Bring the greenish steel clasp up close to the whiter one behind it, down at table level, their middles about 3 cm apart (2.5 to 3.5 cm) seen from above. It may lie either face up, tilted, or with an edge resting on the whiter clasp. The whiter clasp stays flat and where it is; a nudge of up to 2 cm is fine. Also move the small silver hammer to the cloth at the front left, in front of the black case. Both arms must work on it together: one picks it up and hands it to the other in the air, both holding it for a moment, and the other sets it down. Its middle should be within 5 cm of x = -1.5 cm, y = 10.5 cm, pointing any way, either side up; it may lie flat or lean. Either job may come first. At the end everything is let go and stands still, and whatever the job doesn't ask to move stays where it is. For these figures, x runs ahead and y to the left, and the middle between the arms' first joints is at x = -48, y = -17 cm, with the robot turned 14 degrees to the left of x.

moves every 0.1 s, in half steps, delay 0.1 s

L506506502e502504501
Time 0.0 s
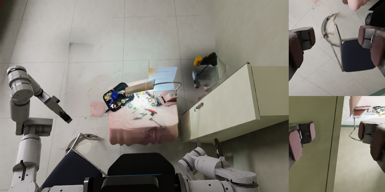C566 R593823313495535594400498495101e550786274 L370776344501600492577494437102e345734315

L517520512500492500500e510510501
L537544522498486499500e522524503
L558566530496482501500e532534504
L575588536495476503500e543546503
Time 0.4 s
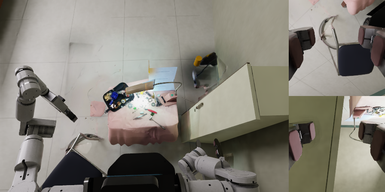C566 R593823313495535594400498495101e550786274 L379785349503600491583492445102e349740315

L586608541499472504500e551556499
L595628544501472504500e559566493
L601642546503474505500e569570488
L607650546508474509500e575572481
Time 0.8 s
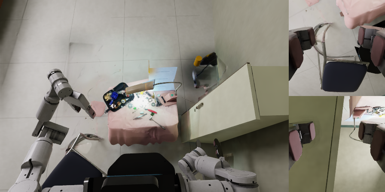C566 R593823313495535594400498495101e550786274 L398808358503600492592494462102e360750314

L610650542512476510500e579572474
L616646538517482507500e581572466
L624636534521486506500e581568460
L630618532524490503500e581560456
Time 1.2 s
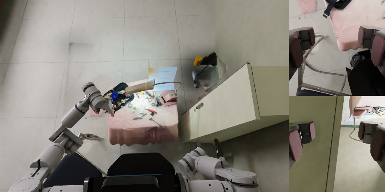C566 R593823313495535594400498495101e550786274 L427844370498600506598503481102e379767307

L637598523525498499500e578554451
L642576521526500498500e574548450
L643556513527502494500e570538450
L638534507526506491500e559532451
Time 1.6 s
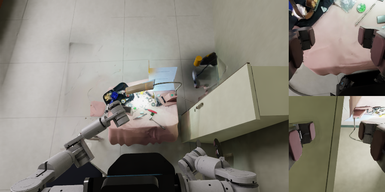C566 R593823313495535594400498495101e550786274 L459860375501596527599503484102e395777297

L626518499521506492500e555524458
L607504499517506493500e544514467
L578498499513506493500e530510478
L542496500509502497500e515506486
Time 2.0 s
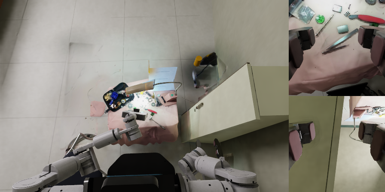C566 R593823313495535594400498495101e550786274 L483862375509591539598499480102e405782290

L510498501e506502495
L495500503
L492500504
L492498504
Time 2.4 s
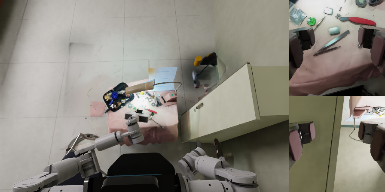C566 R593823313495535594400498495101e550786274 L485862375510591541598499480102e406782289

L492498504
L492500504
L495500503
L497498501
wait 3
L501504511500500500475
L500508519500502500475
L500508519
L501506517e519500491
L499506516e520500489
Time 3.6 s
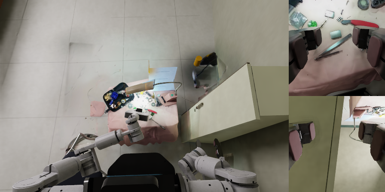C566 R593823313495535594400498495101e550786274 L485864379509591541598500479076e406781290

L503508511
L501504511
L500504508498500499475
L500506508498500499478
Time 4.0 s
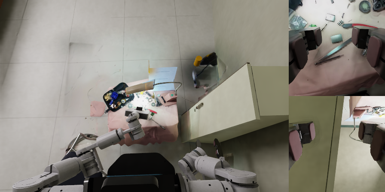C566 R593823313495535594400498495101e550786274 L485865381509591541598499479064e409781289

L500506508
L500506506e510500495
L500506506e510500495
L503506505500500500506
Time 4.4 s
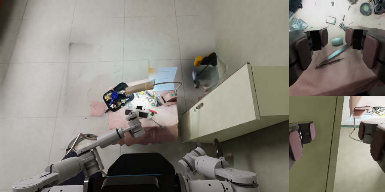C566 R593823313495535594400498495101e550786274 L485866383510591541598499479050e410780289

L501504504
L501502504
L501502504
L501504504500500500505
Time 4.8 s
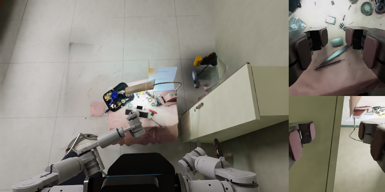C566 R593823313495535594400498495101e550786274 L485867384509591541598499479051e410780289

L499504504
L499502504
L501502503
L499504502500500500505
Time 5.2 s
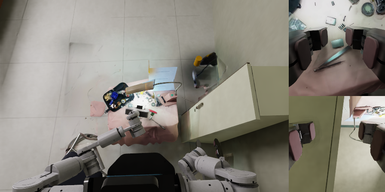C566 R593823313495535594400498495101e550786274 L485868385509591540598499479053e410780290

L501502504
L501502504
L499504504
L499504502500500500505
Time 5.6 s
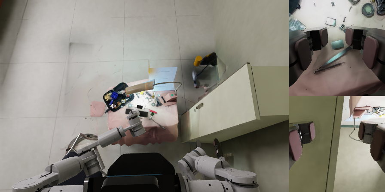C566 R593823313495535594400498495101e550786274 L486869385510591541598499479050e411779290

L501502503
hold
hold
L500500500500500500505
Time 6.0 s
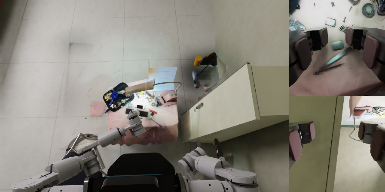C566 R593823313495535594400498495101e550786274 L486869386509591541598499479049e411779290

hold
hold
hold
hold
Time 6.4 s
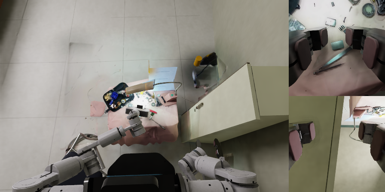C566 R593823313495535594400498495101e550786274 L486869386509591541598499479050e411779290

hold
hold
hold
hold
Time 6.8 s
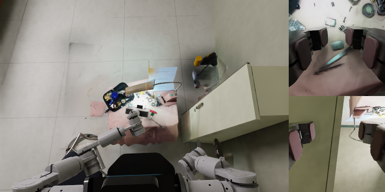C566 R593823313495535594400498495101e550786274 L486869386509591541598499479050e411779290

hold
hold
hold
hold
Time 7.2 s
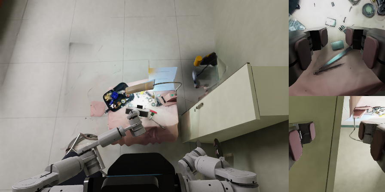C566 R593823313495535594400498495101e550786274 L486869386509591541598499479049e411779290

hold
hold
hold
hold
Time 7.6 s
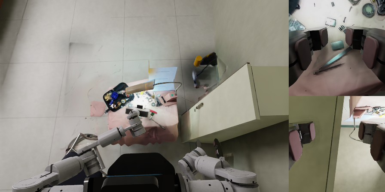C566 R593823313495535594400498495101e550786274 L486869386509591541598499479049e411779290

hold
hold
hold
hold
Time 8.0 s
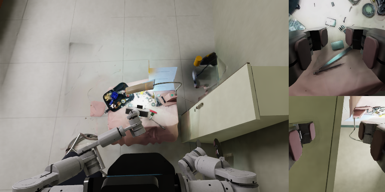C566 R593823313495535594400498495101e550786274 L486869386509591541598499479051e411779290

hold
hold
hold
hold
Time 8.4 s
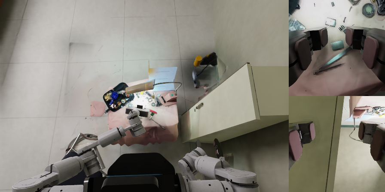C566 R593823313495535594400498495101e550786274 L486869386509591541598499479049e411779290

L500500500500500500505
hold
hold
hold
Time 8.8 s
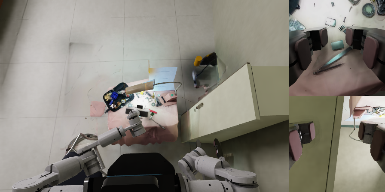C566 R593823313495535594400498495101e550786274 L486869386509591541598499479049e411779290

hold
L498502499500500500469
L500504500500500500468
L500504500
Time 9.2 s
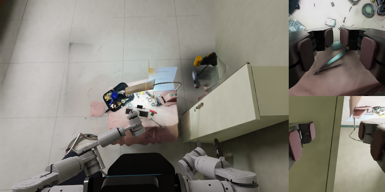C566 R593823313495535594400498495101e550786274 L486869386510591541598499479019e411779290

L500504500
L500506500
L498506499
L498504499
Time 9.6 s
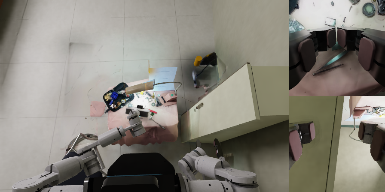C566 R593823313495535594400498495101e550786274 L486870386510591541598499479018e411779290

L500504500
L500506500
L500506500
L500504500
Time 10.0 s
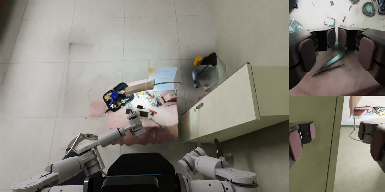C566 R593823313495535594400498495101e550786274 L486871386510591541598499479019e411779290

L500504500
L500506500
L501506498
L500506500
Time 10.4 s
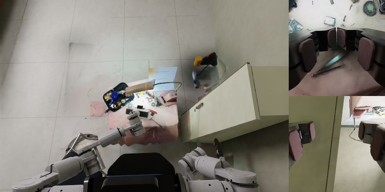C566 R593823313495535594400498495101e550786274 L486872386510591541598499479017e411779290

L500504500
L498504499
L500506500
L500506500
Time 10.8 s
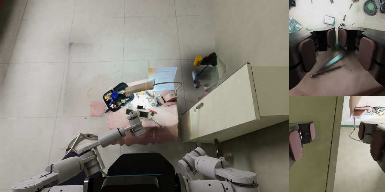C566 R593823313495535594400498495101e550786274 L486873386510591541598499479018e411780290

L500500500
L500500500
hold
L498500499
L498496499
L501498498
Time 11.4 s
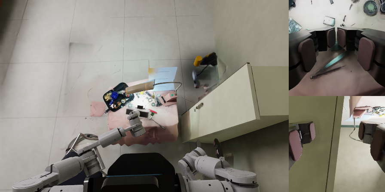C566 R593823313495535594400498495101e550786274 L486873386510591541598499479018e411779290

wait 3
L499502502
L500502508
L498502512
L499500510
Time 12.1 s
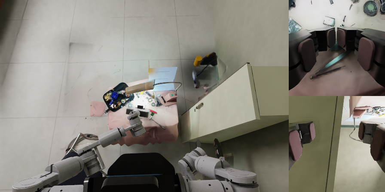C566 R593823313495535594400498495101e550786274 L486873387510591541598499479018e411779290

L500500508
L499500510
L499498510
L497500510
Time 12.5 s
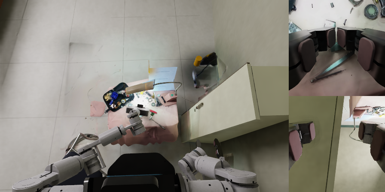C566 R593823313495535594400498495101e550786274 L486873389510591541598499479018e412778291

L497500510
L500500508
L500502508
L500502508
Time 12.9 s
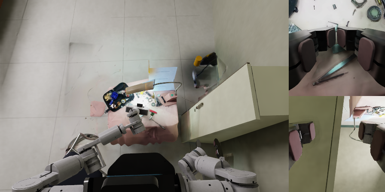C566 R593823313495535594400498495101e550786274 L485873390510591541598499479018e412777292

L498502506
L497502510
L500502506
L500500506
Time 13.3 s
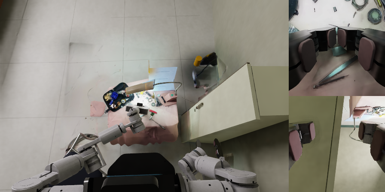C566 R593823313495535594400498495101e550786274 L485874392510591541598499479018e412776293

L498500506
hold
L499500502
L501500504
L501500504
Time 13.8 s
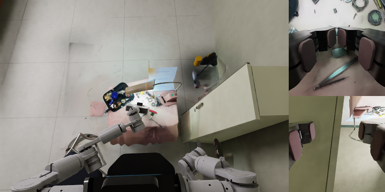C566 R593823313495535594400498495101e550786274 L485874393510591541598499479018e412776294

L501500504
L498500506
L498500506
L501500504
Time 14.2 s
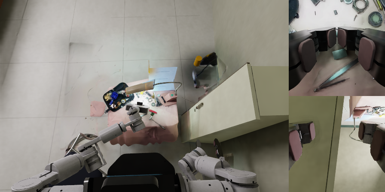C566 R593823313495535594400498495101e550786274 L485874394510591541598499479018e412775294

hold
hold
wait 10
L500488500
L500476500
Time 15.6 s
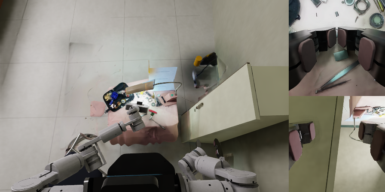C566 R593823313495535594400498495101e550786274 L485873394509591541598499479018e412775295

L499464489500498500513
L496454478500498500513
L498470479500500500524
L500488481500500500527
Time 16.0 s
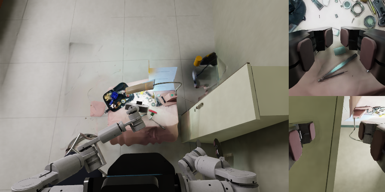C566 R593823313495535594400498495101e550786274 L485865392509591540598499480036e412776294

L498492485501500498506
L498494487e486508498
L498494487
L497494489
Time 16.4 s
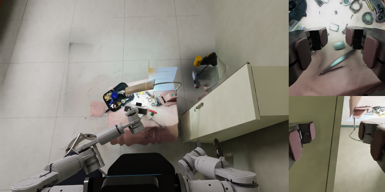C566 R593823313495535594400498495101e550786274 L484864388510591540598498480050e410778293

L499494489
L499496491
L499496491
L499496491
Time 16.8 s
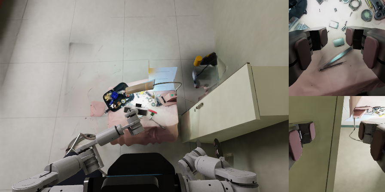C566 R593823313495535594400498495101e550786274 L484863386510591540598498480049e409779292

L500496494500500500505
L500498494
L499498496
L499498496
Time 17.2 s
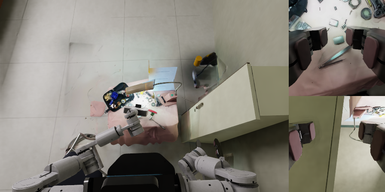C566 R593823313495535594400498495101e550786274 L483862384510591540598499479048e408779291

L499496496
L499498496
L499498496
L499498496
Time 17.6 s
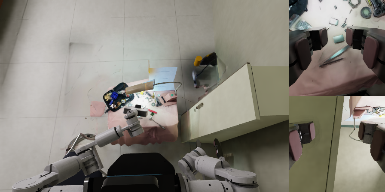C566 R593823313495535594400498495101e550786274 L483862383510591540598499479048e408780291

L501498496500500500505
L499498496
L499498496
L499498496
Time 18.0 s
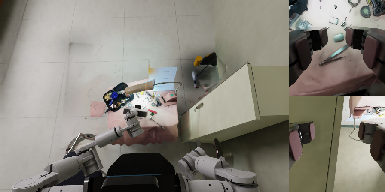C566 R593823313495535594400498495101e550786274 L483861383510591540598499479049e408780290

L499498496500500500505
L501498496
L501498498
hold
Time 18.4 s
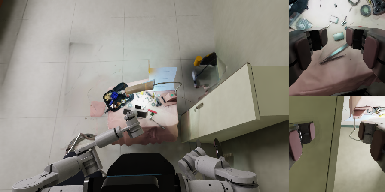C566 R593823313495535594400498495101e550786274 L483861382510591540598499479049e408781290

L502498501500500500505
hold
Le504504493
Le505504491
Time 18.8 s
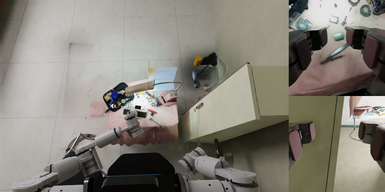C566 R593823313495535594400498495101e550786274 L483861382509591540598499479050e408781290

hold
hold
hold
hold
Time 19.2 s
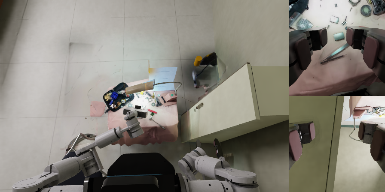C566 R593823313495535594400498495101e550786274 L483861382509591540598499479050e408781289

hold
hold
hold
hold
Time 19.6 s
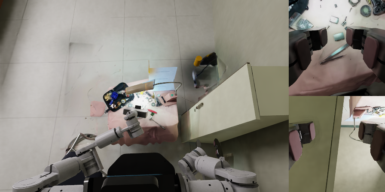C566 R593823313495535594400498495101e550786274 L483861382509591540598499479050e408781289

hold
hold
hold
hold
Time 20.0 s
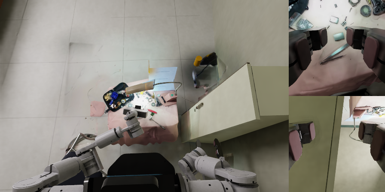C566 R593823313495535594400498495101e550786274 L483861382509591540598499479050e408781289

hold
L500500500500500500505
hold
hold
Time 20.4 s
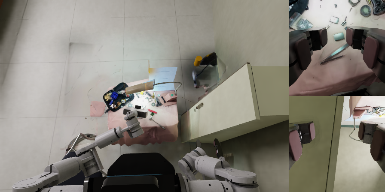C566 R593823313495535594400498495101e550786274 L483861382509591540598499479049e408781289

hold
hold
hold
hold
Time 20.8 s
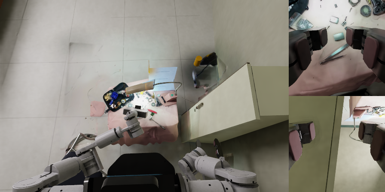C566 R593823313495535594400498495101e550786274 L483861382509591540598499479050e408781289

hold
hold
hold
hold
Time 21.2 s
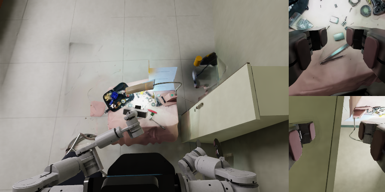C566 R593823313495535594400498495101e550786274 L483861382509591540598499479049e408781289

hold
L500500500500500500505
hold
hold
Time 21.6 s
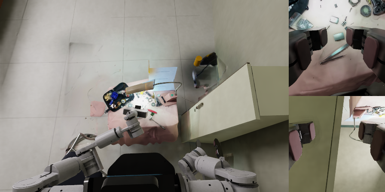C566 R593823313495535594400498495101e550786274 L483861382509591540598499479048e408781289

hold
hold
hold
hold
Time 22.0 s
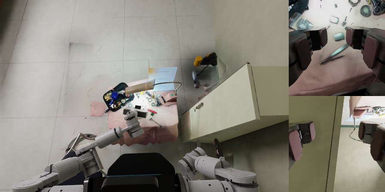C566 R593823313495535594400498495101e550786274 L483861382509591540598499479050e408781289

hold
hold
hold
hold
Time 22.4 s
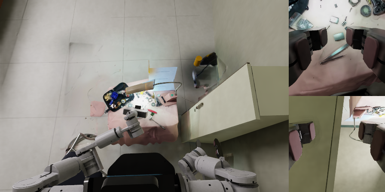C566 R593823313495535594400498495101e550786274 L483861382509591540598499479049e408781289

hold
hold
hold
hold
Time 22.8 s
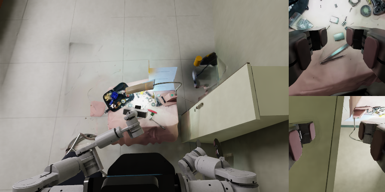C566 R593823313495535594400498495101e550786274 L483861382509591540598499479050e408781289

hold
hold
hold
hold
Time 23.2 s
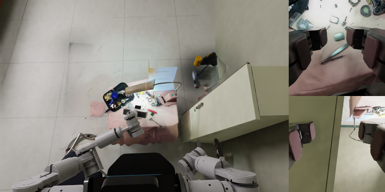C566 R593823313495535594400498495101e550786274 L483861382509591540598499479050e408781289

hold
L500500500500500500505
hold
hold
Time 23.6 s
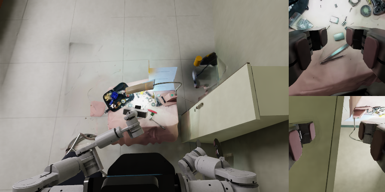C566 R593823313495535594400498495101e550786274 L483861382509591540598499479048e408781289

hold
hold
hold
hold
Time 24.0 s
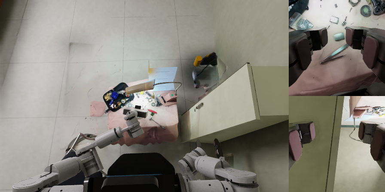C566 R593823313495535594400498495101e550786274 L483861382509591540598499479049e408781289

L500500500500500500505
hold
hold
hold
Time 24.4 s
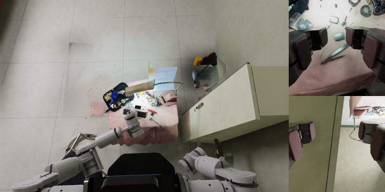C566 R593823313495535594400498495101e550786274 L483861382509591540598499479049e408781289

L503506503500500500505
L506512506
L506514508
L506512508
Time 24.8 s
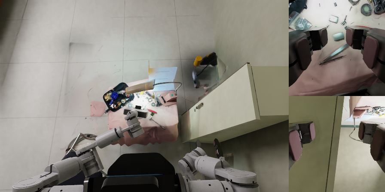C566 R593823313495535594400498495101e550786274 L483863382509591540598499479049e409781289

L506510508
L505510506
L503508505
L503506503
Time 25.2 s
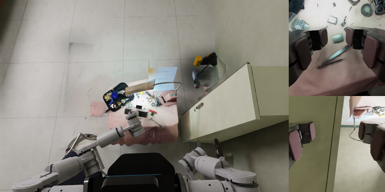C566 R593823313495535594400498495101e550786274 L484865384509591540598499479049e410780290

L503506503500500500505
L503508505
L501508504
L501506503
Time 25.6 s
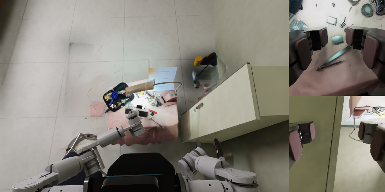C566 R593823313495535594400498495101e550786274 L485867385509591540598500479048e410779290

L501504503500498500505
L501504503
L501504503
L499504502
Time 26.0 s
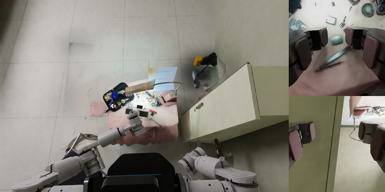C566 R593823313495535594400498495101e550786274 L485868385509591540598499480048e411779290

L499504502500500500506
L501504503
L501504503
L501504503
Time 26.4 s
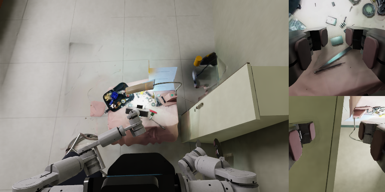C566 R593823313495535594400498495101e550786274 L485869385509591540598499480049e411779290

L502504501
L502504501
L501504503
L501504503
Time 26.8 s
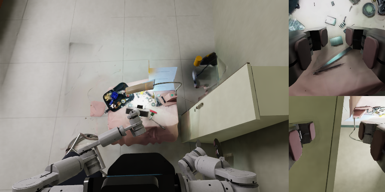C566 R593823313495535594400498495101e550786274 L486870386509591540598499479050e411779290

hold
hold
hold
hold
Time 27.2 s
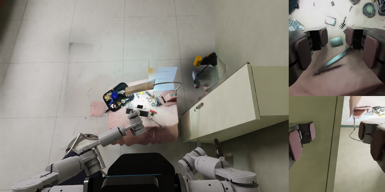C566 R593823313495535594400498495101e550786274 L486870386509591540598499480049e412779291

hold
hold
hold
hold
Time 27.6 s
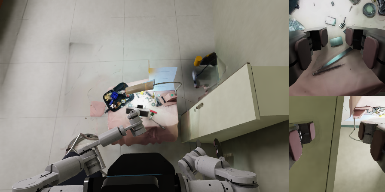C566 R593823313495535594400498495101e550786274 L486870386509591540598499480050e412779291

hold
hold
hold
L500500500500500500505
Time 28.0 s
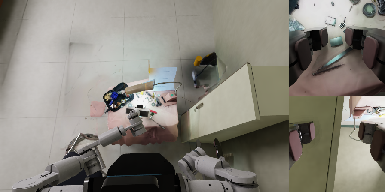C566 R593823313495535594400498495101e550786274 L486870386509591540598499480052e412779291

hold
hold
hold
L500500500500500500505
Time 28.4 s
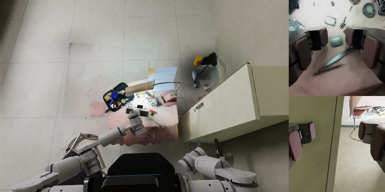C566 R593823313495535594400498495101e550786274 L486870386509591540598499480052e412779291

hold
hold
hold
L500498500500500500505
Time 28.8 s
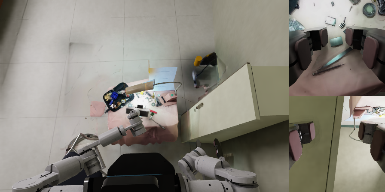C566 R593823313495535594400498495101e550786274 L486870386509591540598499480050e412779291

hold
hold
hold
L500500500500500500505
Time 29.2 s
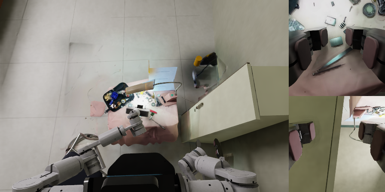C566 R593823313495535594400498495101e550786274 L486870386509591540598499480051e412779291

hold
hold
hold
hold
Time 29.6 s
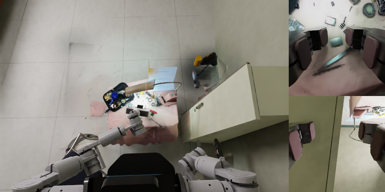C566 R593823313495535594400498495101e550786274 L486870386509591540598499480053e412779291

hold
hold
hold
L500500500500500500505
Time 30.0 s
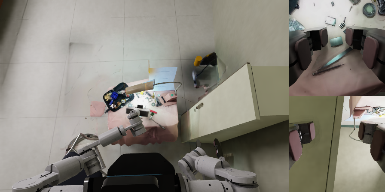C566 R593823313495535594400498495101e550786274 L486870386509591540598499480054e412779291

hold
hold
hold
L500500500500500500505
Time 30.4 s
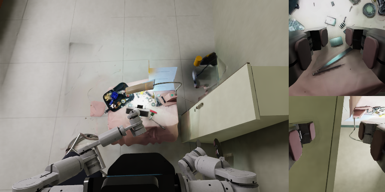C566 R593823313495535594400498495101e550786274 L486870386509591540598499480050e412779291

hold
hold
hold
L500500500500500500505
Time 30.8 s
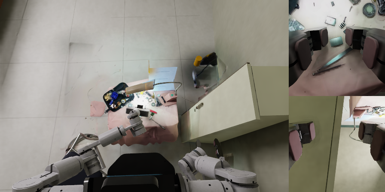C566 R593823313495535594400498495101e550786274 L486870386509591540598499480049e412779291

hold
hold
hold
L500500500500500500505
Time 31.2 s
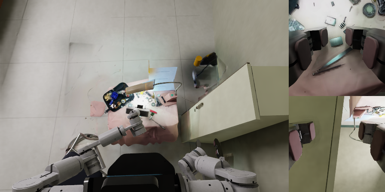C566 R593823313495535594400498495101e550786274 L486870386509591540598499480050e412779291

hold
hold
hold
hold
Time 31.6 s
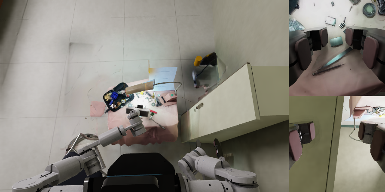C566 R593823313495535594400498495101e550786274 L486870386509591540598499480051e412779291

hold
hold
hold
hold
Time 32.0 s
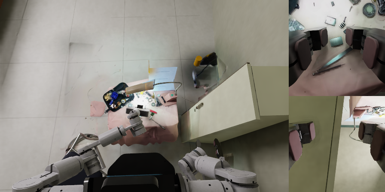C566 R593823313495535594400498495101e550786274 L486870386509591540598499480049e412779291

L500500500500500500505
hold
hold
hold
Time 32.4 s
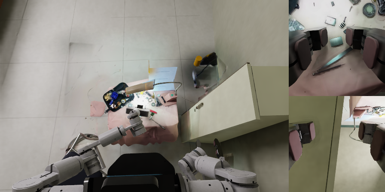C566 R593823313495535594400498495101e550786274 L486870386509591540598499480049e412779291

L500500500500500500505
hold
L499502502500500500468
L501504503500500500470
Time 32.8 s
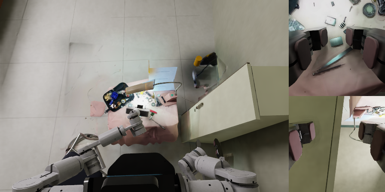C566 R593823313495535594400498495101e550786274 L486870386509591540598499480023e412778291

L501504503
hold
L499502502
L500504500
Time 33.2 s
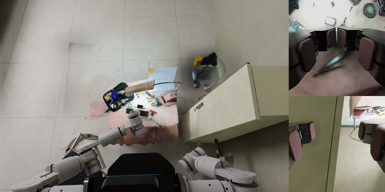C566 R593823313495535594400498495101e550786274 L486871387509591540598499480017e412778291

L500504500
L500504500
L500506500
L500504500
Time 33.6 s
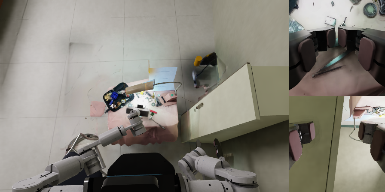C566 R593823313495535594400498495101e550786274 L486871387509591540598499480019e412778291

L500504500
L500506500
L500504500
L500504500
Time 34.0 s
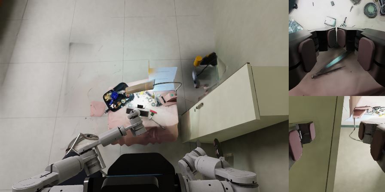C566 R593823313495535594400498495101e550786274 L486872387509591540598499480018e412778291

L500506500
L500504500
L500504500
L500506500
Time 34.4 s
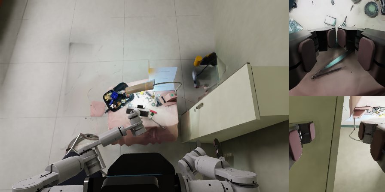C566 R593823313495535594400498495101e550786274 L486873387509591541598499480018e412778291

L500500500
L500500500
hold
L500498500
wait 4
L499498504
L499498510
L499500510
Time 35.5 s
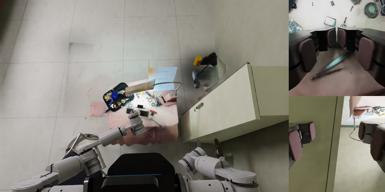C566 R593823313495535594400498495101e550786274 L486873388509591540598499480018e412778291

L500500508
L500498508
L498498508
L498500506
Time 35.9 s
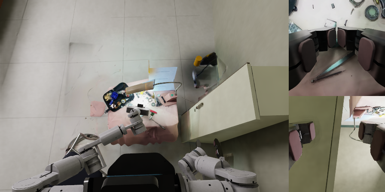C566 R593823313495535594400498495101e550786274 L486873389509591540598499480018e413777292

L500500506
L500500506
L498500506
L498500506
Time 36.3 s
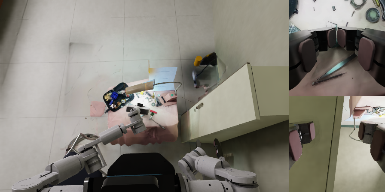C566 R593823313495535594400498495101e550786274 L486873391509591540598499480018e413776293

L499498504
L499500504
L501500504
L499500504
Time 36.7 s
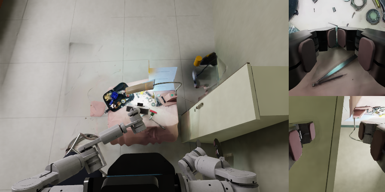C566 R593823313495535594400498495101e550786274 L486873392509591540598499480018e413776293

L498498506
L498500506
L501500504
L501500504
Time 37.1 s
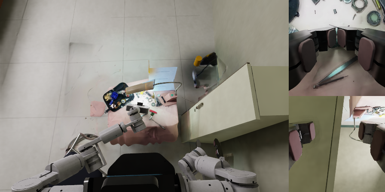C566 R593823313495535594400498495101e550786274 L486873393509591541598499480018e413775294

hold
hold
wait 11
L500488500
L500476500
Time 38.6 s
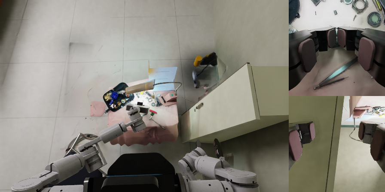C566 R593823313495535594400498495101e550786274 L485873393509591540598500480018e413775294

L499464489503500499514
L496456478503500499514
L496472478500502500523
L494490486499500502526
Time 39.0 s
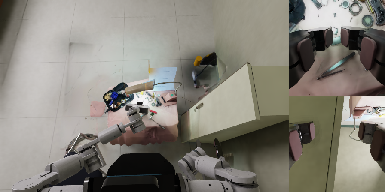C566 R593823313495535594400498495101e550786274 L485864390509591541598499480047e411777293

L497492489500500500506
L497494489e487504500
L499496491
L498496493
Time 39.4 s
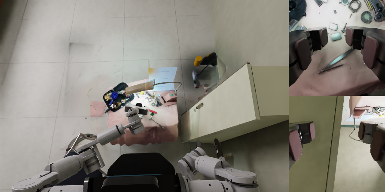C566 R593823313495535594400498495101e550786274 L485863387509591540598499479049e410778292

L498494493500500500505
L496496492
L498498493
L498498493
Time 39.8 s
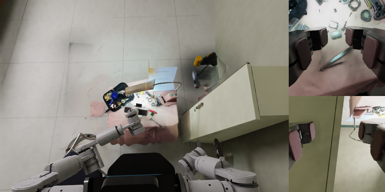C566 R593823313495535594400498495101e550786274 L484862386509591541598499479051e409778292

L497496495
L499496496
L499498496
L499498497
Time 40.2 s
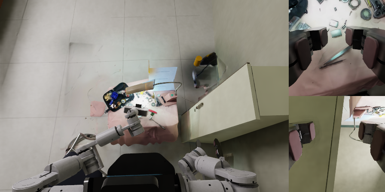C566 R593823313495535594400498495101e550786274 L484862384509591541598499479049e409779291

L499498497500500500505
L499498496
L499498496
L499498496
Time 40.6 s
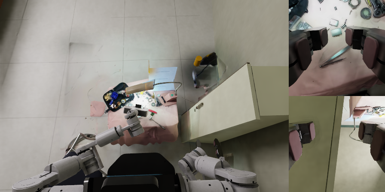C566 R593823313495535594400498495101e550786274 L483861384509591541598499479049e408780291

L499498497501498498505
L499498496
L499498496
L499498496
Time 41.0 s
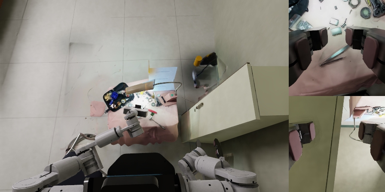C566 R593823313495535594400498495101e550786274 L483861383510591541598499480050e408780290

hold
hold
hold
hold
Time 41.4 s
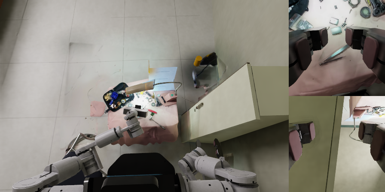C566 R593823313495535594400498495101e550786274 L483861383510591541598499480052e408780290

hold
hold
hold
L500500500500500500505
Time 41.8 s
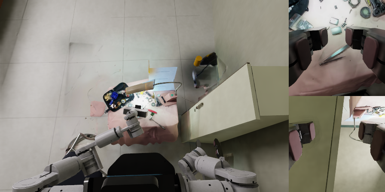C566 R593823313495535594400498495101e550786274 L483861383510591541598499480053e408780290

hold
hold
hold
L499500502500500500505
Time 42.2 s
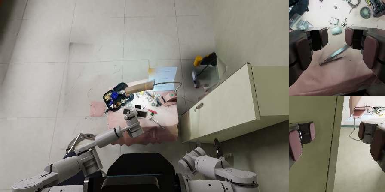C566 R593823313495535594400498495101e550786274 L483861383510591541598499480050e408780290

hold
hold
hold
L500500500500500500505
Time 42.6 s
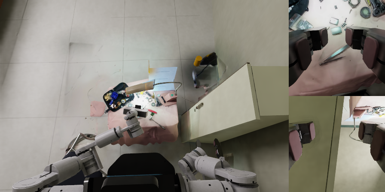C566 R593823313495535594400498495101e550786274 L483861383510591541598499480050e408780290

hold
hold
hold
L500500500500500500505
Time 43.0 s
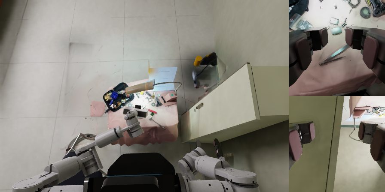C566 R593823313495535594400498495101e550786274 L483861383510591541598499480053e408780290

hold
hold
hold
L498500499500500500506
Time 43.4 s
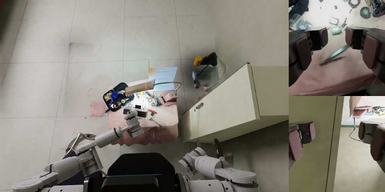C566 R593823313495535594400498495101e550786274 L483861383510591541598499480050e408780290

hold
hold
hold
L500500500500500500505
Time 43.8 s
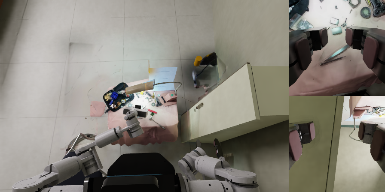C566 R593823313495535594400498495101e550786274 L483861383510591541598499480054e408780290

hold
hold
hold
L500500500500500500505
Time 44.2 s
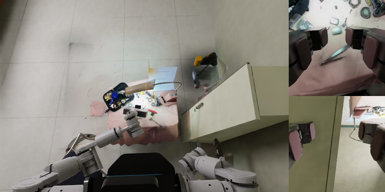C566 R593823313495535594400498495101e550786274 L483861383510591541598499480054e408780290

hold
hold
hold
L500500500500500500505
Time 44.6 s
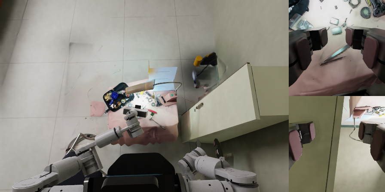C566 R593823313495535594400498495101e550786274 L483861383510591541598499480053e408780290

hold
hold
hold
hold
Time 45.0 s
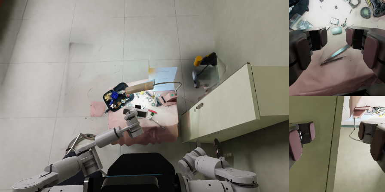C566 R593823313495535594400498495101e550786274 L483861383510591541598499480052e408780290

hold
hold
hold
hold
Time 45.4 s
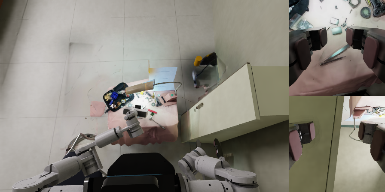C566 R593823313495535594400498495101e550786274 L483861383510591541598499480053e408780290

hold
hold
L501500498500500500505
hold
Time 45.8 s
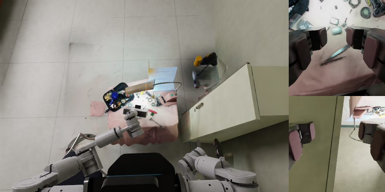C566 R593823313495535594400498495101e550786274 L483861383510591541598499480052e408780290

hold
hold
L500500500500500500505
hold
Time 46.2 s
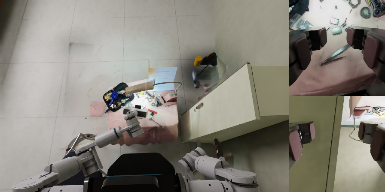C566 R593823313495535594400498495101e550786274 L483861383510591541598499480053e408780290

hold
hold
L500500500500500500505
hold
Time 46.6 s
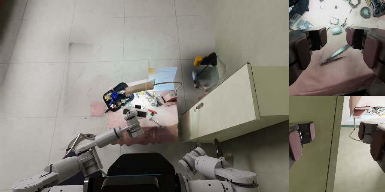C566 R593823313495535594400498495101e550786274 L483861383510591541598499480052e408780290

hold
hold
L500500500500500500505
hold
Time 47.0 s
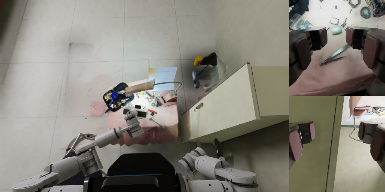C566 R593823313495535594400498495101e550786274 L483861383510591541598499480052e408780290

hold
hold
L502500501500500500505
hold
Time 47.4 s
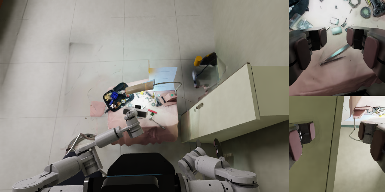C566 R593823313495535594400498495101e550786274 L483861383510591541598499480052e408780290

hold
hold
L500500500500500500506
hold
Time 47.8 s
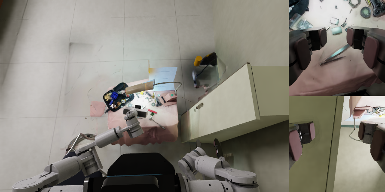C566 R593823313495535594400498495101e550786274 L483861383510591541598499480051e408780290

hold
hold
hold
hold
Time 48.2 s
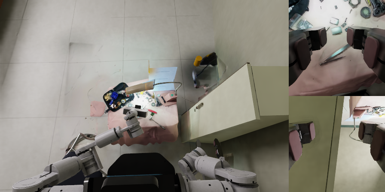C566 R593823313495535594400498495101e550786274 L483861383510591541598499480051e408780290

hold
hold
hold
hold
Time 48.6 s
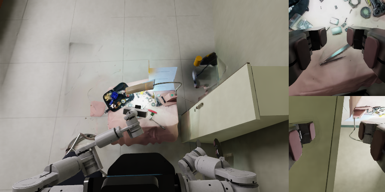C566 R593823313495535594400498495101e550786274 L483861383510591541598499480052e408780290

hold
hold
R500500500500500500460 L490498493499502497500
R500500500500500500460 L481494486495502494500
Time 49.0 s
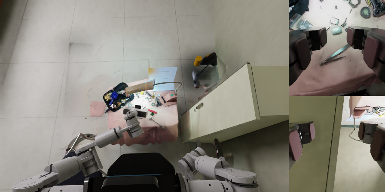C566 R593823313495535594400498495067e551786274 L482860382511591541598498479050e406781290

R500500500500500500487 L478494485495500494500
R500500500500500500491e515504511 L475496486495500494500
R500500500500500500505e517504512 L475496486495500494500
L477494487496500492500
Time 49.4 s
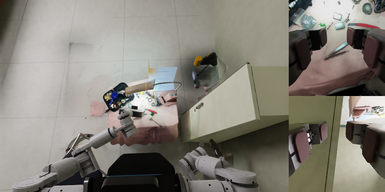C566 R593823313495535594400498495052e551786275 L477859379515592537598493479050e400784288

L478494485496502492500
L482498490497502497505
L484498491499500497500
L479494487497500495500
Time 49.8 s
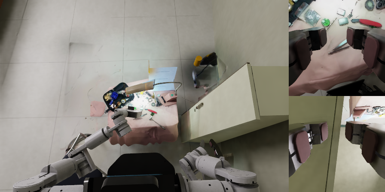C566 R593823313495535594400498495048e552786276 L474858376519592535597488479050e395786286

L476494484496500492500
Re512502508 L475494486496500492505
Re512502508 L476496484495502494500
L478496485495502494500
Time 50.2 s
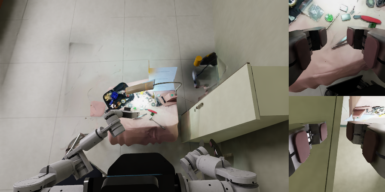C566 R593823313495535594400498495051e553787276 L469856373523592533596483479051e390788284

L479496487497500495500
L482496490497500495505
R500500500500500500505 L484498491
L484496491497500495500
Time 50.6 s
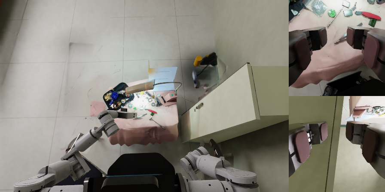C566 R593823313495535594400498495051e553787276 L465856371527592530595479479051e385789283

L486496490
L485498493499500497500
L488498492499500497500
L488498492499500497500
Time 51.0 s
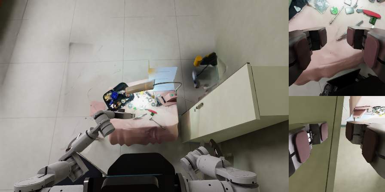C566 R593823313495535594400498495048e554787277 L462855369529591529595476479051e382790281

L489498495497502497500
R500500500500500500505 L491498495
L491498495499500497500
L493498496
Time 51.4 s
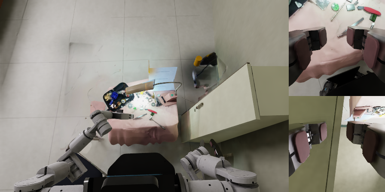C566 R593823313495535594400498495052e554787277 L460854367532591527594474479051e379791280

L492498498
L495498496
L495500496499500497500
L495500496
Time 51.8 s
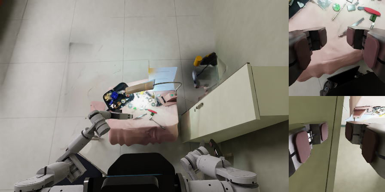C566 R593823313495535594400498495049e554787277 L459854367532591527594473479053e378791280

L494500498
L497498497
L497500497499500497505
L496500499
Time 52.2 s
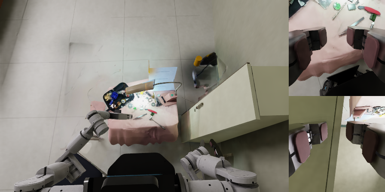C566 R593823313495535594400498495048e554787277 L458854366533591526594471480052e377791279

L494498498
L495498496
L495500496
L497500497
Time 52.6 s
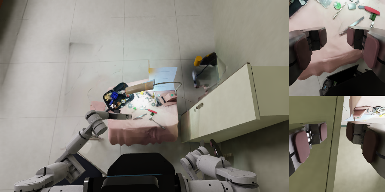C566 R593823313495535594400498495052e554787277 L457853366534590526593471480052e376791278

L496500499499502497500
L496500499
L496500499e510504495
Le513504493
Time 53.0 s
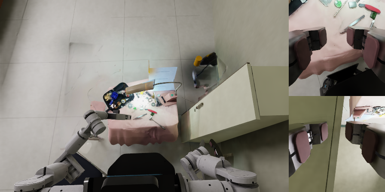C566 R593823313495535594400498495048e554787277 L455854365534590525593470479051e375792278

hold
hold
hold
hold
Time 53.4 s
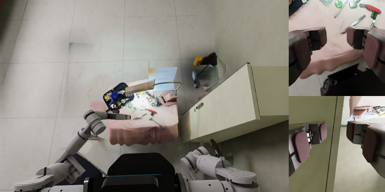C566 R593823313495535594400498495052e554787277 L456854365535590525593470479051e376792277

hold
L500500500500500500505
hold
hold
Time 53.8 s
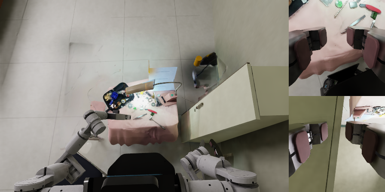C566 R593823313495535594400498495050e554787277 L456854365535590525593470479050e376792277

hold
hold
hold
hold
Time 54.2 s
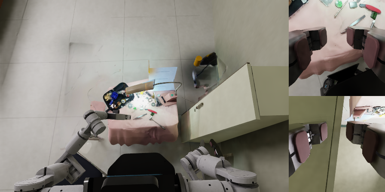C566 R593823313495535594400498495049e554786277 L456854365535590525593470479051e376792277

R503512503496508511500e496492513
R506546508488532540500e486472546
R491584510480556571500e473444582
R445604508477566594500e468424597
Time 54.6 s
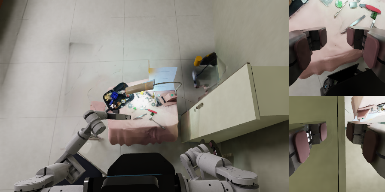C566 R594833314505543590407470520052e551780286 L456854365535590525593470479049e376792277

R393600507478564600500e471414596
R370572508482550586500e476420576 L500500500500500500505
R399536509489530555500e484448545
R458510506498510520500e493480515
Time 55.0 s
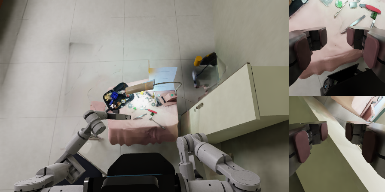C566 R571850315505559580454430555048e547767301 L456854365535590525593470479050e376792277

R493500502
L500500500500500500505
hold
hold
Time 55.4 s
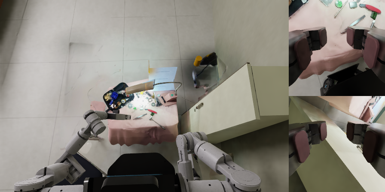C566 R570850315505560580456429555052e546765302 L456854365535590525593470479051e376792277

hold
hold
hold
hold
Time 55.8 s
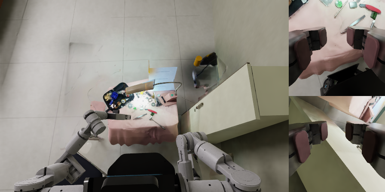C566 R570850315505560580456429555050e546765302 L456854365535590525593470479052e376792277

hold
hold
hold
hold
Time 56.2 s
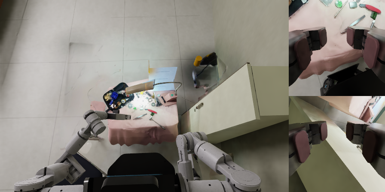C566 R570850315505560580456429555049e546765302 L456854365535590525593470479052e376792277

hold
hold
hold
hold
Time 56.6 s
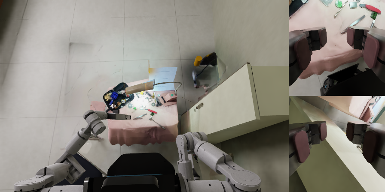C566 R570850315505560580456429555053e546765302 L456854365535590525593470479050e376792277

hold
hold
hold
hold
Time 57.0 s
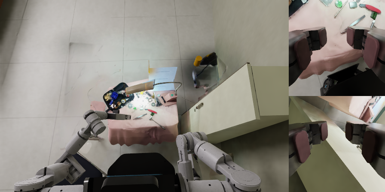C566 R570850315505560580456429555049e546765302 L456854365535590525593470479052e376792277

hold
hold
hold
hold
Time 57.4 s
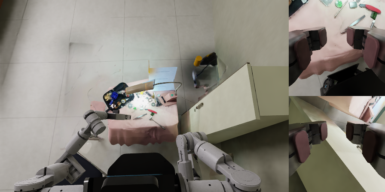C566 R570850315505560580456429555048e546765302 L456854365535590525593470479051e376792277

hold
R501502504e500492506 L500500500500500500505
R507508517497502497500e500476521
R511514533494504494500e500452540
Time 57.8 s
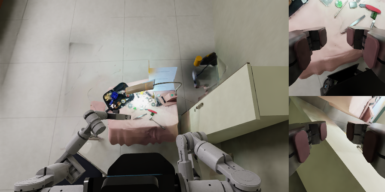C566 R571851316506560580456430556053e546762305 L456854365535590525593470479050e376792277

R511514552494506492500e499432552
R510514562492508491500e499414558
R502510568490508493500e500394561
R493504571489508496500e499378556
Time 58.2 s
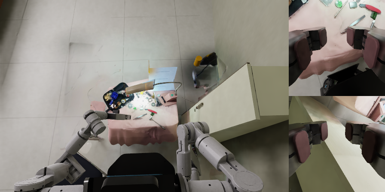C566 R573855325513565575454437563049e546748314 L456854365535590525593470479052e376792277

R478496571490506499500e498368547
R462488568489504503500e500362535 L500500500500500500505
R448480561488500505500e502356526
R436472558489498507500e503360511
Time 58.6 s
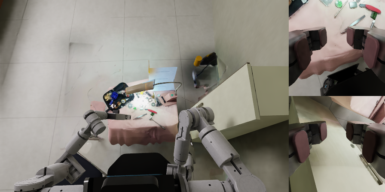C566 R565855340515574566456445571049e545717323 L456854365535590525593470479050e376792277

R430470545489496509500e503368499
R429464539491494508500e503382490
R435466528493494508500e504404487
R447472521496494507500e504428487
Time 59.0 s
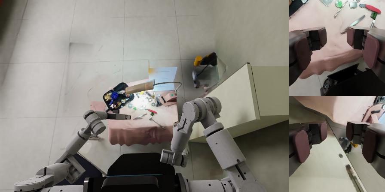C566 R552850346509579560457448574052e546696324 L456854365535590525593470479052e376792277

R471480514e503458490
R489490507e501482496
hold
hold
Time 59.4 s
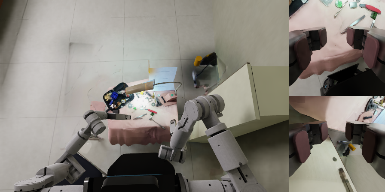C566 R547847348506580559457449574048e546688322 L456854365535590525593470479052e376792277

hold
hold
L500500500500500500505
hold
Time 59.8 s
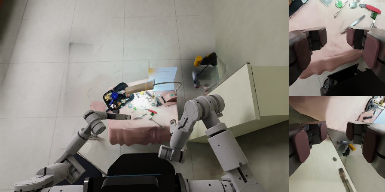C566 R547847348506580559457449574051e546688322 L456854365535590525593470479053e376792277

hold
hold
L498500499500500500505
hold
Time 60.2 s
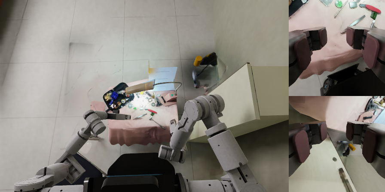C566 R547847348506580559457449574052e546688322 L456854365535590525593470479052e376792277

hold
hold
L499500502500500500505
hold
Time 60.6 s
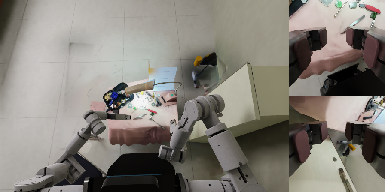C566 R547847348506580559457449574048e546688322 L456854365535590525593470479053e376792277

hold
hold
L500500500500500500505
hold
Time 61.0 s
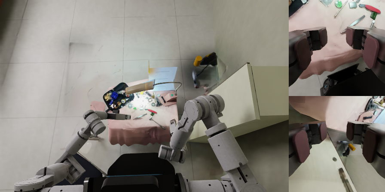C566 R547847348506580559457449574052e546688322 L456854365535590525593470479053e376792277

hold
hold
hold
hold
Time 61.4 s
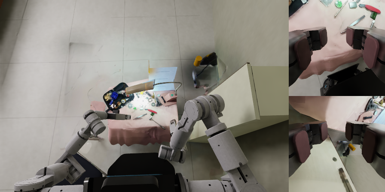C566 R547847348506580559457449574050e546688322 L456854365535590525593470479052e376792277

hold
hold
hold
hold
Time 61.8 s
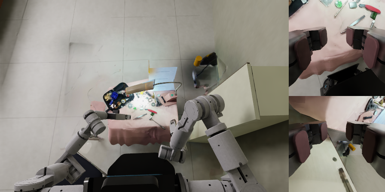C566 R547847348506580559457449574049e546688322 L456854365535590525593470479053e376792277

hold
hold
R499502502e506496502
R496504511500506500500e507500504
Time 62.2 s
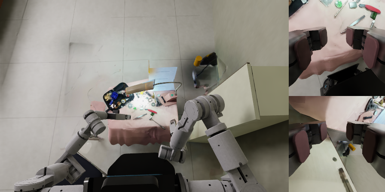C566 R547847348506580560456449574053e546688322 L456854365535590525593470479054e376792277

R493506523500512500500e510504507
R489510530502516501500e514512510
R486514533502522501500e513518512
R482520530497528501500e517520514
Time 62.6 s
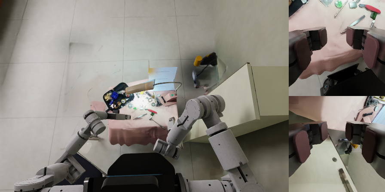C566 R545849353512580559464448577048e548689324 L456854365535590525593470479053e376792277

R479524527494534505500e520522517
R476528522492538506500e522528517
R468530515487540507500e522532517 L500500500500500500505
R458532506484542512500e524532516
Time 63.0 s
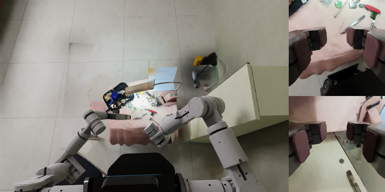C566 R540855359526584548490453588052e553695327 L456854365535590525593470479053e376792277

R449532503481544515500e526534516
R441528503478544516500e527536515
R429524505479542521500e525534514
R424520510480540525500e527532513
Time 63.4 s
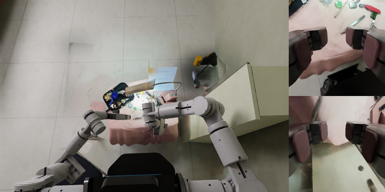C566 R527861359527593525524469592049e558702330 L456854365535590525593470479053e376792277

R423512518479538527500e528530511
R429504528482536526500e524530510
R434500536486532525500e521528506
R443498537489528524500e519524506 L500500500500500500505
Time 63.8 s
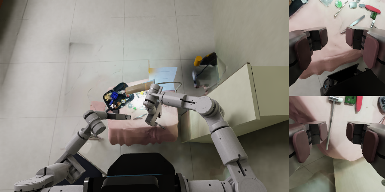C566 R511862364512599506552489585050e563708332 L456854365535590525593470479053e376792277

R459496538490522518500e513520504
R472496531494516513500e510516503
R482498517497508510500e508508502
R496500505e506502502 L500500500500500500505
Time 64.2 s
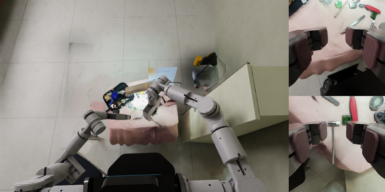C566 R504861370501600501562499578052e565711333 L456854365535590525593470479051e376792277

hold
hold
hold
L500500500500500500505
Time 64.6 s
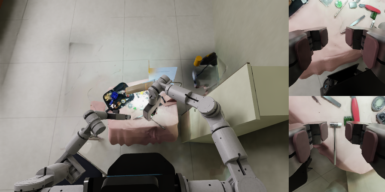C566 R504861370500600500563500578049e566712333 L456854365535590525593470479052e376792277

hold
hold
hold
L500500500500500500505
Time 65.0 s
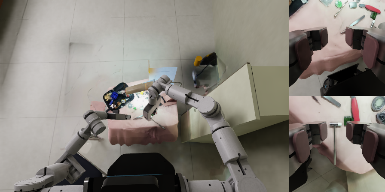C566 R504861370500600500563500578048e566712333 L456854365535590525593470479051e376792277

hold
hold
hold
L500500500500500500505
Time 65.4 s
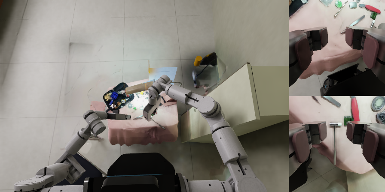C566 R504861370500600500563500578053e566712333 L456854365535590525593470479050e376792277

hold
hold
hold
hold
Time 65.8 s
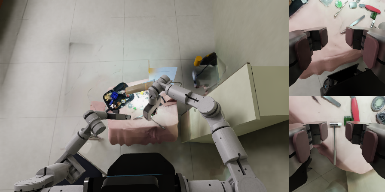C566 R504861370500600500563500578049e566712333 L456854365535590525593470479050e376792277

hold
hold
hold
hold
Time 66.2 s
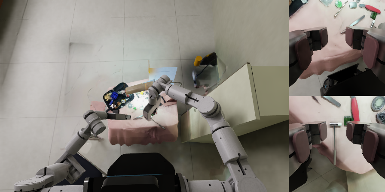C566 R504861370500600500563500578049e566712333 L456854365535590525593470479050e376792277

hold
hold
hold
hold
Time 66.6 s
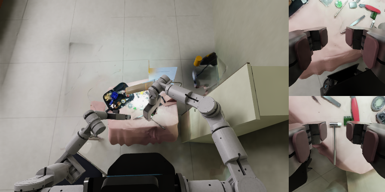C566 R504861370500600500563500578053e566712333 L456854365535590525593470479052e376792277

hold
hold
hold
L500500500500500500505
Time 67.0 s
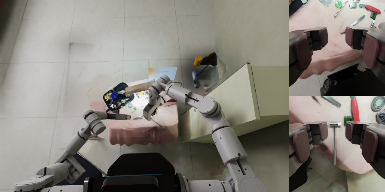C566 R504861370500600500563500578048e566712333 L456854365535590525593470479053e376792277

hold
hold
hold
L500500500500500500506
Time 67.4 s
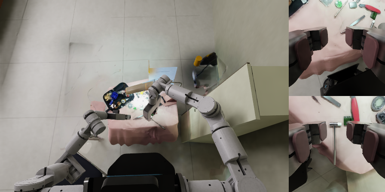C566 R504861370500600500563500578051e566712333 L456854365535590525593470479050e376792277

hold
hold
hold
hold
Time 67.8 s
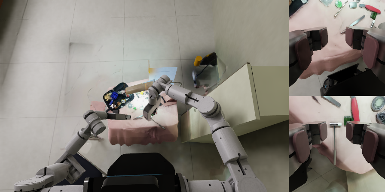C566 R504861370500600500563500578052e566712333 L456854365535590525593470479050e376792277

hold
hold
hold
hold
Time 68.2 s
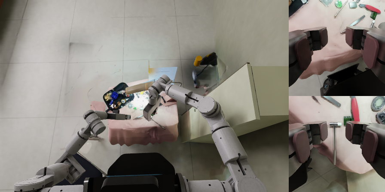C566 R504861370500600500563500578048e566712333 L456854365535590525593470479050e376792277

hold
hold
hold
hold
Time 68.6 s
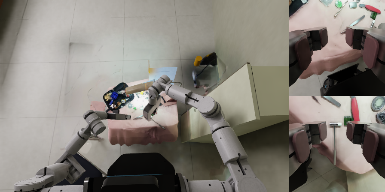C566 R504861370500600500563500578051e566712333 L456854365535590525593470479049e376792277

hold
hold
hold
hold
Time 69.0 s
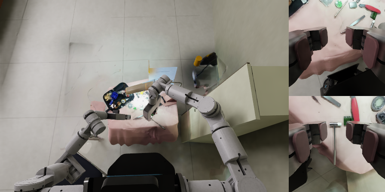C566 R504861370500600500563500578051e566712333 L456854365535590525593470479049e376792277

hold
hold
hold
hold
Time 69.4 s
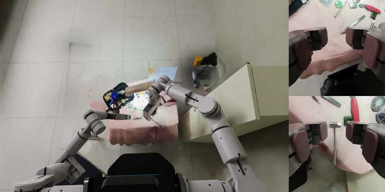C566 R504861370500600500563500578049e566712333 L456854365535590525593470479049e376792277

L500500500500500500505
hold
hold
hold
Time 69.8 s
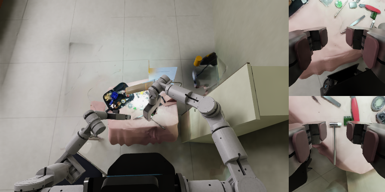C566 R504861370500600500563500578052e566712333 L456854365535590525593470479048e376792277

L500500500500500500505
hold
hold
hold
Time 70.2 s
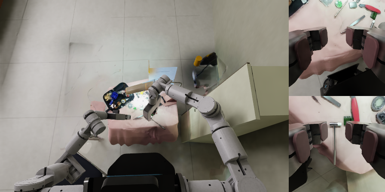C566 R504861370500600500563500578050e566712333 L456854365535590525593470479049e376792277

hold
hold
hold
hold
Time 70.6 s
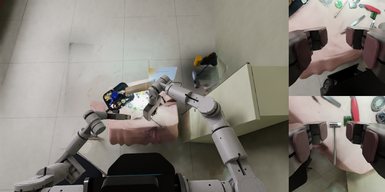C566 R504861370500600500563500578048e566712333 L456854365535590525593470479048e376792277

L500500500500500500505
hold
hold
hold
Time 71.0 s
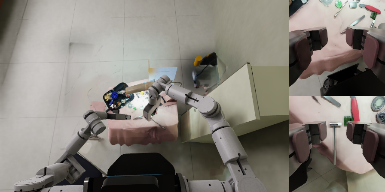C566 R504861370500600500563500578052e566712333 L456854365535590525593470479048e376792277

L500500500500500500505
hold
R499506502
R497512501
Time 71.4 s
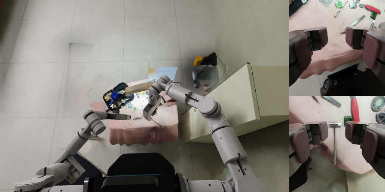C566 R504862370500600500563500578051e566712333 L456854365535590525593470479049e376792277

R498514499 L500500500500500500505
R499512497
R498510499
R498510499
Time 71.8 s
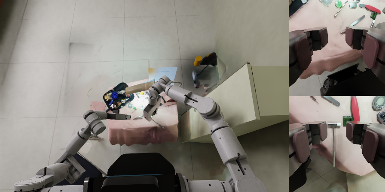C566 R504864370500600500563500578049e565714333 L456854365535590525593470479049e376792277

R498508499 L500500500500500500505
R498506499
R498508499
R498508499
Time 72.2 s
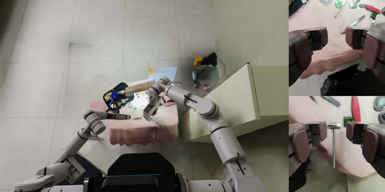C566 R504866370500600500563500578052e565715333 L456854365535590525593470479049e376792277

R500506500
R500504500
R498504499
R498506499
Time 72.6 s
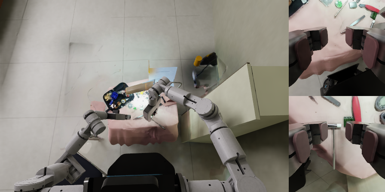C566 R504867370500600500563500578048e564716333 L456854365535590525593470479052e376792277

R500506500
R500504500
R498504499
R498504499 L498500499500500500505
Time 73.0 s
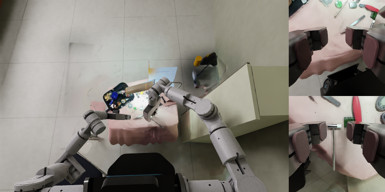C566 R504868370500600500563500578052e564717332 L456854365535590525593470479050e376792277

R498506499
R500506500
R501504498
R500504500 L500500500500500500505
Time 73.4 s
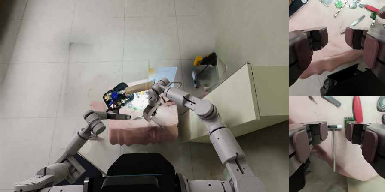C566 R504869370500600500563500578050e563718332 L456854365535590525593470479051e376792277

Re490498497
Re490498497
hold
L500500500500500500505
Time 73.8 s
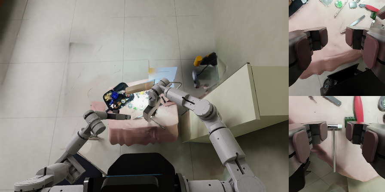C566 R504870370500600500563500578048e563717332 L456854365535590525593470479052e376792277

hold
hold
hold
L500500500500500500505
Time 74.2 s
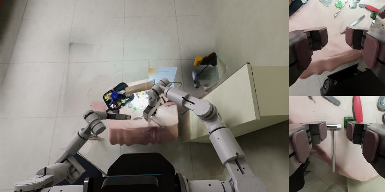C566 R504870370501600500563500578053e563717332 L456854365535590525593470479051e376792277

hold
hold
hold
L500500500500500500506
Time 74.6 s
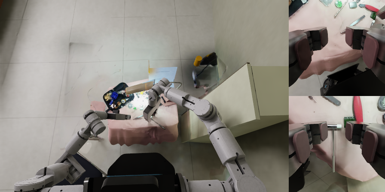C566 R504870370501600500563500578049e563717332 L456854365535590525593470479053e376792277

hold
hold
hold
hold
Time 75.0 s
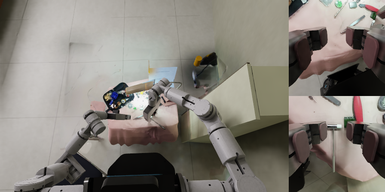C566 R504870370501600500563500578049e563717332 L456854365535590525593470479054e376792277

hold
hold
hold
hold
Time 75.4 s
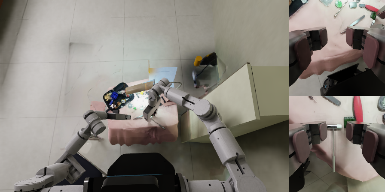C566 R504870370501600500563500578053e563717332 L456854365535590525593470479054e376792277

hold
hold
hold
hold
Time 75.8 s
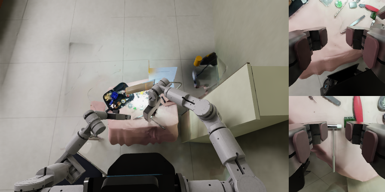C566 R504870370501600500563500578048e563717332 L456854365535590525593470479052e376792277

hold
hold
hold
hold
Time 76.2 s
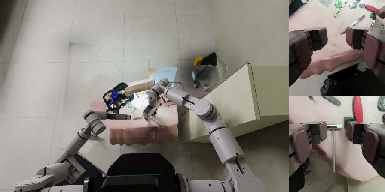C566 R504870370501600500563500578050e563717332 L456854365535590525593470479052e376792277

hold
R498500499
R496500499501498498500
R494500498
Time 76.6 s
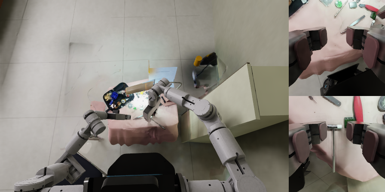C566 R504870370501600500562500578052e562717332 L456854365535590525593470479052e376792277

R494500500
R496500501
R494500498
R494500498
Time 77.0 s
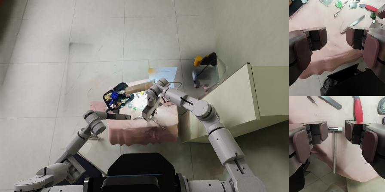C566 R502870371501600500562499578048e561718331 L456854365535590525593470479052e376792277

R496500499500498500500
hold
L500500500500500500505
hold
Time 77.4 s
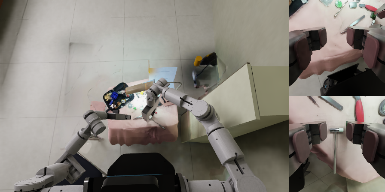C566 R502870370501600500561499579049e560718331 L456854365535590525593470479052e376792277

hold
hold
L500500500500500500505
hold
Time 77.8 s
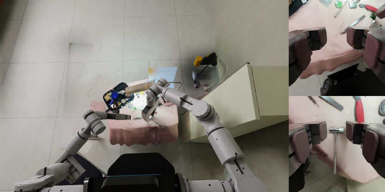C566 R502870370501600500561499579052e560718331 L456854365535590525593470479052e376792277

hold
hold
L500500500500500500505
hold
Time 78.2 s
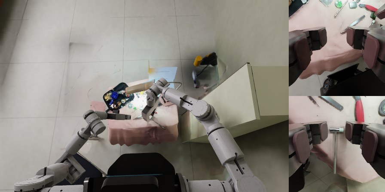C566 R502870370501600500561499579048e560718331 L456854365535590525593470479052e376792277

hold
hold
L500500500500500500506
hold
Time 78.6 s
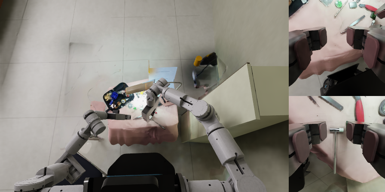C566 R502870370501600500561499579050e560718331 L456854365535590525593470479052e376792277

hold
hold
hold
hold
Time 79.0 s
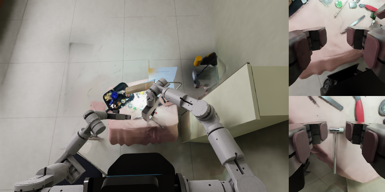C566 R502870370501600500561499579050e560718331 L456854365535590525593470479052e376792277

hold
hold
L500500500500500500505
hold
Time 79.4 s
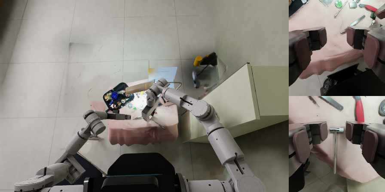C566 R502870370501600500561499579049e560718331 L456854365535590525593470479053e376792277

hold
hold
L500500500500500500505
hold
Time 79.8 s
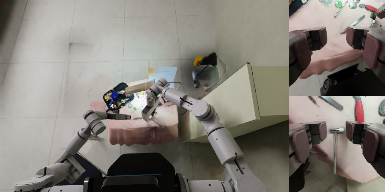C566 R502870370501600500561499579052e560718331 L456854365535590525593470479053e376792277

hold
hold
L500500500500500500505
hold
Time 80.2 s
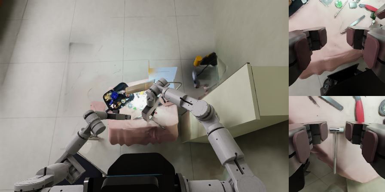C566 R502870370501600500561499579049e560718331 L456854365535590525593470479053e376792277

hold
hold
L500500500500500500505
hold
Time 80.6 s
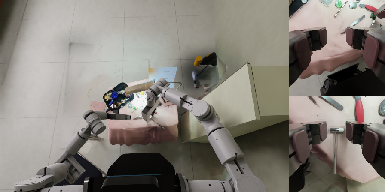C566 R502870370501600500561499579048e560718331 L456854365535590525593470479053e376792277

hold
hold
hold
hold
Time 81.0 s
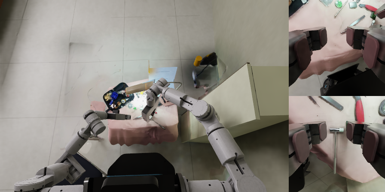C566 R502870370501600500561499579052e560718331 L456854365535590525593470479053e376792277

hold
hold
L500500500500500500505
hold
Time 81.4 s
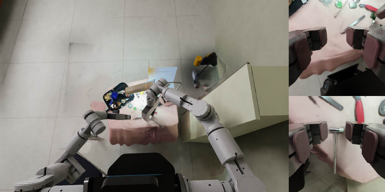C566 R502870370501600500561499579050e560718331 L456854365535590525593470479053e376792277

hold
hold
hold
hold
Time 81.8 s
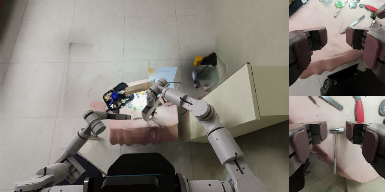C566 R502870370501600500561499579049e560718331 L456854365535590525593470479052e376792277

hold
hold
hold
hold
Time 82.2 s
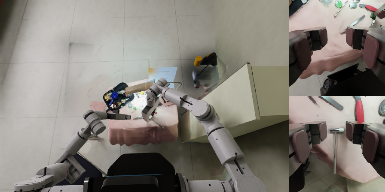C566 R502870370501600500561499579052e560718331 L456854365535590525593470479052e376792277

hold
hold
hold
hold
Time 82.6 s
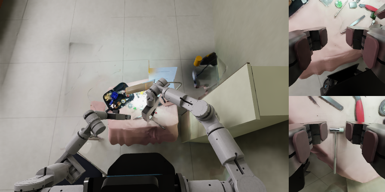C566 R502870370501600500561499579049e560718331 L456854365535590525593470479052e376792277

hold
hold
hold
hold
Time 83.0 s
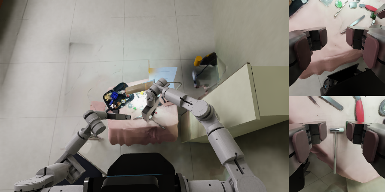C566 R502870370501600500561499579052e560718331 L456854365535590525593470479053e376792277

R502502501500500500467
R502504501500500500469
R499504502
hold
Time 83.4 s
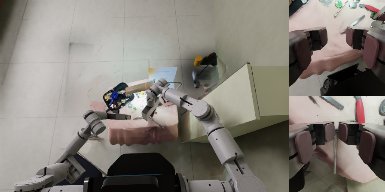C566 R502870370501600500561499579017e560718331 L456854365535590525593470479054e376792277

R500504500
R502504501
R503506499
R500506500 L500500500500500500505
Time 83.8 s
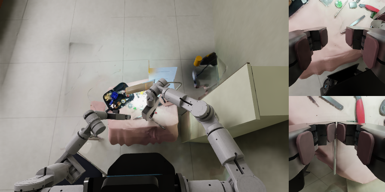C566 R502871370501600500561499579017e560719331 L456854365535590525593470479051e376792277

hold
hold
hold
L500500500500500500505
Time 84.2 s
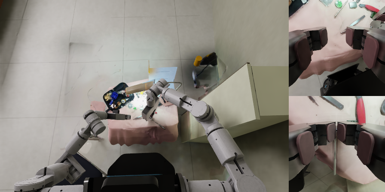C566 R502871370501600500561499579017e560719331 L456854365535590525593470479053e376792277

hold
hold
hold
hold
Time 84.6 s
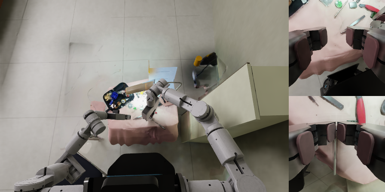C566 R502871370501600500561499579018e560719331 L456854365535590525593470479052e376792277

R500502500
hold
R500502500 L500500500500500500505
hold
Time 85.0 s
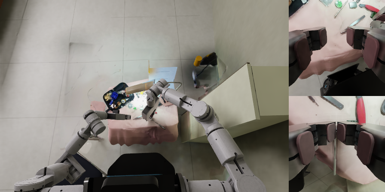C566 R502872370501600500561499579018e560719331 L456854365535590525593470479053e376792277

R500504500
R500504500
L500500500500500500505
R500502500
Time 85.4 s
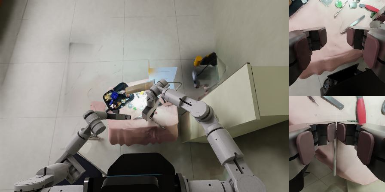C566 R502872370501600500561499579018e559720331 L456854365535590525593470479052e376792277

R500504500
hold
R500502500 L500500500500500500506
R500502500
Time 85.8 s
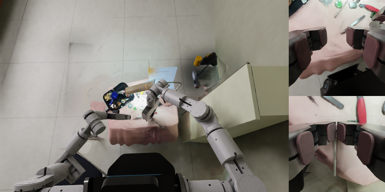C566 R502873370501600500561499579018e559720331 L456854365535590525593470479052e376792277

R500504500
hold
R500504500 L500500500500500500505
hold
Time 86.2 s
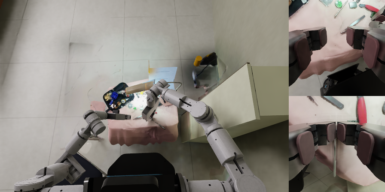C566 R502873370501600500561499579018e559721331 L456854365535590525593470479053e376792277

R500500500
hold
R500498500 L500500500500500500505
R500498500
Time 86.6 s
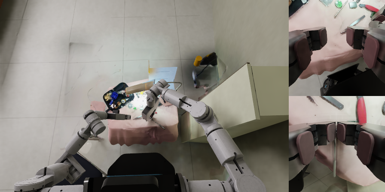C566 R502873370501600500561499579018e559721331 L456854365535590525593470479052e376792277

hold
hold
L500500500500500500506
hold
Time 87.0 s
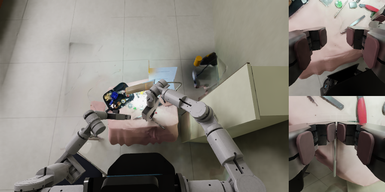C566 R502873370501600500561499579018e559721331 L456854365535590525593470479052e376792277

hold
R503500499
L500500500500500500505
hold
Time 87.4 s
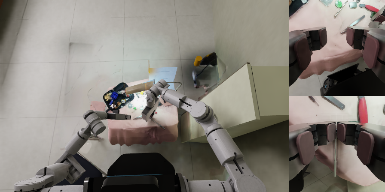C566 R501873370501600500561500579018e559720331 L456854365535590525593470479053e376792277

R500502500
R497502495499496502500
R495502490499492502500 L500500500500500500505
R497500495
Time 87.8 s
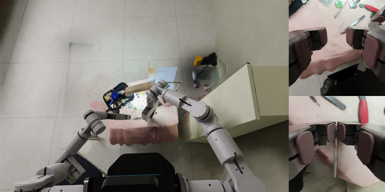C566 R501873369500600500559500580018e559720331 L456854365535590525593470479052e376792277

R497500495500494500500
R495500494500492500500
R495500494
R495500494500494500500
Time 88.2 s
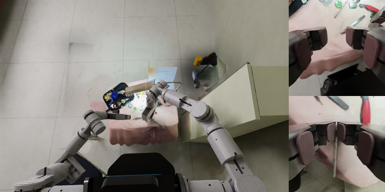C566 R501873369500600500556500583018e560720331 L456854365535590525593470479053e376792277

R495500494500494500500
R497502495500496500500
R497502495500496500500
R497500495500496500500
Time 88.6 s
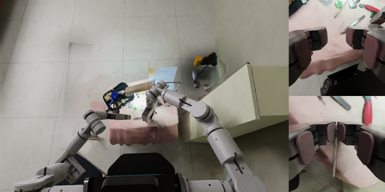C566 R500873368501600500553499585018e559720331 L456854365535590525593470479052e376792277

R497500495500494500500
R497500495
R497500495500496500500
R497500495 L500500500500500500505
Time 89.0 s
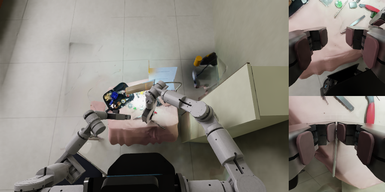C566 R500873367500600500550500586018e559720331 L456854365535590525593470479051e376792277

R499502497
R499502497500496500500
R497500497
R497500497500496500500
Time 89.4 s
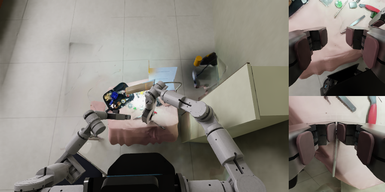C566 R499873366500600500548500588018e559720331 L456854365535590525593470479053e376792277

R497500495
R497500495500496500500
hold
hold
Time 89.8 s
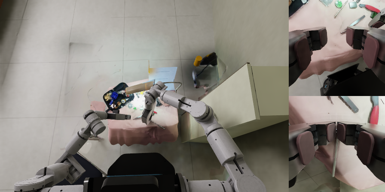C566 R499873366500600500546500589018e559720331 L456854365535590525593470479052e376792277

hold
hold
L500500500500500500505
hold
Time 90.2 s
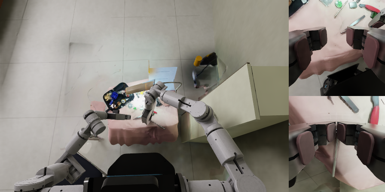C566 R499873365500600500546500589018e559720331 L456854365535590525593470479053e376792277

hold
hold
hold
hold
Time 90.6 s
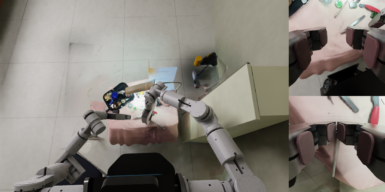C566 R499873365500600500546500589018e559720331 L456854365535590525593470479053e376792277

hold
hold
hold
L500500500500500500505
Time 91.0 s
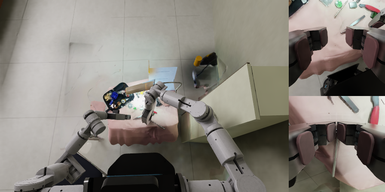C566 R499873365500600500546500589018e559720331 L456854365535590525593470479051e376792277

hold
hold
hold
L500500500500500500505
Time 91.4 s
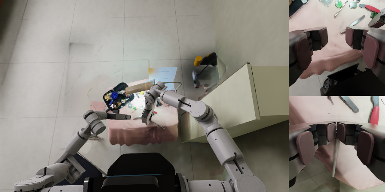C566 R499873365500600500546500589018e559720331 L456854365535590525593470479051e376792277

hold
hold
hold
L500500500500500500505
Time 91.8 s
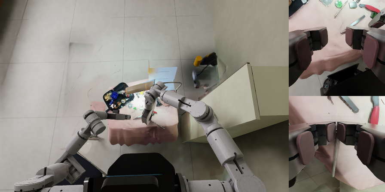C566 R499873365500600500546500589018e559720331 L456854365535590525593470479051e376792277

hold
hold
hold
L500500500500500500505
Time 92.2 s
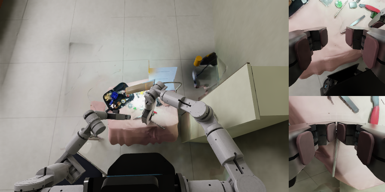C566 R499873365500600500546500589018e559720331 L456854365535590525593470479051e376792277

hold
hold
hold
L500500500500500500505
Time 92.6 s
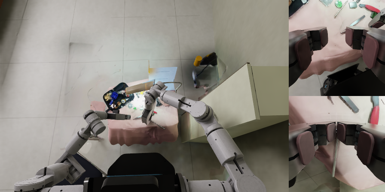C566 R499873365500600500546500589018e559720331 L456854365535590525593470479051e376792277

hold
R500496500
R500490500
R500488500500500500533 L500500500500500500505
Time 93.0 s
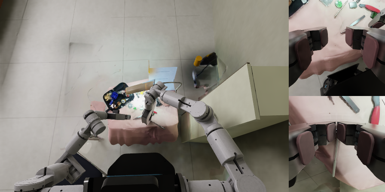C566 R498872365500600500545500589018e559719331 L456854365535590525593470479051e376792277

R499490502500500500533
R500494500500500500509
hold
hold
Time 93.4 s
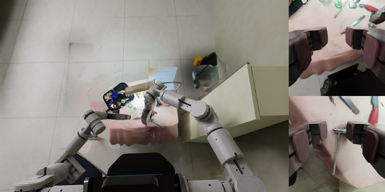C566 R498871365500600500545500590050e559718331 L456854365535590525593470479049e376792277

hold
hold
hold
hold
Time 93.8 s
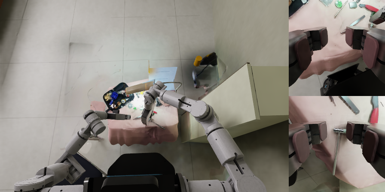C566 R498871365500600500545500589052e559718331 L456854365535590525593470479049e376792277

L500500500500500500505
hold
hold
hold
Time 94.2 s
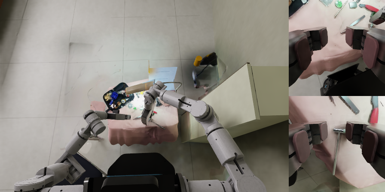C566 R498871365500600500545500589048e559718331 L456854365535590525593470479049e376792277

hold
hold
hold
hold
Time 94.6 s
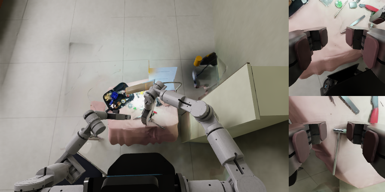C566 R498871365500600500545500589051e559718331 L456854365535590525593470479049e376792277

L500500500500500500505
hold
hold
hold
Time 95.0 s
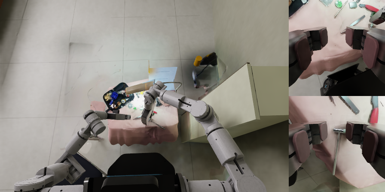C566 R498871365500600500545500589051e559718331 L456854365535590525593470479048e376792277

L500500500500500500505
hold
hold
hold
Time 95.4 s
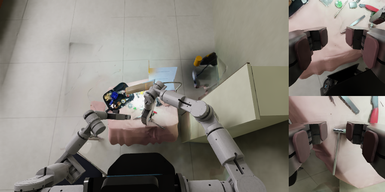C566 R498871365500600500545500589049e559718331 L456854365535590525593470479048e376792277

L500500500500500500505
hold
hold
hold
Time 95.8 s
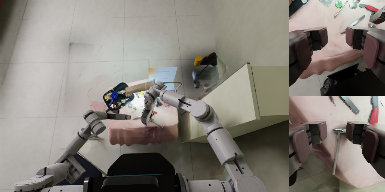C566 R498871365500600500545500589052e559718331 L456854365535590525593470479049e376792277

L500500500500500500505
hold
hold
hold
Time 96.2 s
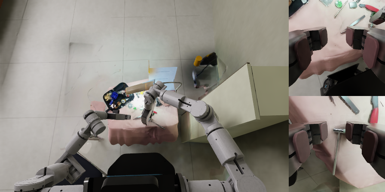C566 R498871365500600500545500589048e559718331 L456854365535590525593470479048e376792277

hold
hold
hold
hold
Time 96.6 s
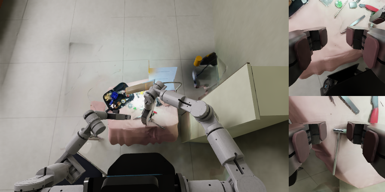C566 R498871365500600500545500589051e559718331 L456854365535590525593470479048e376792277

hold
L500500500500500500505
hold
hold
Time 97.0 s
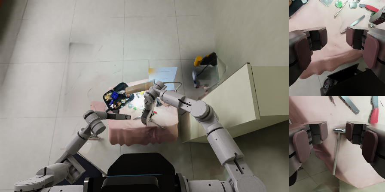C566 R498871365500600500545500589050e559718331 L456854365535590525593470479050e376792277

hold
L500500500500500500505
hold
hold
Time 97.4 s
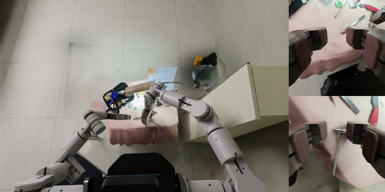C566 R498871365500600500545500589050e559718331 L456854365535590525593470479050e376792277

hold
hold
hold
hold
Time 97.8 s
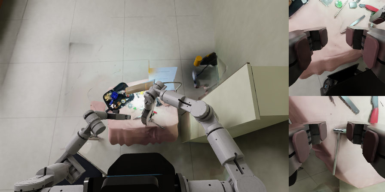C566 R498871365500600500545500589052e559718331 L456854365535590525593470479048e376792277

L500500500500500500505
hold
hold
hold
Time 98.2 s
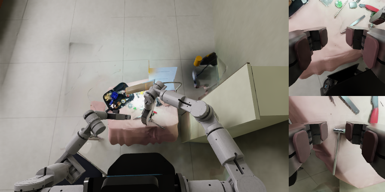C566 R498871365500600500545500589048e559718331 L456854365535590525593470479048e376792277

L501500498500500500505
hold
hold
hold
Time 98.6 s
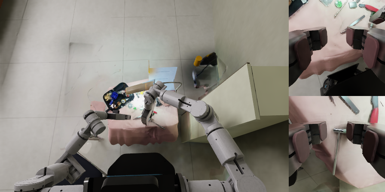C566 R498871365500600500545500589050e559718331 L456854365535590525593470479049e376792277

hold
L500500500500500500505
hold
hold
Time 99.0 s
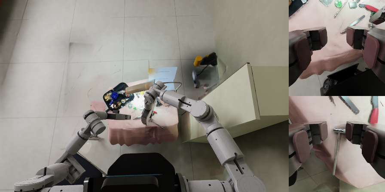C566 R498871365500600500545500589051e559718331 L456854365535590525593470479049e376792277

hold
R501502503500504500500 L500500500500500500505
R503502505
R505500504500504500500
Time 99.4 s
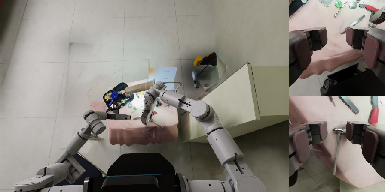C566 R498871365500600500546499589048e559718331 L456854365535590525593470479049e376792277

R505500504500506500500
R503500503
R503500503500504500500
R503500503500506500500
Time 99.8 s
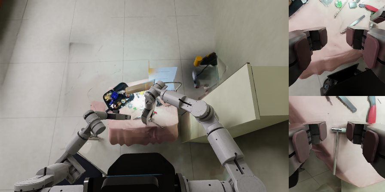C566 R499871366500600500549500587052e559718331 L456854365535590525593470479049e376792277

R503500503
R502502501
R500504500
R500506500
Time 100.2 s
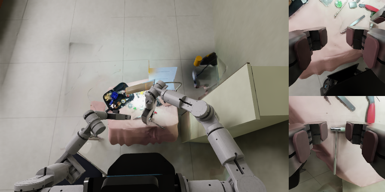C566 R499871366500600500551500586048e560718331 L456854365535590525593470479050e376792277

R500506500
R500504500
hold
hold
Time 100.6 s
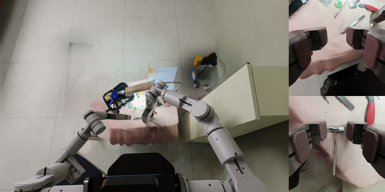C566 R500872367501600500551500586050e560719331 L456854365535590525593470479049e376792277

hold
L502500501500500500505
hold
hold
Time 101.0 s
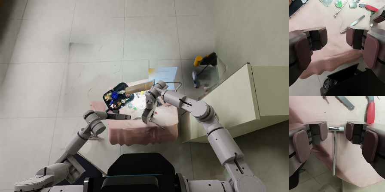C566 R500872367501600500551500586051e560719331 L456854365535590525593470479050e376792277

hold
L500500500500500500505
hold
R500502500
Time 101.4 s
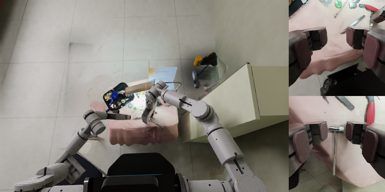C566 R500872367501600500551500586049e560719331 L456854365535590525593470479050e376792277

hold
L500500500500500500505
R500502500
hold
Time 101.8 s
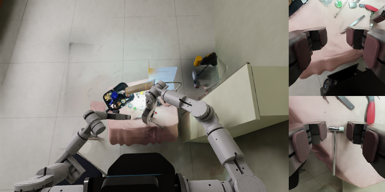C566 R500872367501600500551500586052e560719331 L456854365535590525593470479049e376792277

R500502500
L500500500500500500505
R500504500
hold
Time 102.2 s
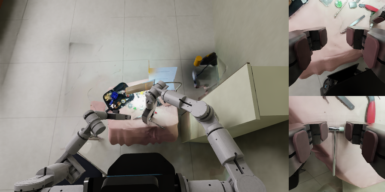C566 R500873367501600500551500586049e560719331 L456854365535590525593470479049e376792277

hold
R500502500 L500500500500500500505
hold
R498502499
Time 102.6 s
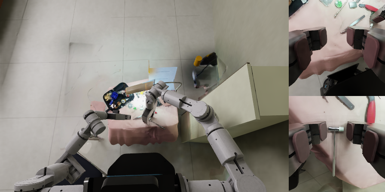C566 R500873367500600500551500586051e560720331 L456854365535590525593470479051e376792277

R500504500
hold
hold
R500502500
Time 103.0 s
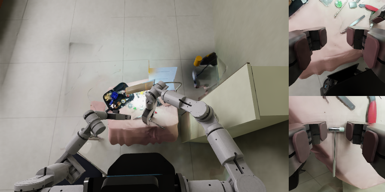C566 R500874367500600500551500586052e559720331 L456854365535590525593470479051e376792277

R500504500
hold
L500500500500500500505
hold
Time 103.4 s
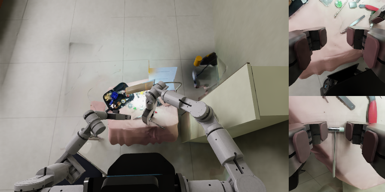C566 R500874367500600500551500586049e559720331 L456854365535590525593470479052e376792277

hold
R500498500
R500496500
hold
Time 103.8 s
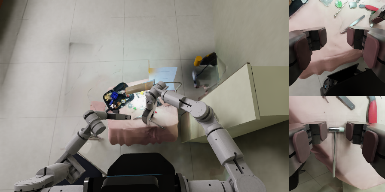C566 R500874367500600500551500586050e559720331 L456854365535590525593470479051e376792277

hold
hold
hold
hold
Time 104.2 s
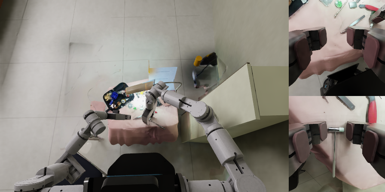C566 R500874367500600500551500586050e559720331 L456854365535590525593470479051e376792277

R500502500
R500504500
hold
hold
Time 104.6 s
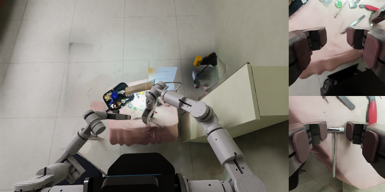C566 R500874367500600500551500586050e559720331 L456854365535590525593470479052e376792277

R502502501
L500500500500500500505
hold
hold
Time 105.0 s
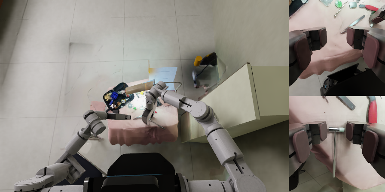C566 R500874367500600500551500586050e559720331 L456854365535590525593470479050e376792277

hold
hold
hold
R500498500
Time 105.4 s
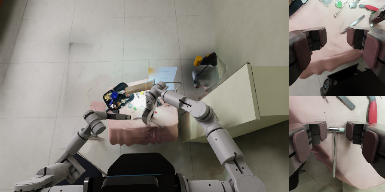C566 R500874367500600500551500586050e559720331 L456854365535590525593470479052e376792277

R500496500
hold
hold
hold
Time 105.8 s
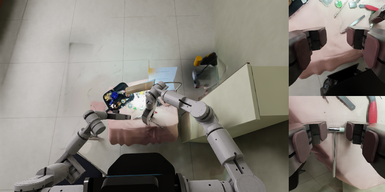C566 R500874367500600500551500586050e559720331 L456854365535590525593470479051e376792277

hold
hold
hold
hold
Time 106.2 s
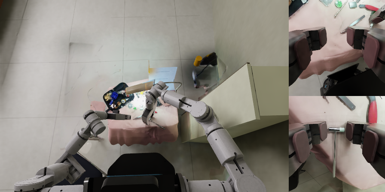C566 R500874366500600500551500586050e559720331 L456854365535590525593470479051e376792277

hold
hold
hold
hold
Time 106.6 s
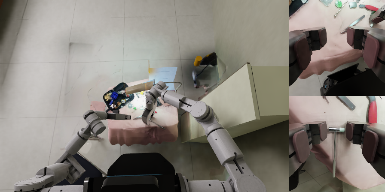C566 R500874366500600500551500586050e559720331 L456854365535590525593470479050e376792277

hold
hold
hold
hold
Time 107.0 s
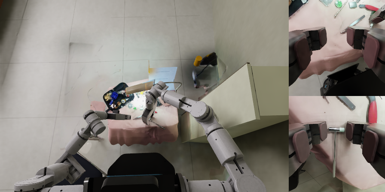C566 R500874366500600500551500586050e559720331 L456854365535590525593470479052e376792277

hold
hold
L500500500500500500505
hold
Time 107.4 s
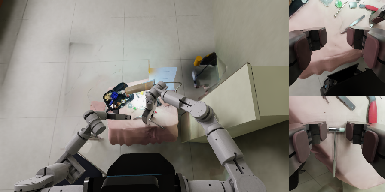C566 R500874366500600500551500586050e559720331 L456854365535590525593470479052e376792277

hold
hold
hold
hold
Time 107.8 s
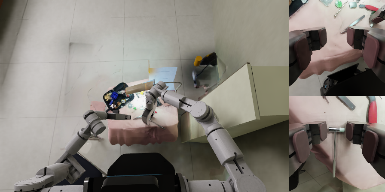C566 R500874366500600500551500586050e559720331 L456854365535590525593470479051e376792277

hold
hold
hold
hold
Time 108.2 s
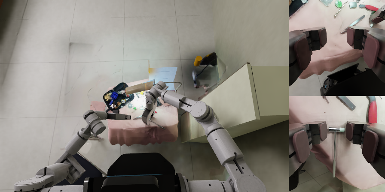C566 R500874366500600500551500586050e559720331 L456854365535590525593470479051e376792277

hold
hold
L500500500500500500505
hold
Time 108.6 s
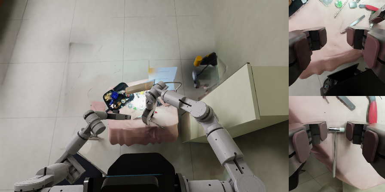C566 R500874366500600500551500586050e559720331 L456854365535590525593470479053e376792277

hold
hold
L500500500500500500505
hold
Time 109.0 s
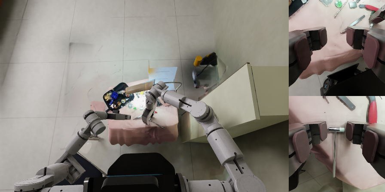C566 R500874366500600500551500586050e559720331 L456854365535590525593470479053e376792277

hold
hold
L500500500500500500505
hold
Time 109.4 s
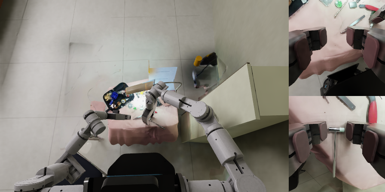C566 R500874366500600500551500586050e559720331 L456854365535590525593470479053e376792277

hold
hold
L500500500500500500505
hold
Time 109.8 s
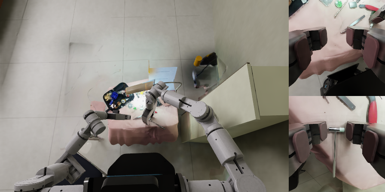C566 R500874366500600500551500586050e559720331 L456854365535590525593470479052e376792277

hold
hold
L500500500500500500505
hold
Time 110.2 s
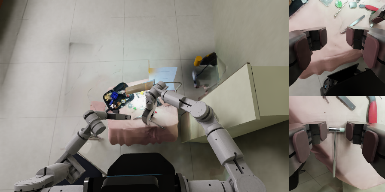C566 R500874366500600500551500586050e559720331 L456854365535590525593470479053e376792277

hold
hold
hold
hold
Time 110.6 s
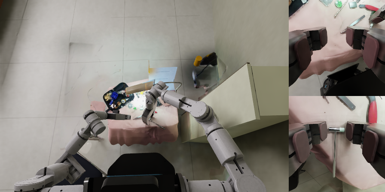C566 R500874366500600500551500586050e559720331 L456854365535590525593470479053e376792277

hold
hold
hold
L500498500500500500505
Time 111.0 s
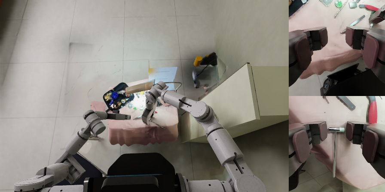C566 R500874366500600500551500586050e559720331 L456854365535590525593470479053e376792277

hold
hold
hold
L500500500500500500505
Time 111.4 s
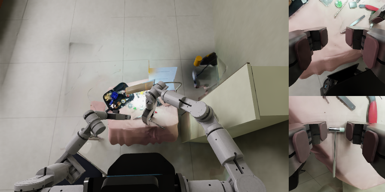C566 R500874366500600500551500586050e559720331 L456854365535590525593470479050e376792277

hold
hold
hold
L500500500500500500505
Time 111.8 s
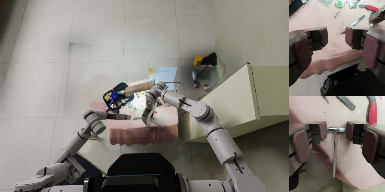C566 R500874366500600500551500586050e559720331 L456854365535590525593470479049e376792277

hold
R500502500500500500491
R500504500500500500491
L500500500500500500505
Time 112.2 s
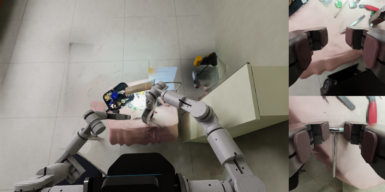C566 R500874366500600500551500586037e559720331 L456854365535590525593470479051e376792277

R500504500500500500496
R500504500
R500502500500500500509
R500502500 L500500500500500500505
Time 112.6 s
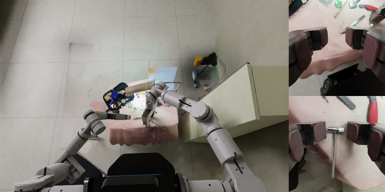C566 R500875367500600500552500586035e559721331 L456854365535590525593470479052e376792277

R502502501500500500490
hold
R500500500
R501498498
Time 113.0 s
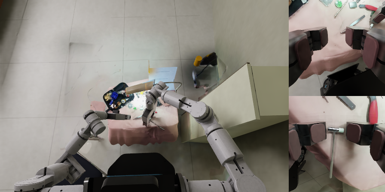C566 R500875367500600500552500586022e559721331 L456854365535590525593470479050e376792277

hold
hold
hold
hold
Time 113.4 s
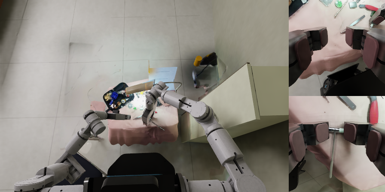C566 R500875366500600500551500586022e559721331 L456854365535590525593470479050e376792277

hold
hold
hold
L500500500500500500505
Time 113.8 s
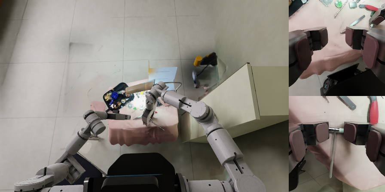C566 R500875366500600500551500586022e559721331 L456854365535590525593470479050e376792277

hold
hold
hold
L500500500500500500505
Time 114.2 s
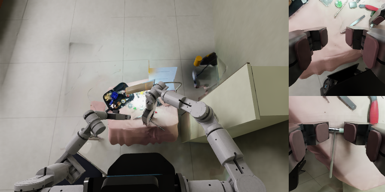C566 R500875366500600500551500586022e559721331 L456854365535590525593470479053e376792277

hold
hold
hold
L500500500500500500505
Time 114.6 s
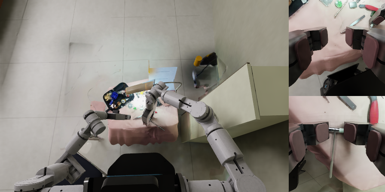C566 R500875366500600500551500586022e559721331 L456854365535590525593470479050e376792277

hold
hold
hold
L500500500500500500506
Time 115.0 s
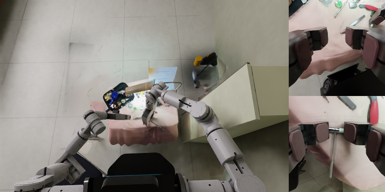C566 R500875366500600500551500586022e559721331 L456854365535590525593470479050e376792277

hold
hold
hold
L500500500500500500505
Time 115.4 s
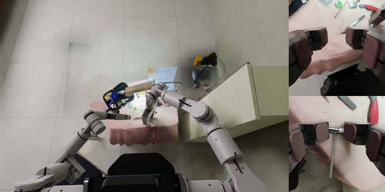C566 R500875366500600500551500586022e559721331 L456854365535590525593470479051e376792277

hold
hold
hold
hold
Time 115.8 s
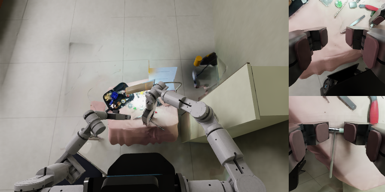C566 R500875366500600500551500586022e559721331 L456854365535590525593470479049e376792277

hold
hold
hold
hold
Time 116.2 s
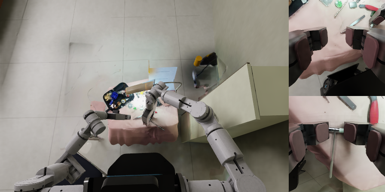C566 R500875366500600500551500586022e559721331 L456854365535590525593470479049e376792277

L500500500500500500505
hold
hold
hold
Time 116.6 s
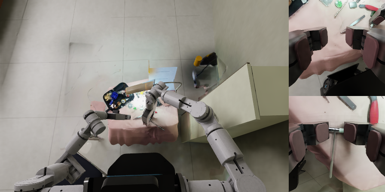C566 R500875366500600500551500586022e559721331 L456854365535590525593470479049e376792277

L500500500500500500505
hold
hold
R500488500 L500500500500500500505
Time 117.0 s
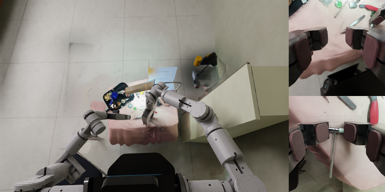C566 R500875366500600500551500586022e559720331 L456854365535590525593470479051e376792277

R497476501
R499478502
R496478505500506500500
R493476510500512500500 L500500500500500500505
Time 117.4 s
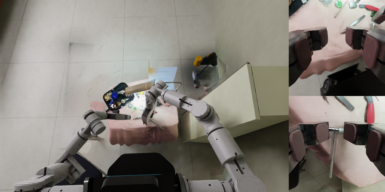C566 R500870367500600500553500585022e560718331 L456854365535590525593470479052e376792277

R490476512500512500500
R490476512500512500500
R488476511500514500500
R491482510500510500500 L500500500500500500505
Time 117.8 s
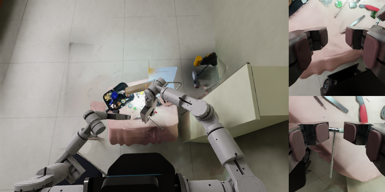C566 R499866369501600500560500580022e558716331 L456854365535590525593470479050e376792277

R490484512500510500500 Le512502495
R487484515500512500500 Le514504496
R482484517502512501500
R483484516500514500500 L500500500500500500505
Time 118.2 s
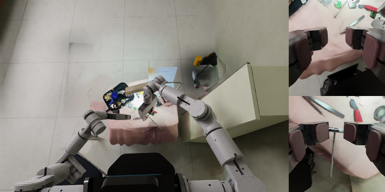C566 R496862373501600501568499573022e555715330 L456853365535590525593470479052e377792276

R485482516500514500500
R488488513502508501500
R494496505500514500500 L511500497
R498500499500526500500 L523500494500500500505
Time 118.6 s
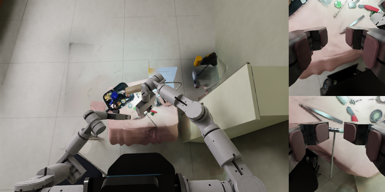C566 R494859375501600501576499566022e552715329 L457853365535590525593470479053e378792276

R500500500500528500500 L527500494
R500500500500526500500 L527500494
R500500500500526500500 L528500492
R502500501500526500500 L528500492500500500505
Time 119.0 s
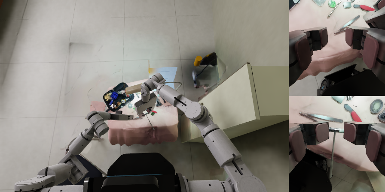C566 R493859374501600500587499550022e551715328 L462853364535590525593470479050e381793276

R502500501500528500500 L529500494
R500500500500520500500 L520500496
R499500502500518500500 L521500494
R500500500500526500500 L525500493500500500505
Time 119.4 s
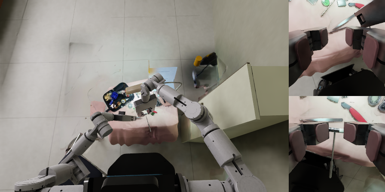C566 R493859374501600500595499531022e551715328 L467853362535590525593470479051e385792277

R500500500500528500500 L528500492e503494511
R502498501500526500500 L527500494e500494515
R502500501500526500500 L525500495
R501500503500526500500 L527498494
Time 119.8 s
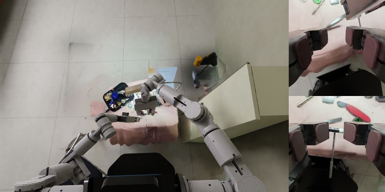C566 R493859374501600500599499513022e551714328 L473854360535590525593470479050e386792278

R500500500500526500500 L529498494
R500500500500520500500 L520500496
R502500501500508500500 L521500494
L525500493
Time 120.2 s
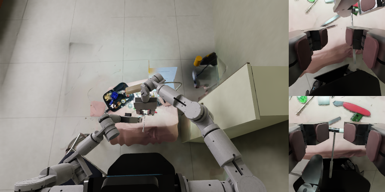C566 R493859374501600500600499496022e551714328 L477853359535590525593470479049e389792278

L527498494500500500505e509494511
L527498494e509494511
L526500496
L527500494
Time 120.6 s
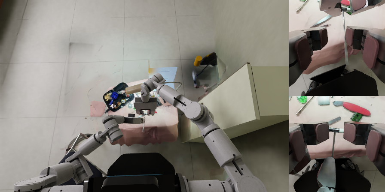C566 R493859374501600500600499496022e551714328 L484854358535590525593470479048e392791279

L528500492500500500505
L521500494
L513510500496500501495
L511522505491500501500
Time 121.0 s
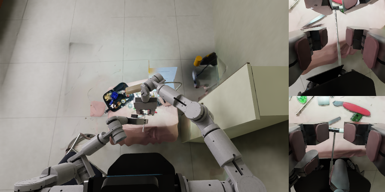C566 R493859374501600500600499496022e551714328 L489855356535591523593470479041e395790280

L510522507491500501506
L508520509492498500500e499482529
L508518509494500500500e495482530
L503516509495500503500
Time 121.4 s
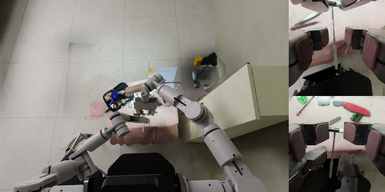C566 R493859374501600500600499496022e551714328 L491858358535592519593468481044e397787284

L505516506493500502505
L505508504
L503508503500500500491e490494514
L506512502500500500492e486496510
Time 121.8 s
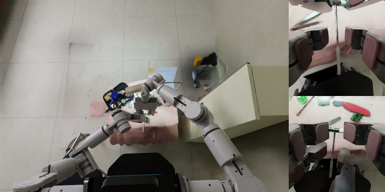C566 R493859374501600500600499496022e551714328 L493861359535593516593468482033e398785288

L501514503
L503510503500500500505
L504510501
L502510501
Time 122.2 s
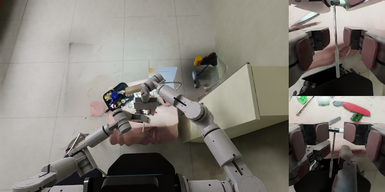C566 R493859374501600500600499496022e551714328 L493864360534593515593469483036e397784289

L502508501
L504506501
L504506501500500500506
L502504501
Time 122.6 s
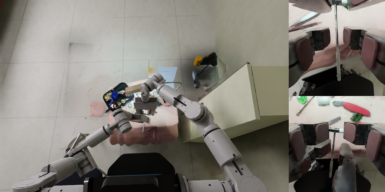C566 R493859374501600500600499496022e551714328 L493866360534593515593469483039e397784289

L500500500500500500479
L500498500500500500481e492496506
L500496500e491496508
L496496501
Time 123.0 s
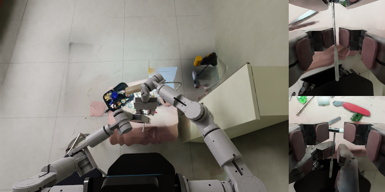C566 R493859374501600500600499496022e551714328 L494866359534593515593469483015e397784289

L498496499
L501496498
L499496497
L498496499
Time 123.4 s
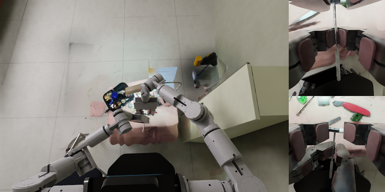C566 R493859374501600500600499496022e551714328 L493865359534593515593469483016e396784289

L498496499
L500494500
L500494500
L498496499
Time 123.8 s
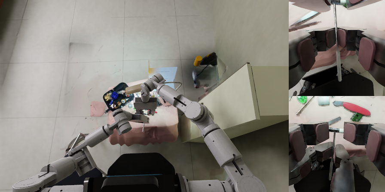C566 R493859374501600500600499496022e551714328 L493864359534593515593469482016e396784289

L499496497
L501496498
hold
hold
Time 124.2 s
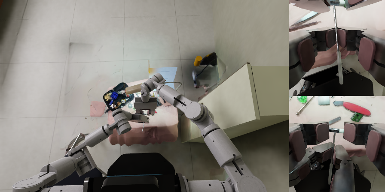C566 R493859374500600500600500496022e551714328 L492864359534593515593469482016e396784289

hold
hold
R498500499500500500531
R499500502500500500531
R500500500500500500507
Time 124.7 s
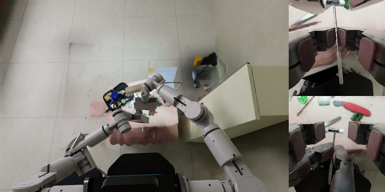C566 R493859374500600500600500496054e551714328 L492864359534593515593469483016e396784290

hold
hold
hold
hold
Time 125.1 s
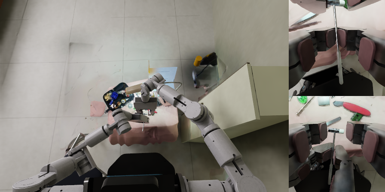C566 R493859374500600500600500496049e551714328 L492864359534593515593469483016e396784290

hold
hold
hold
hold
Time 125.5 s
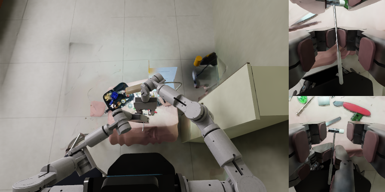C566 R493859374500600500600500496053e551714328 L492864359534593515593469483016e396784290

hold
hold
hold
hold
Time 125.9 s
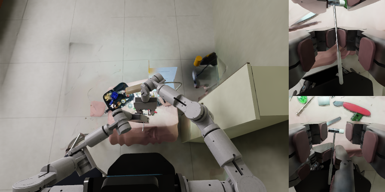C566 R493859374500600500600500496049e551714328 L492864359534593515593469483016e396784290

hold
hold
hold
hold
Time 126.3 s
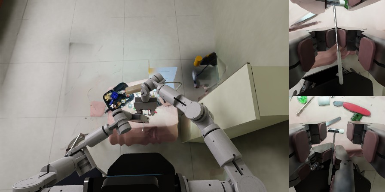C566 R493859374500600500600500496052e551714328 L492864359534593515593469483016e396784290

hold
hold
hold
R500500500500500500505
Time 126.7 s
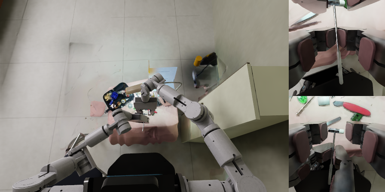C566 R493859374500600500600500496052e551714328 L492864359534593515593469483016e396784290

hold
hold
hold
hold
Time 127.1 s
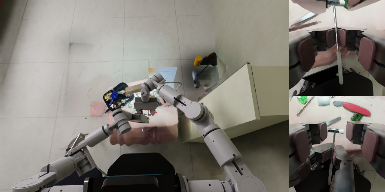C566 R493859374500600500600500496049e551714328 L492864359534593515593469483016e396784290

hold
hold
hold
hold
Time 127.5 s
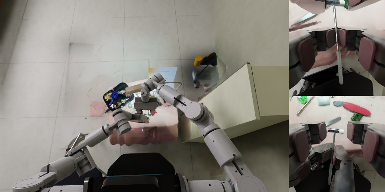C566 R493859374500600500600500496053e551714328 L492864359534593515593469483016e396784290

hold
hold
hold
hold
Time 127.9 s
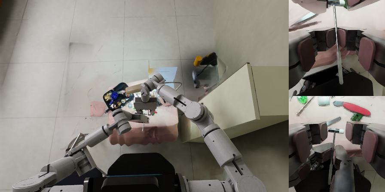C566 R493859374500600500600500496050e551714328 L492864359534593515593469483016e396784290

hold
hold
hold
hold
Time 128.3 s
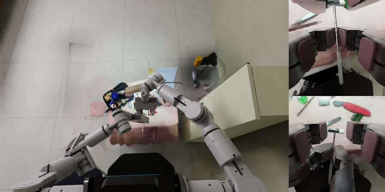C566 R493859374500600500600500496050e551714328 L492864359534593515593469483016e396784290

hold
hold
hold
R501478504
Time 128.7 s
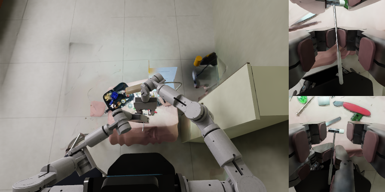C566 R493859374500600500600500496054e552713328 L492864359534593515593469483016e396784290

R500456506
R511442512
R523436513
R515462511
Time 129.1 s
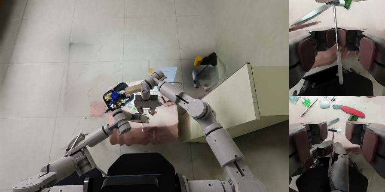C566 R495848376501600500600499496051e554708329 L492864359534593515593469483016e396784290

R503488505
hold
hold
hold
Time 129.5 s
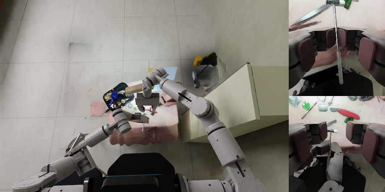C566 R496847377501600500600499496048e556705330 L492864359534593515593469483016e396784290

hold
hold
hold
hold
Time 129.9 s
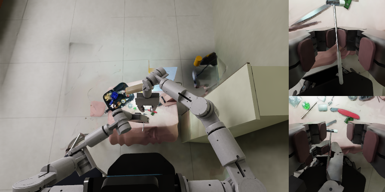C566 R496847377501600500600499496053e556705330 L492864359534593515593469483016e396784290

hold
hold
hold
hold
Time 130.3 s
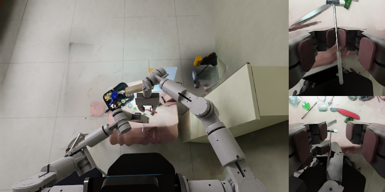C566 R496847377501600500600499496051e556705330 L492864359534593515593469483016e396784290

hold
hold
hold
hold
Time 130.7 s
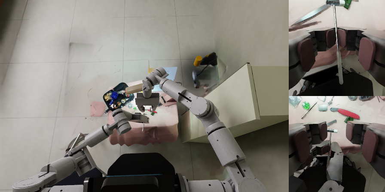C566 R496847377501600500600499496048e556705330 L492864359534593515593469483016e396784290

hold
hold
hold
hold
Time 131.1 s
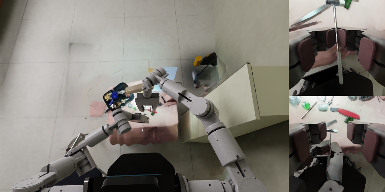C566 R496847377501600500600499496052e556705330 L492864359534593515593469483016e396784290

hold
hold
hold
hold
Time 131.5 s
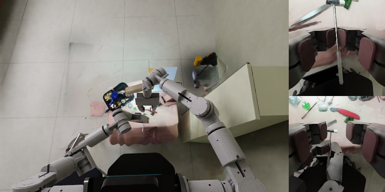C566 R496847377501600500600499496053e556705330 L492864359534593515593469483016e396784290

hold
hold
hold
hold
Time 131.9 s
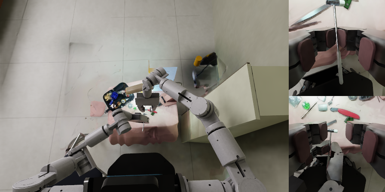C566 R496847377501600500600499496049e556705330 L492864359534593515593469483016e396784290

hold
hold
hold
hold
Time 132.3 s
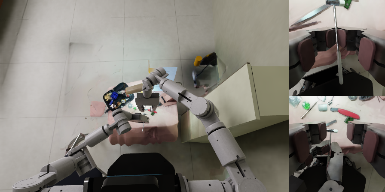C566 R496847377501600500600499496052e556705330 L492864359534593515593469483016e396784290

hold
hold
L487498500499500502500
L475496499498498506500
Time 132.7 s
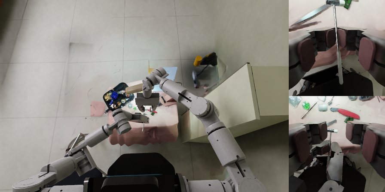C566 R496847377501600500600499496052e556705330 L491864359533593515594469483016e396784290

L473496498498498506500
L475494499498500506500
L473494498498500506500
L475496501498502506500
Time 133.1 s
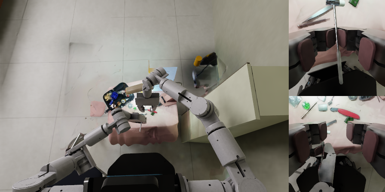C566 R496847377501600500600499496050e556705330 L486863358529595514595473484016e395783291

L474500504498502506500
L473498506501504504500
L472498504501504504500
L472500504498504506500
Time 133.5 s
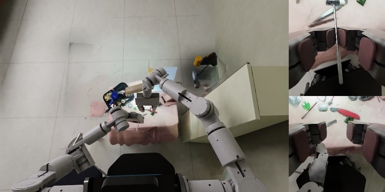C566 R496847377501600500600499496053e556705330 L480862359525596512596477482016e393781293

L473500506499506504500
L474498509501506504500
L472500508501504504500
L474500509501506504500
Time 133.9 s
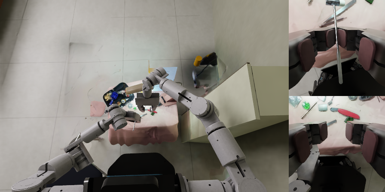C566 R496847377501600500600499496049e556705330 L475862360523597511595480478016e391780295

L473500506501506504500
L473500506501506504500
L472502508499506504500
L472500508499504504500
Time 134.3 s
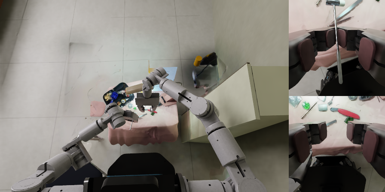C566 R496847377501600500600499496051e556705330 L469862361520597510595483474016e388779297

L472500508501504504500
L475500507501506504500
L472500508500506506500
L472500508501506504500e499498502
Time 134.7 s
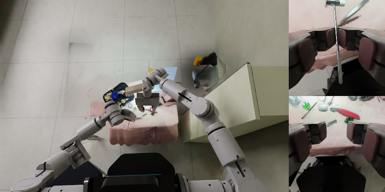C566 R496847377501600500600499496054e556705330 L464862363518598510594486470016e386778298

L473500506499506504500e498500499
L473502506499506504500
L474500509501506504500
R502500501500500500505 L475506507
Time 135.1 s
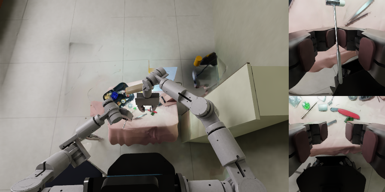C566 R496847377501600500600499496050e556705330 L458863364515599509593489465016e385777299

L477512506499502502500
L478512504499504504500
L482510505
L484510505
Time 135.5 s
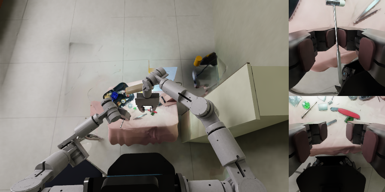C566 R496847376501600500600499496049e556705330 L453865365513599508593491463016e383776300

L484510504499502502500
L489506503e504506493
L491508501e505510491
L496510501
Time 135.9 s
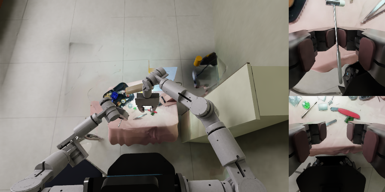C566 R496847376501600500600499496052e556705330 L449867367511599508592492463016e382777299

L494510500
L494508500
L494510500
L496508501
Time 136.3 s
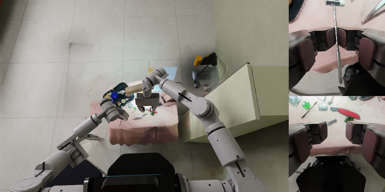C566 R496847376501600500600499496051e556705330 L449868366512599508592492462016e382777298

L496506501
L496506501
L496506501
L496506499
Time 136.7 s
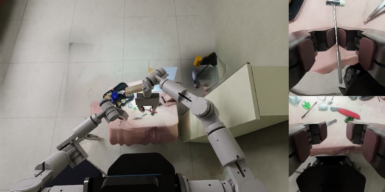C566 R496847376501600500600499496049e556705330 L448870367512599508592492462016e382778298

L498504499
L497504501
L497504501
L496504501
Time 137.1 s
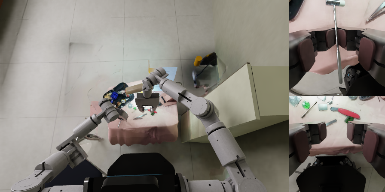C566 R496847376501600500600499496053e556705330 L448871367512599508592492462016e381778298

L497504501
L497504501
L497504501
L496504501
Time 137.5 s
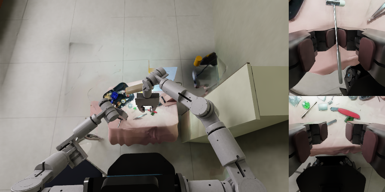C566 R496847376501600500600499496052e556705330 L447871367512599508592492462016e381778298

L496504499
L497504501
hold
Le504506493
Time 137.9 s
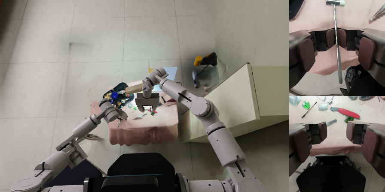C566 R496847376501600500600499496050e556705330 L447872367512599508592492462016e381779297

Le504506493
hold
hold
hold
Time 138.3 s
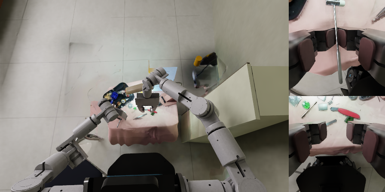C566 R496847376501600500600499496053e556705330 L446872367512599508592492463016e381779297

hold
hold
L500502500
L500504500
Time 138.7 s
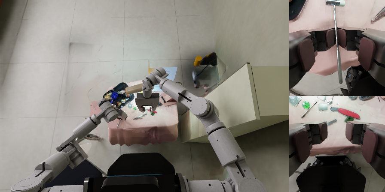C566 R496847376501600500600499496049e556705330 L446873367512599508592492463016e381779297

L498504499
L500504500
L500506500
L500504500
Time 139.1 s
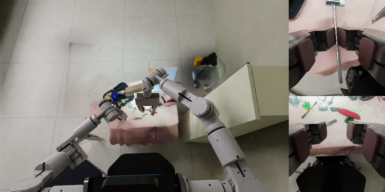C566 R496847376501600500600499496052e556705330 L446873367512599508592492463016e381779297

L500504500
L500506500
L498504499
L500504500
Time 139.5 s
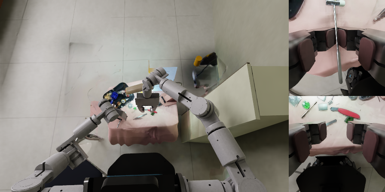C566 R496847376501600500600499496053e556705330 L446874367512599508592492463016e381779296

L500504500
L500500500
hold
hold
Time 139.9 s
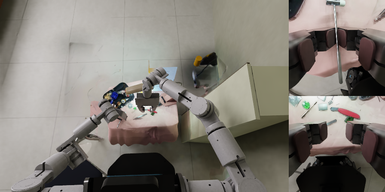C566 R496847376501600500600499496049e556705330 L446875367512599508592492463015e381779296

L500498500
L498496499
hold
hold
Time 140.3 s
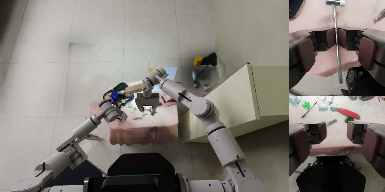C566 R496847376501600500600499496052e556705330 L446874367512599508592492463016e381779296

hold
hold
hold
hold
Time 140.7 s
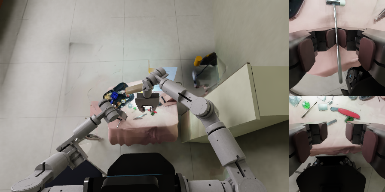C566 R496847376501600500600499496051e556705330 L446874367512599508592492463015e381779296

hold
hold
hold
hold
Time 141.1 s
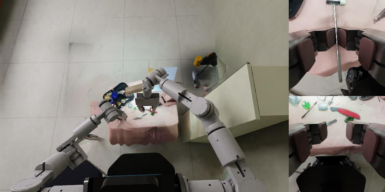C566 R496847376501600500600499496050e556705330 L446874367512599508592492463016e381779296

hold
hold
hold
hold
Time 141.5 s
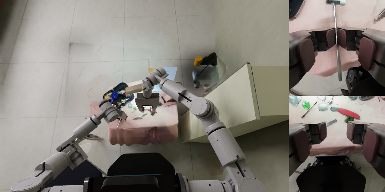C566 R496847376501600500600499496054e556705330 L446874367512599508592492463016e381779296

hold
hold
hold
hold
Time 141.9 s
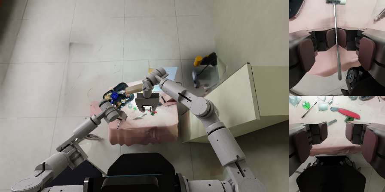C566 R496847376501600500600499496052e556705330 L446874367512599508592492463016e381779296

hold
hold
hold
hold
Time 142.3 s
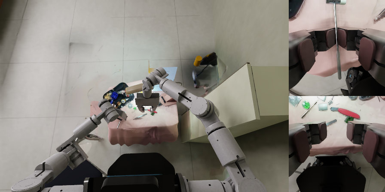C566 R496847376501600500600499496051e556705330 L446874367512599508592492463016e381779296

hold
hold
hold
hold
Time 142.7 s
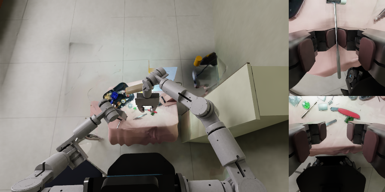C566 R496847376501600500600499496053e556705330 L446874367512599508592492463016e381779296

hold
hold
hold
hold
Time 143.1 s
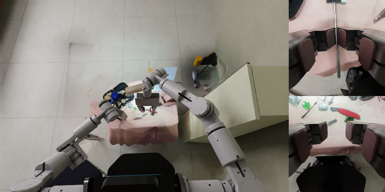C566 R496847376501600500600499496051e556705330 L446874367512599508592492463016e381779296

hold
hold
hold
L502496501500500500528
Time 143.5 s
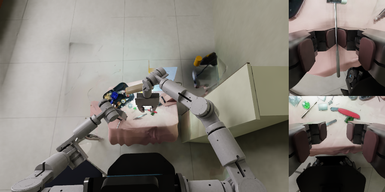C566 R496847376501600500600499496051e556705330 L446874367512599508592492463016e381779296

L500492500500500500528
L500482500500500500515
L500474500
L499458497
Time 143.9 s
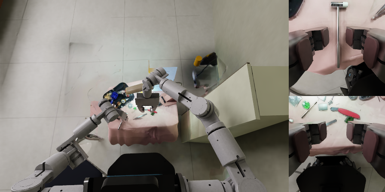C566 R496847376501600500600499496054e556705330 L446871366512599507592492462043e381779297

L499444496
L500432494500500500505
L499426491
L501456498
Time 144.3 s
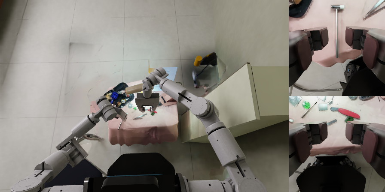C566 R496847376501600500600499496049e556705330 L445858364511599507592492463044e381777299

L501490503
L500498500500500500505
hold
hold
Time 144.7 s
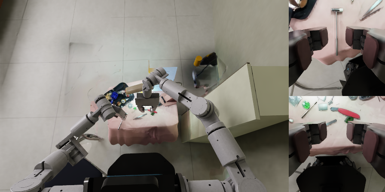C566 R496847376501600500600499496052e556705330 L445855365511599508592492462046e381776300

hold
L500500500500500500505
hold
hold
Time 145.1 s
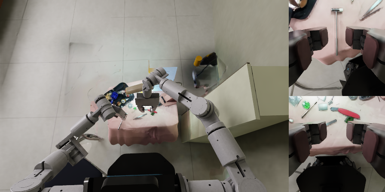C566 R496847376501600500600499496054e556705330 L445855365511599508592492462046e381776300

hold
hold
L500500500500500500505
hold
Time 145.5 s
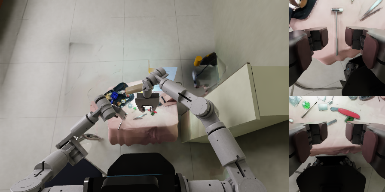C566 R496847376501600500600499496049e556705330 L445855365511599508592492462047e381776300

hold
hold
L500502500500500500505
hold
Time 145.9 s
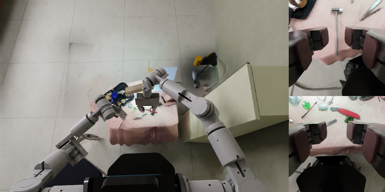C566 R496847376501600500600499496050e556705330 L445855365511599508592492462048e381776300

hold
hold
hold
L500500500500500500506
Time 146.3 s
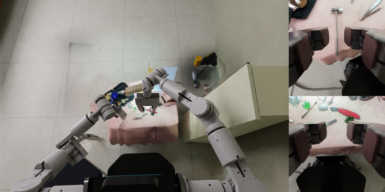C566 R496847376501600500600499496054e556705330 L445855365511599508592492462047e381776300

hold
hold
hold
L500500500500500500505
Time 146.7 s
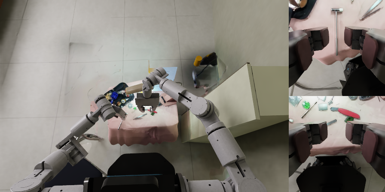C566 R496847376501600500600499496050e556705330 L445855365511599508592492462045e381776300

hold
hold
hold
hold
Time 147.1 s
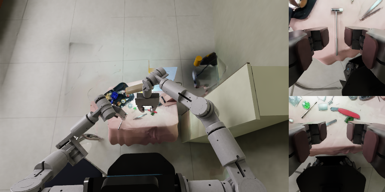C566 R496847376501600500600499496051e556705330 L445855365511599508592492462045e381776300

hold
hold
hold
hold
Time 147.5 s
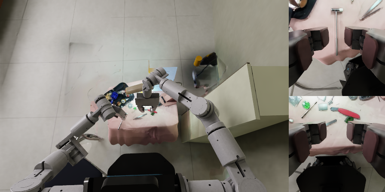C566 R496847376501600500600499496054e556705330 L445855365511599508592492462043e381776300

L500500500500500500505
hold
hold
hold
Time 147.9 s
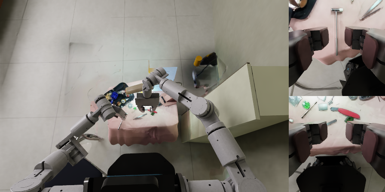C566 R496847376501600500600499496049e556705330 L445855365511599508592492462044e381776300

L500500500500500500505
L500500500500500500505
hold
hold
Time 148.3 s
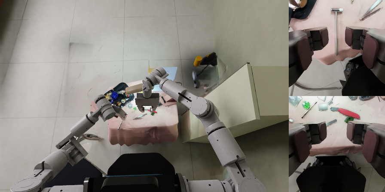C566 R496847376501600500600499496053e556705330 L445855365511599508592492462045e381776300

hold
L500500500500500500505
hold
hold
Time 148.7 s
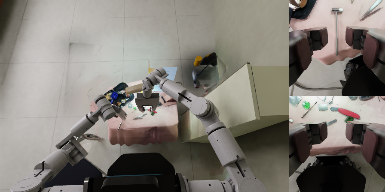C566 R496847376501600500600499496051e556705330 L445855365511599508592492462047e381776300

hold
L502500501500500500505
hold
hold
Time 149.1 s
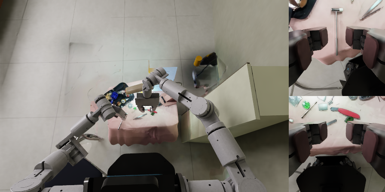C566 R496847376501600500600499496049e556705330 L445855365511599508592492462046e381776300

hold
hold
hold
hold
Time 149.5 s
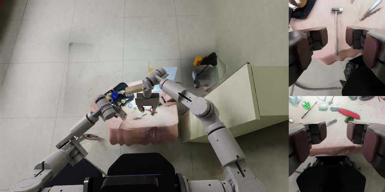C566 R496847376501600500600499496053e556705330 L445855365511599508592492462046e381776300

hold
hold
L500500500500500500505
hold
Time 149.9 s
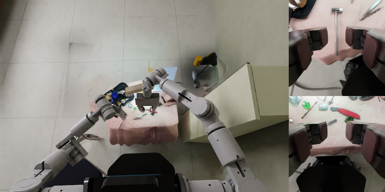C566 R496847376501600500600499496052e556705330 L445855365511599508592492462048e381776300

hold
hold
L500500500500500500505
hold
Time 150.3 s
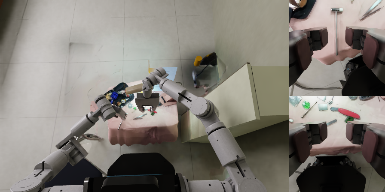C566 R496847376501600500600499496049e556705330 L445855365511599507592492462048e381776300

hold
hold
hold
L501500498500500500505
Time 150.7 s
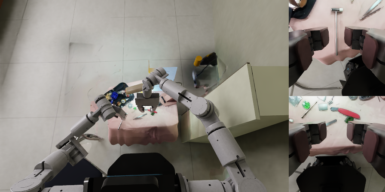C566 R496847376501600500600499496053e556705330 L445855365511599507592492462048e381776300

L500500500
hold
hold
hold
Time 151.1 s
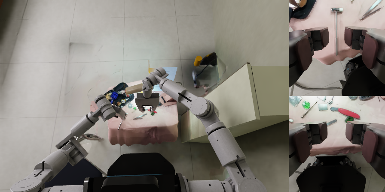C566 R496847376501600500600499496051e556705330 L445855365511599507592492462044e381776300

L500500500500500500505
hold
hold
hold
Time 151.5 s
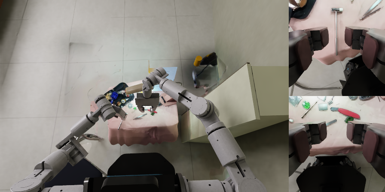C566 R496847376501600500600499496052e556705330 L445855365511599507592492462044e381776300

L500500500500500500505
hold
hold
hold
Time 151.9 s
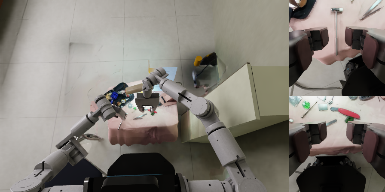C566 R496847376501600500600499496053e556705330 L445855365511599507592492462044e381776300

hold
L500500500500500500505
hold
hold
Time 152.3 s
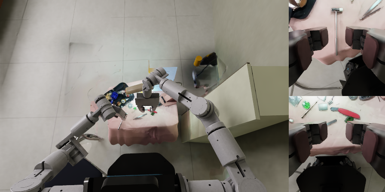C566 R496847376501600500600499496049e556705330 L445855365511599507592492462045e381776300

hold
L500500500500500500505
hold
hold
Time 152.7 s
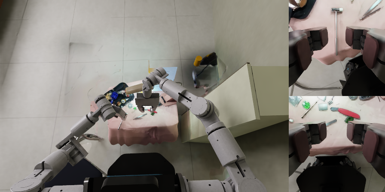C566 R496847376501600500600499496053e556705330 L445855365511599507592492462046e381776300

hold
L500500500500500500505
hold
hold
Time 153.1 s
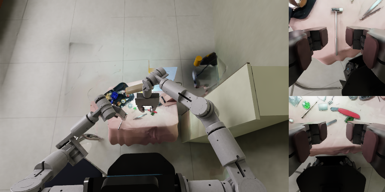C566 R496847376501600500600499496054e556705330 L445855365511599507592492462046e381776300

hold
hold
L500500500500500500505
hold
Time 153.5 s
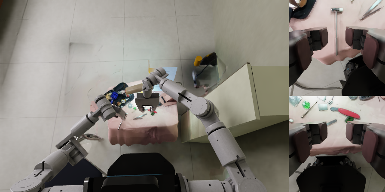C566 R496847376501600500600499496049e556705330 L445855365511599507592492462047e381776300

hold
hold
L501500498500500500505
hold
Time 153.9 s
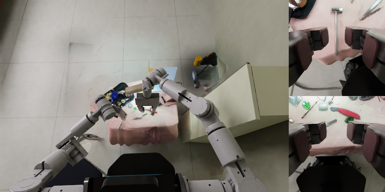C566 R496847376501600500600499496052e556705330 L445855365511599507592492462048e381776300

hold
hold
L500500500500500500505
hold
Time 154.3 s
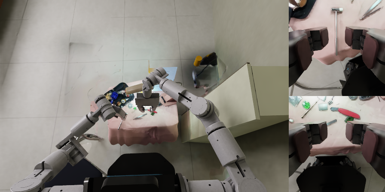C566 R496847376501600500600499496051e556705330 L445855365511599507592492462047e381776300

hold
hold
hold
L500498500500500500505
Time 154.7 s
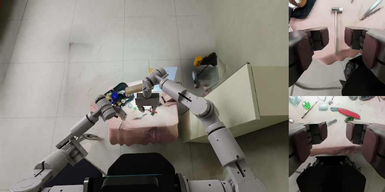C566 R496847376501600500600499496050e556705330 L445855365511599507592492462046e381776300

hold
hold
hold
hold
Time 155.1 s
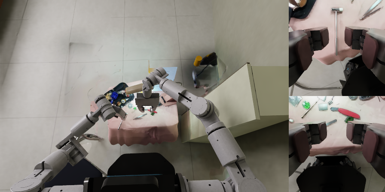C566 R496847376501600500600499496052e556705330 L445855365511599507592492462044e381776300

done
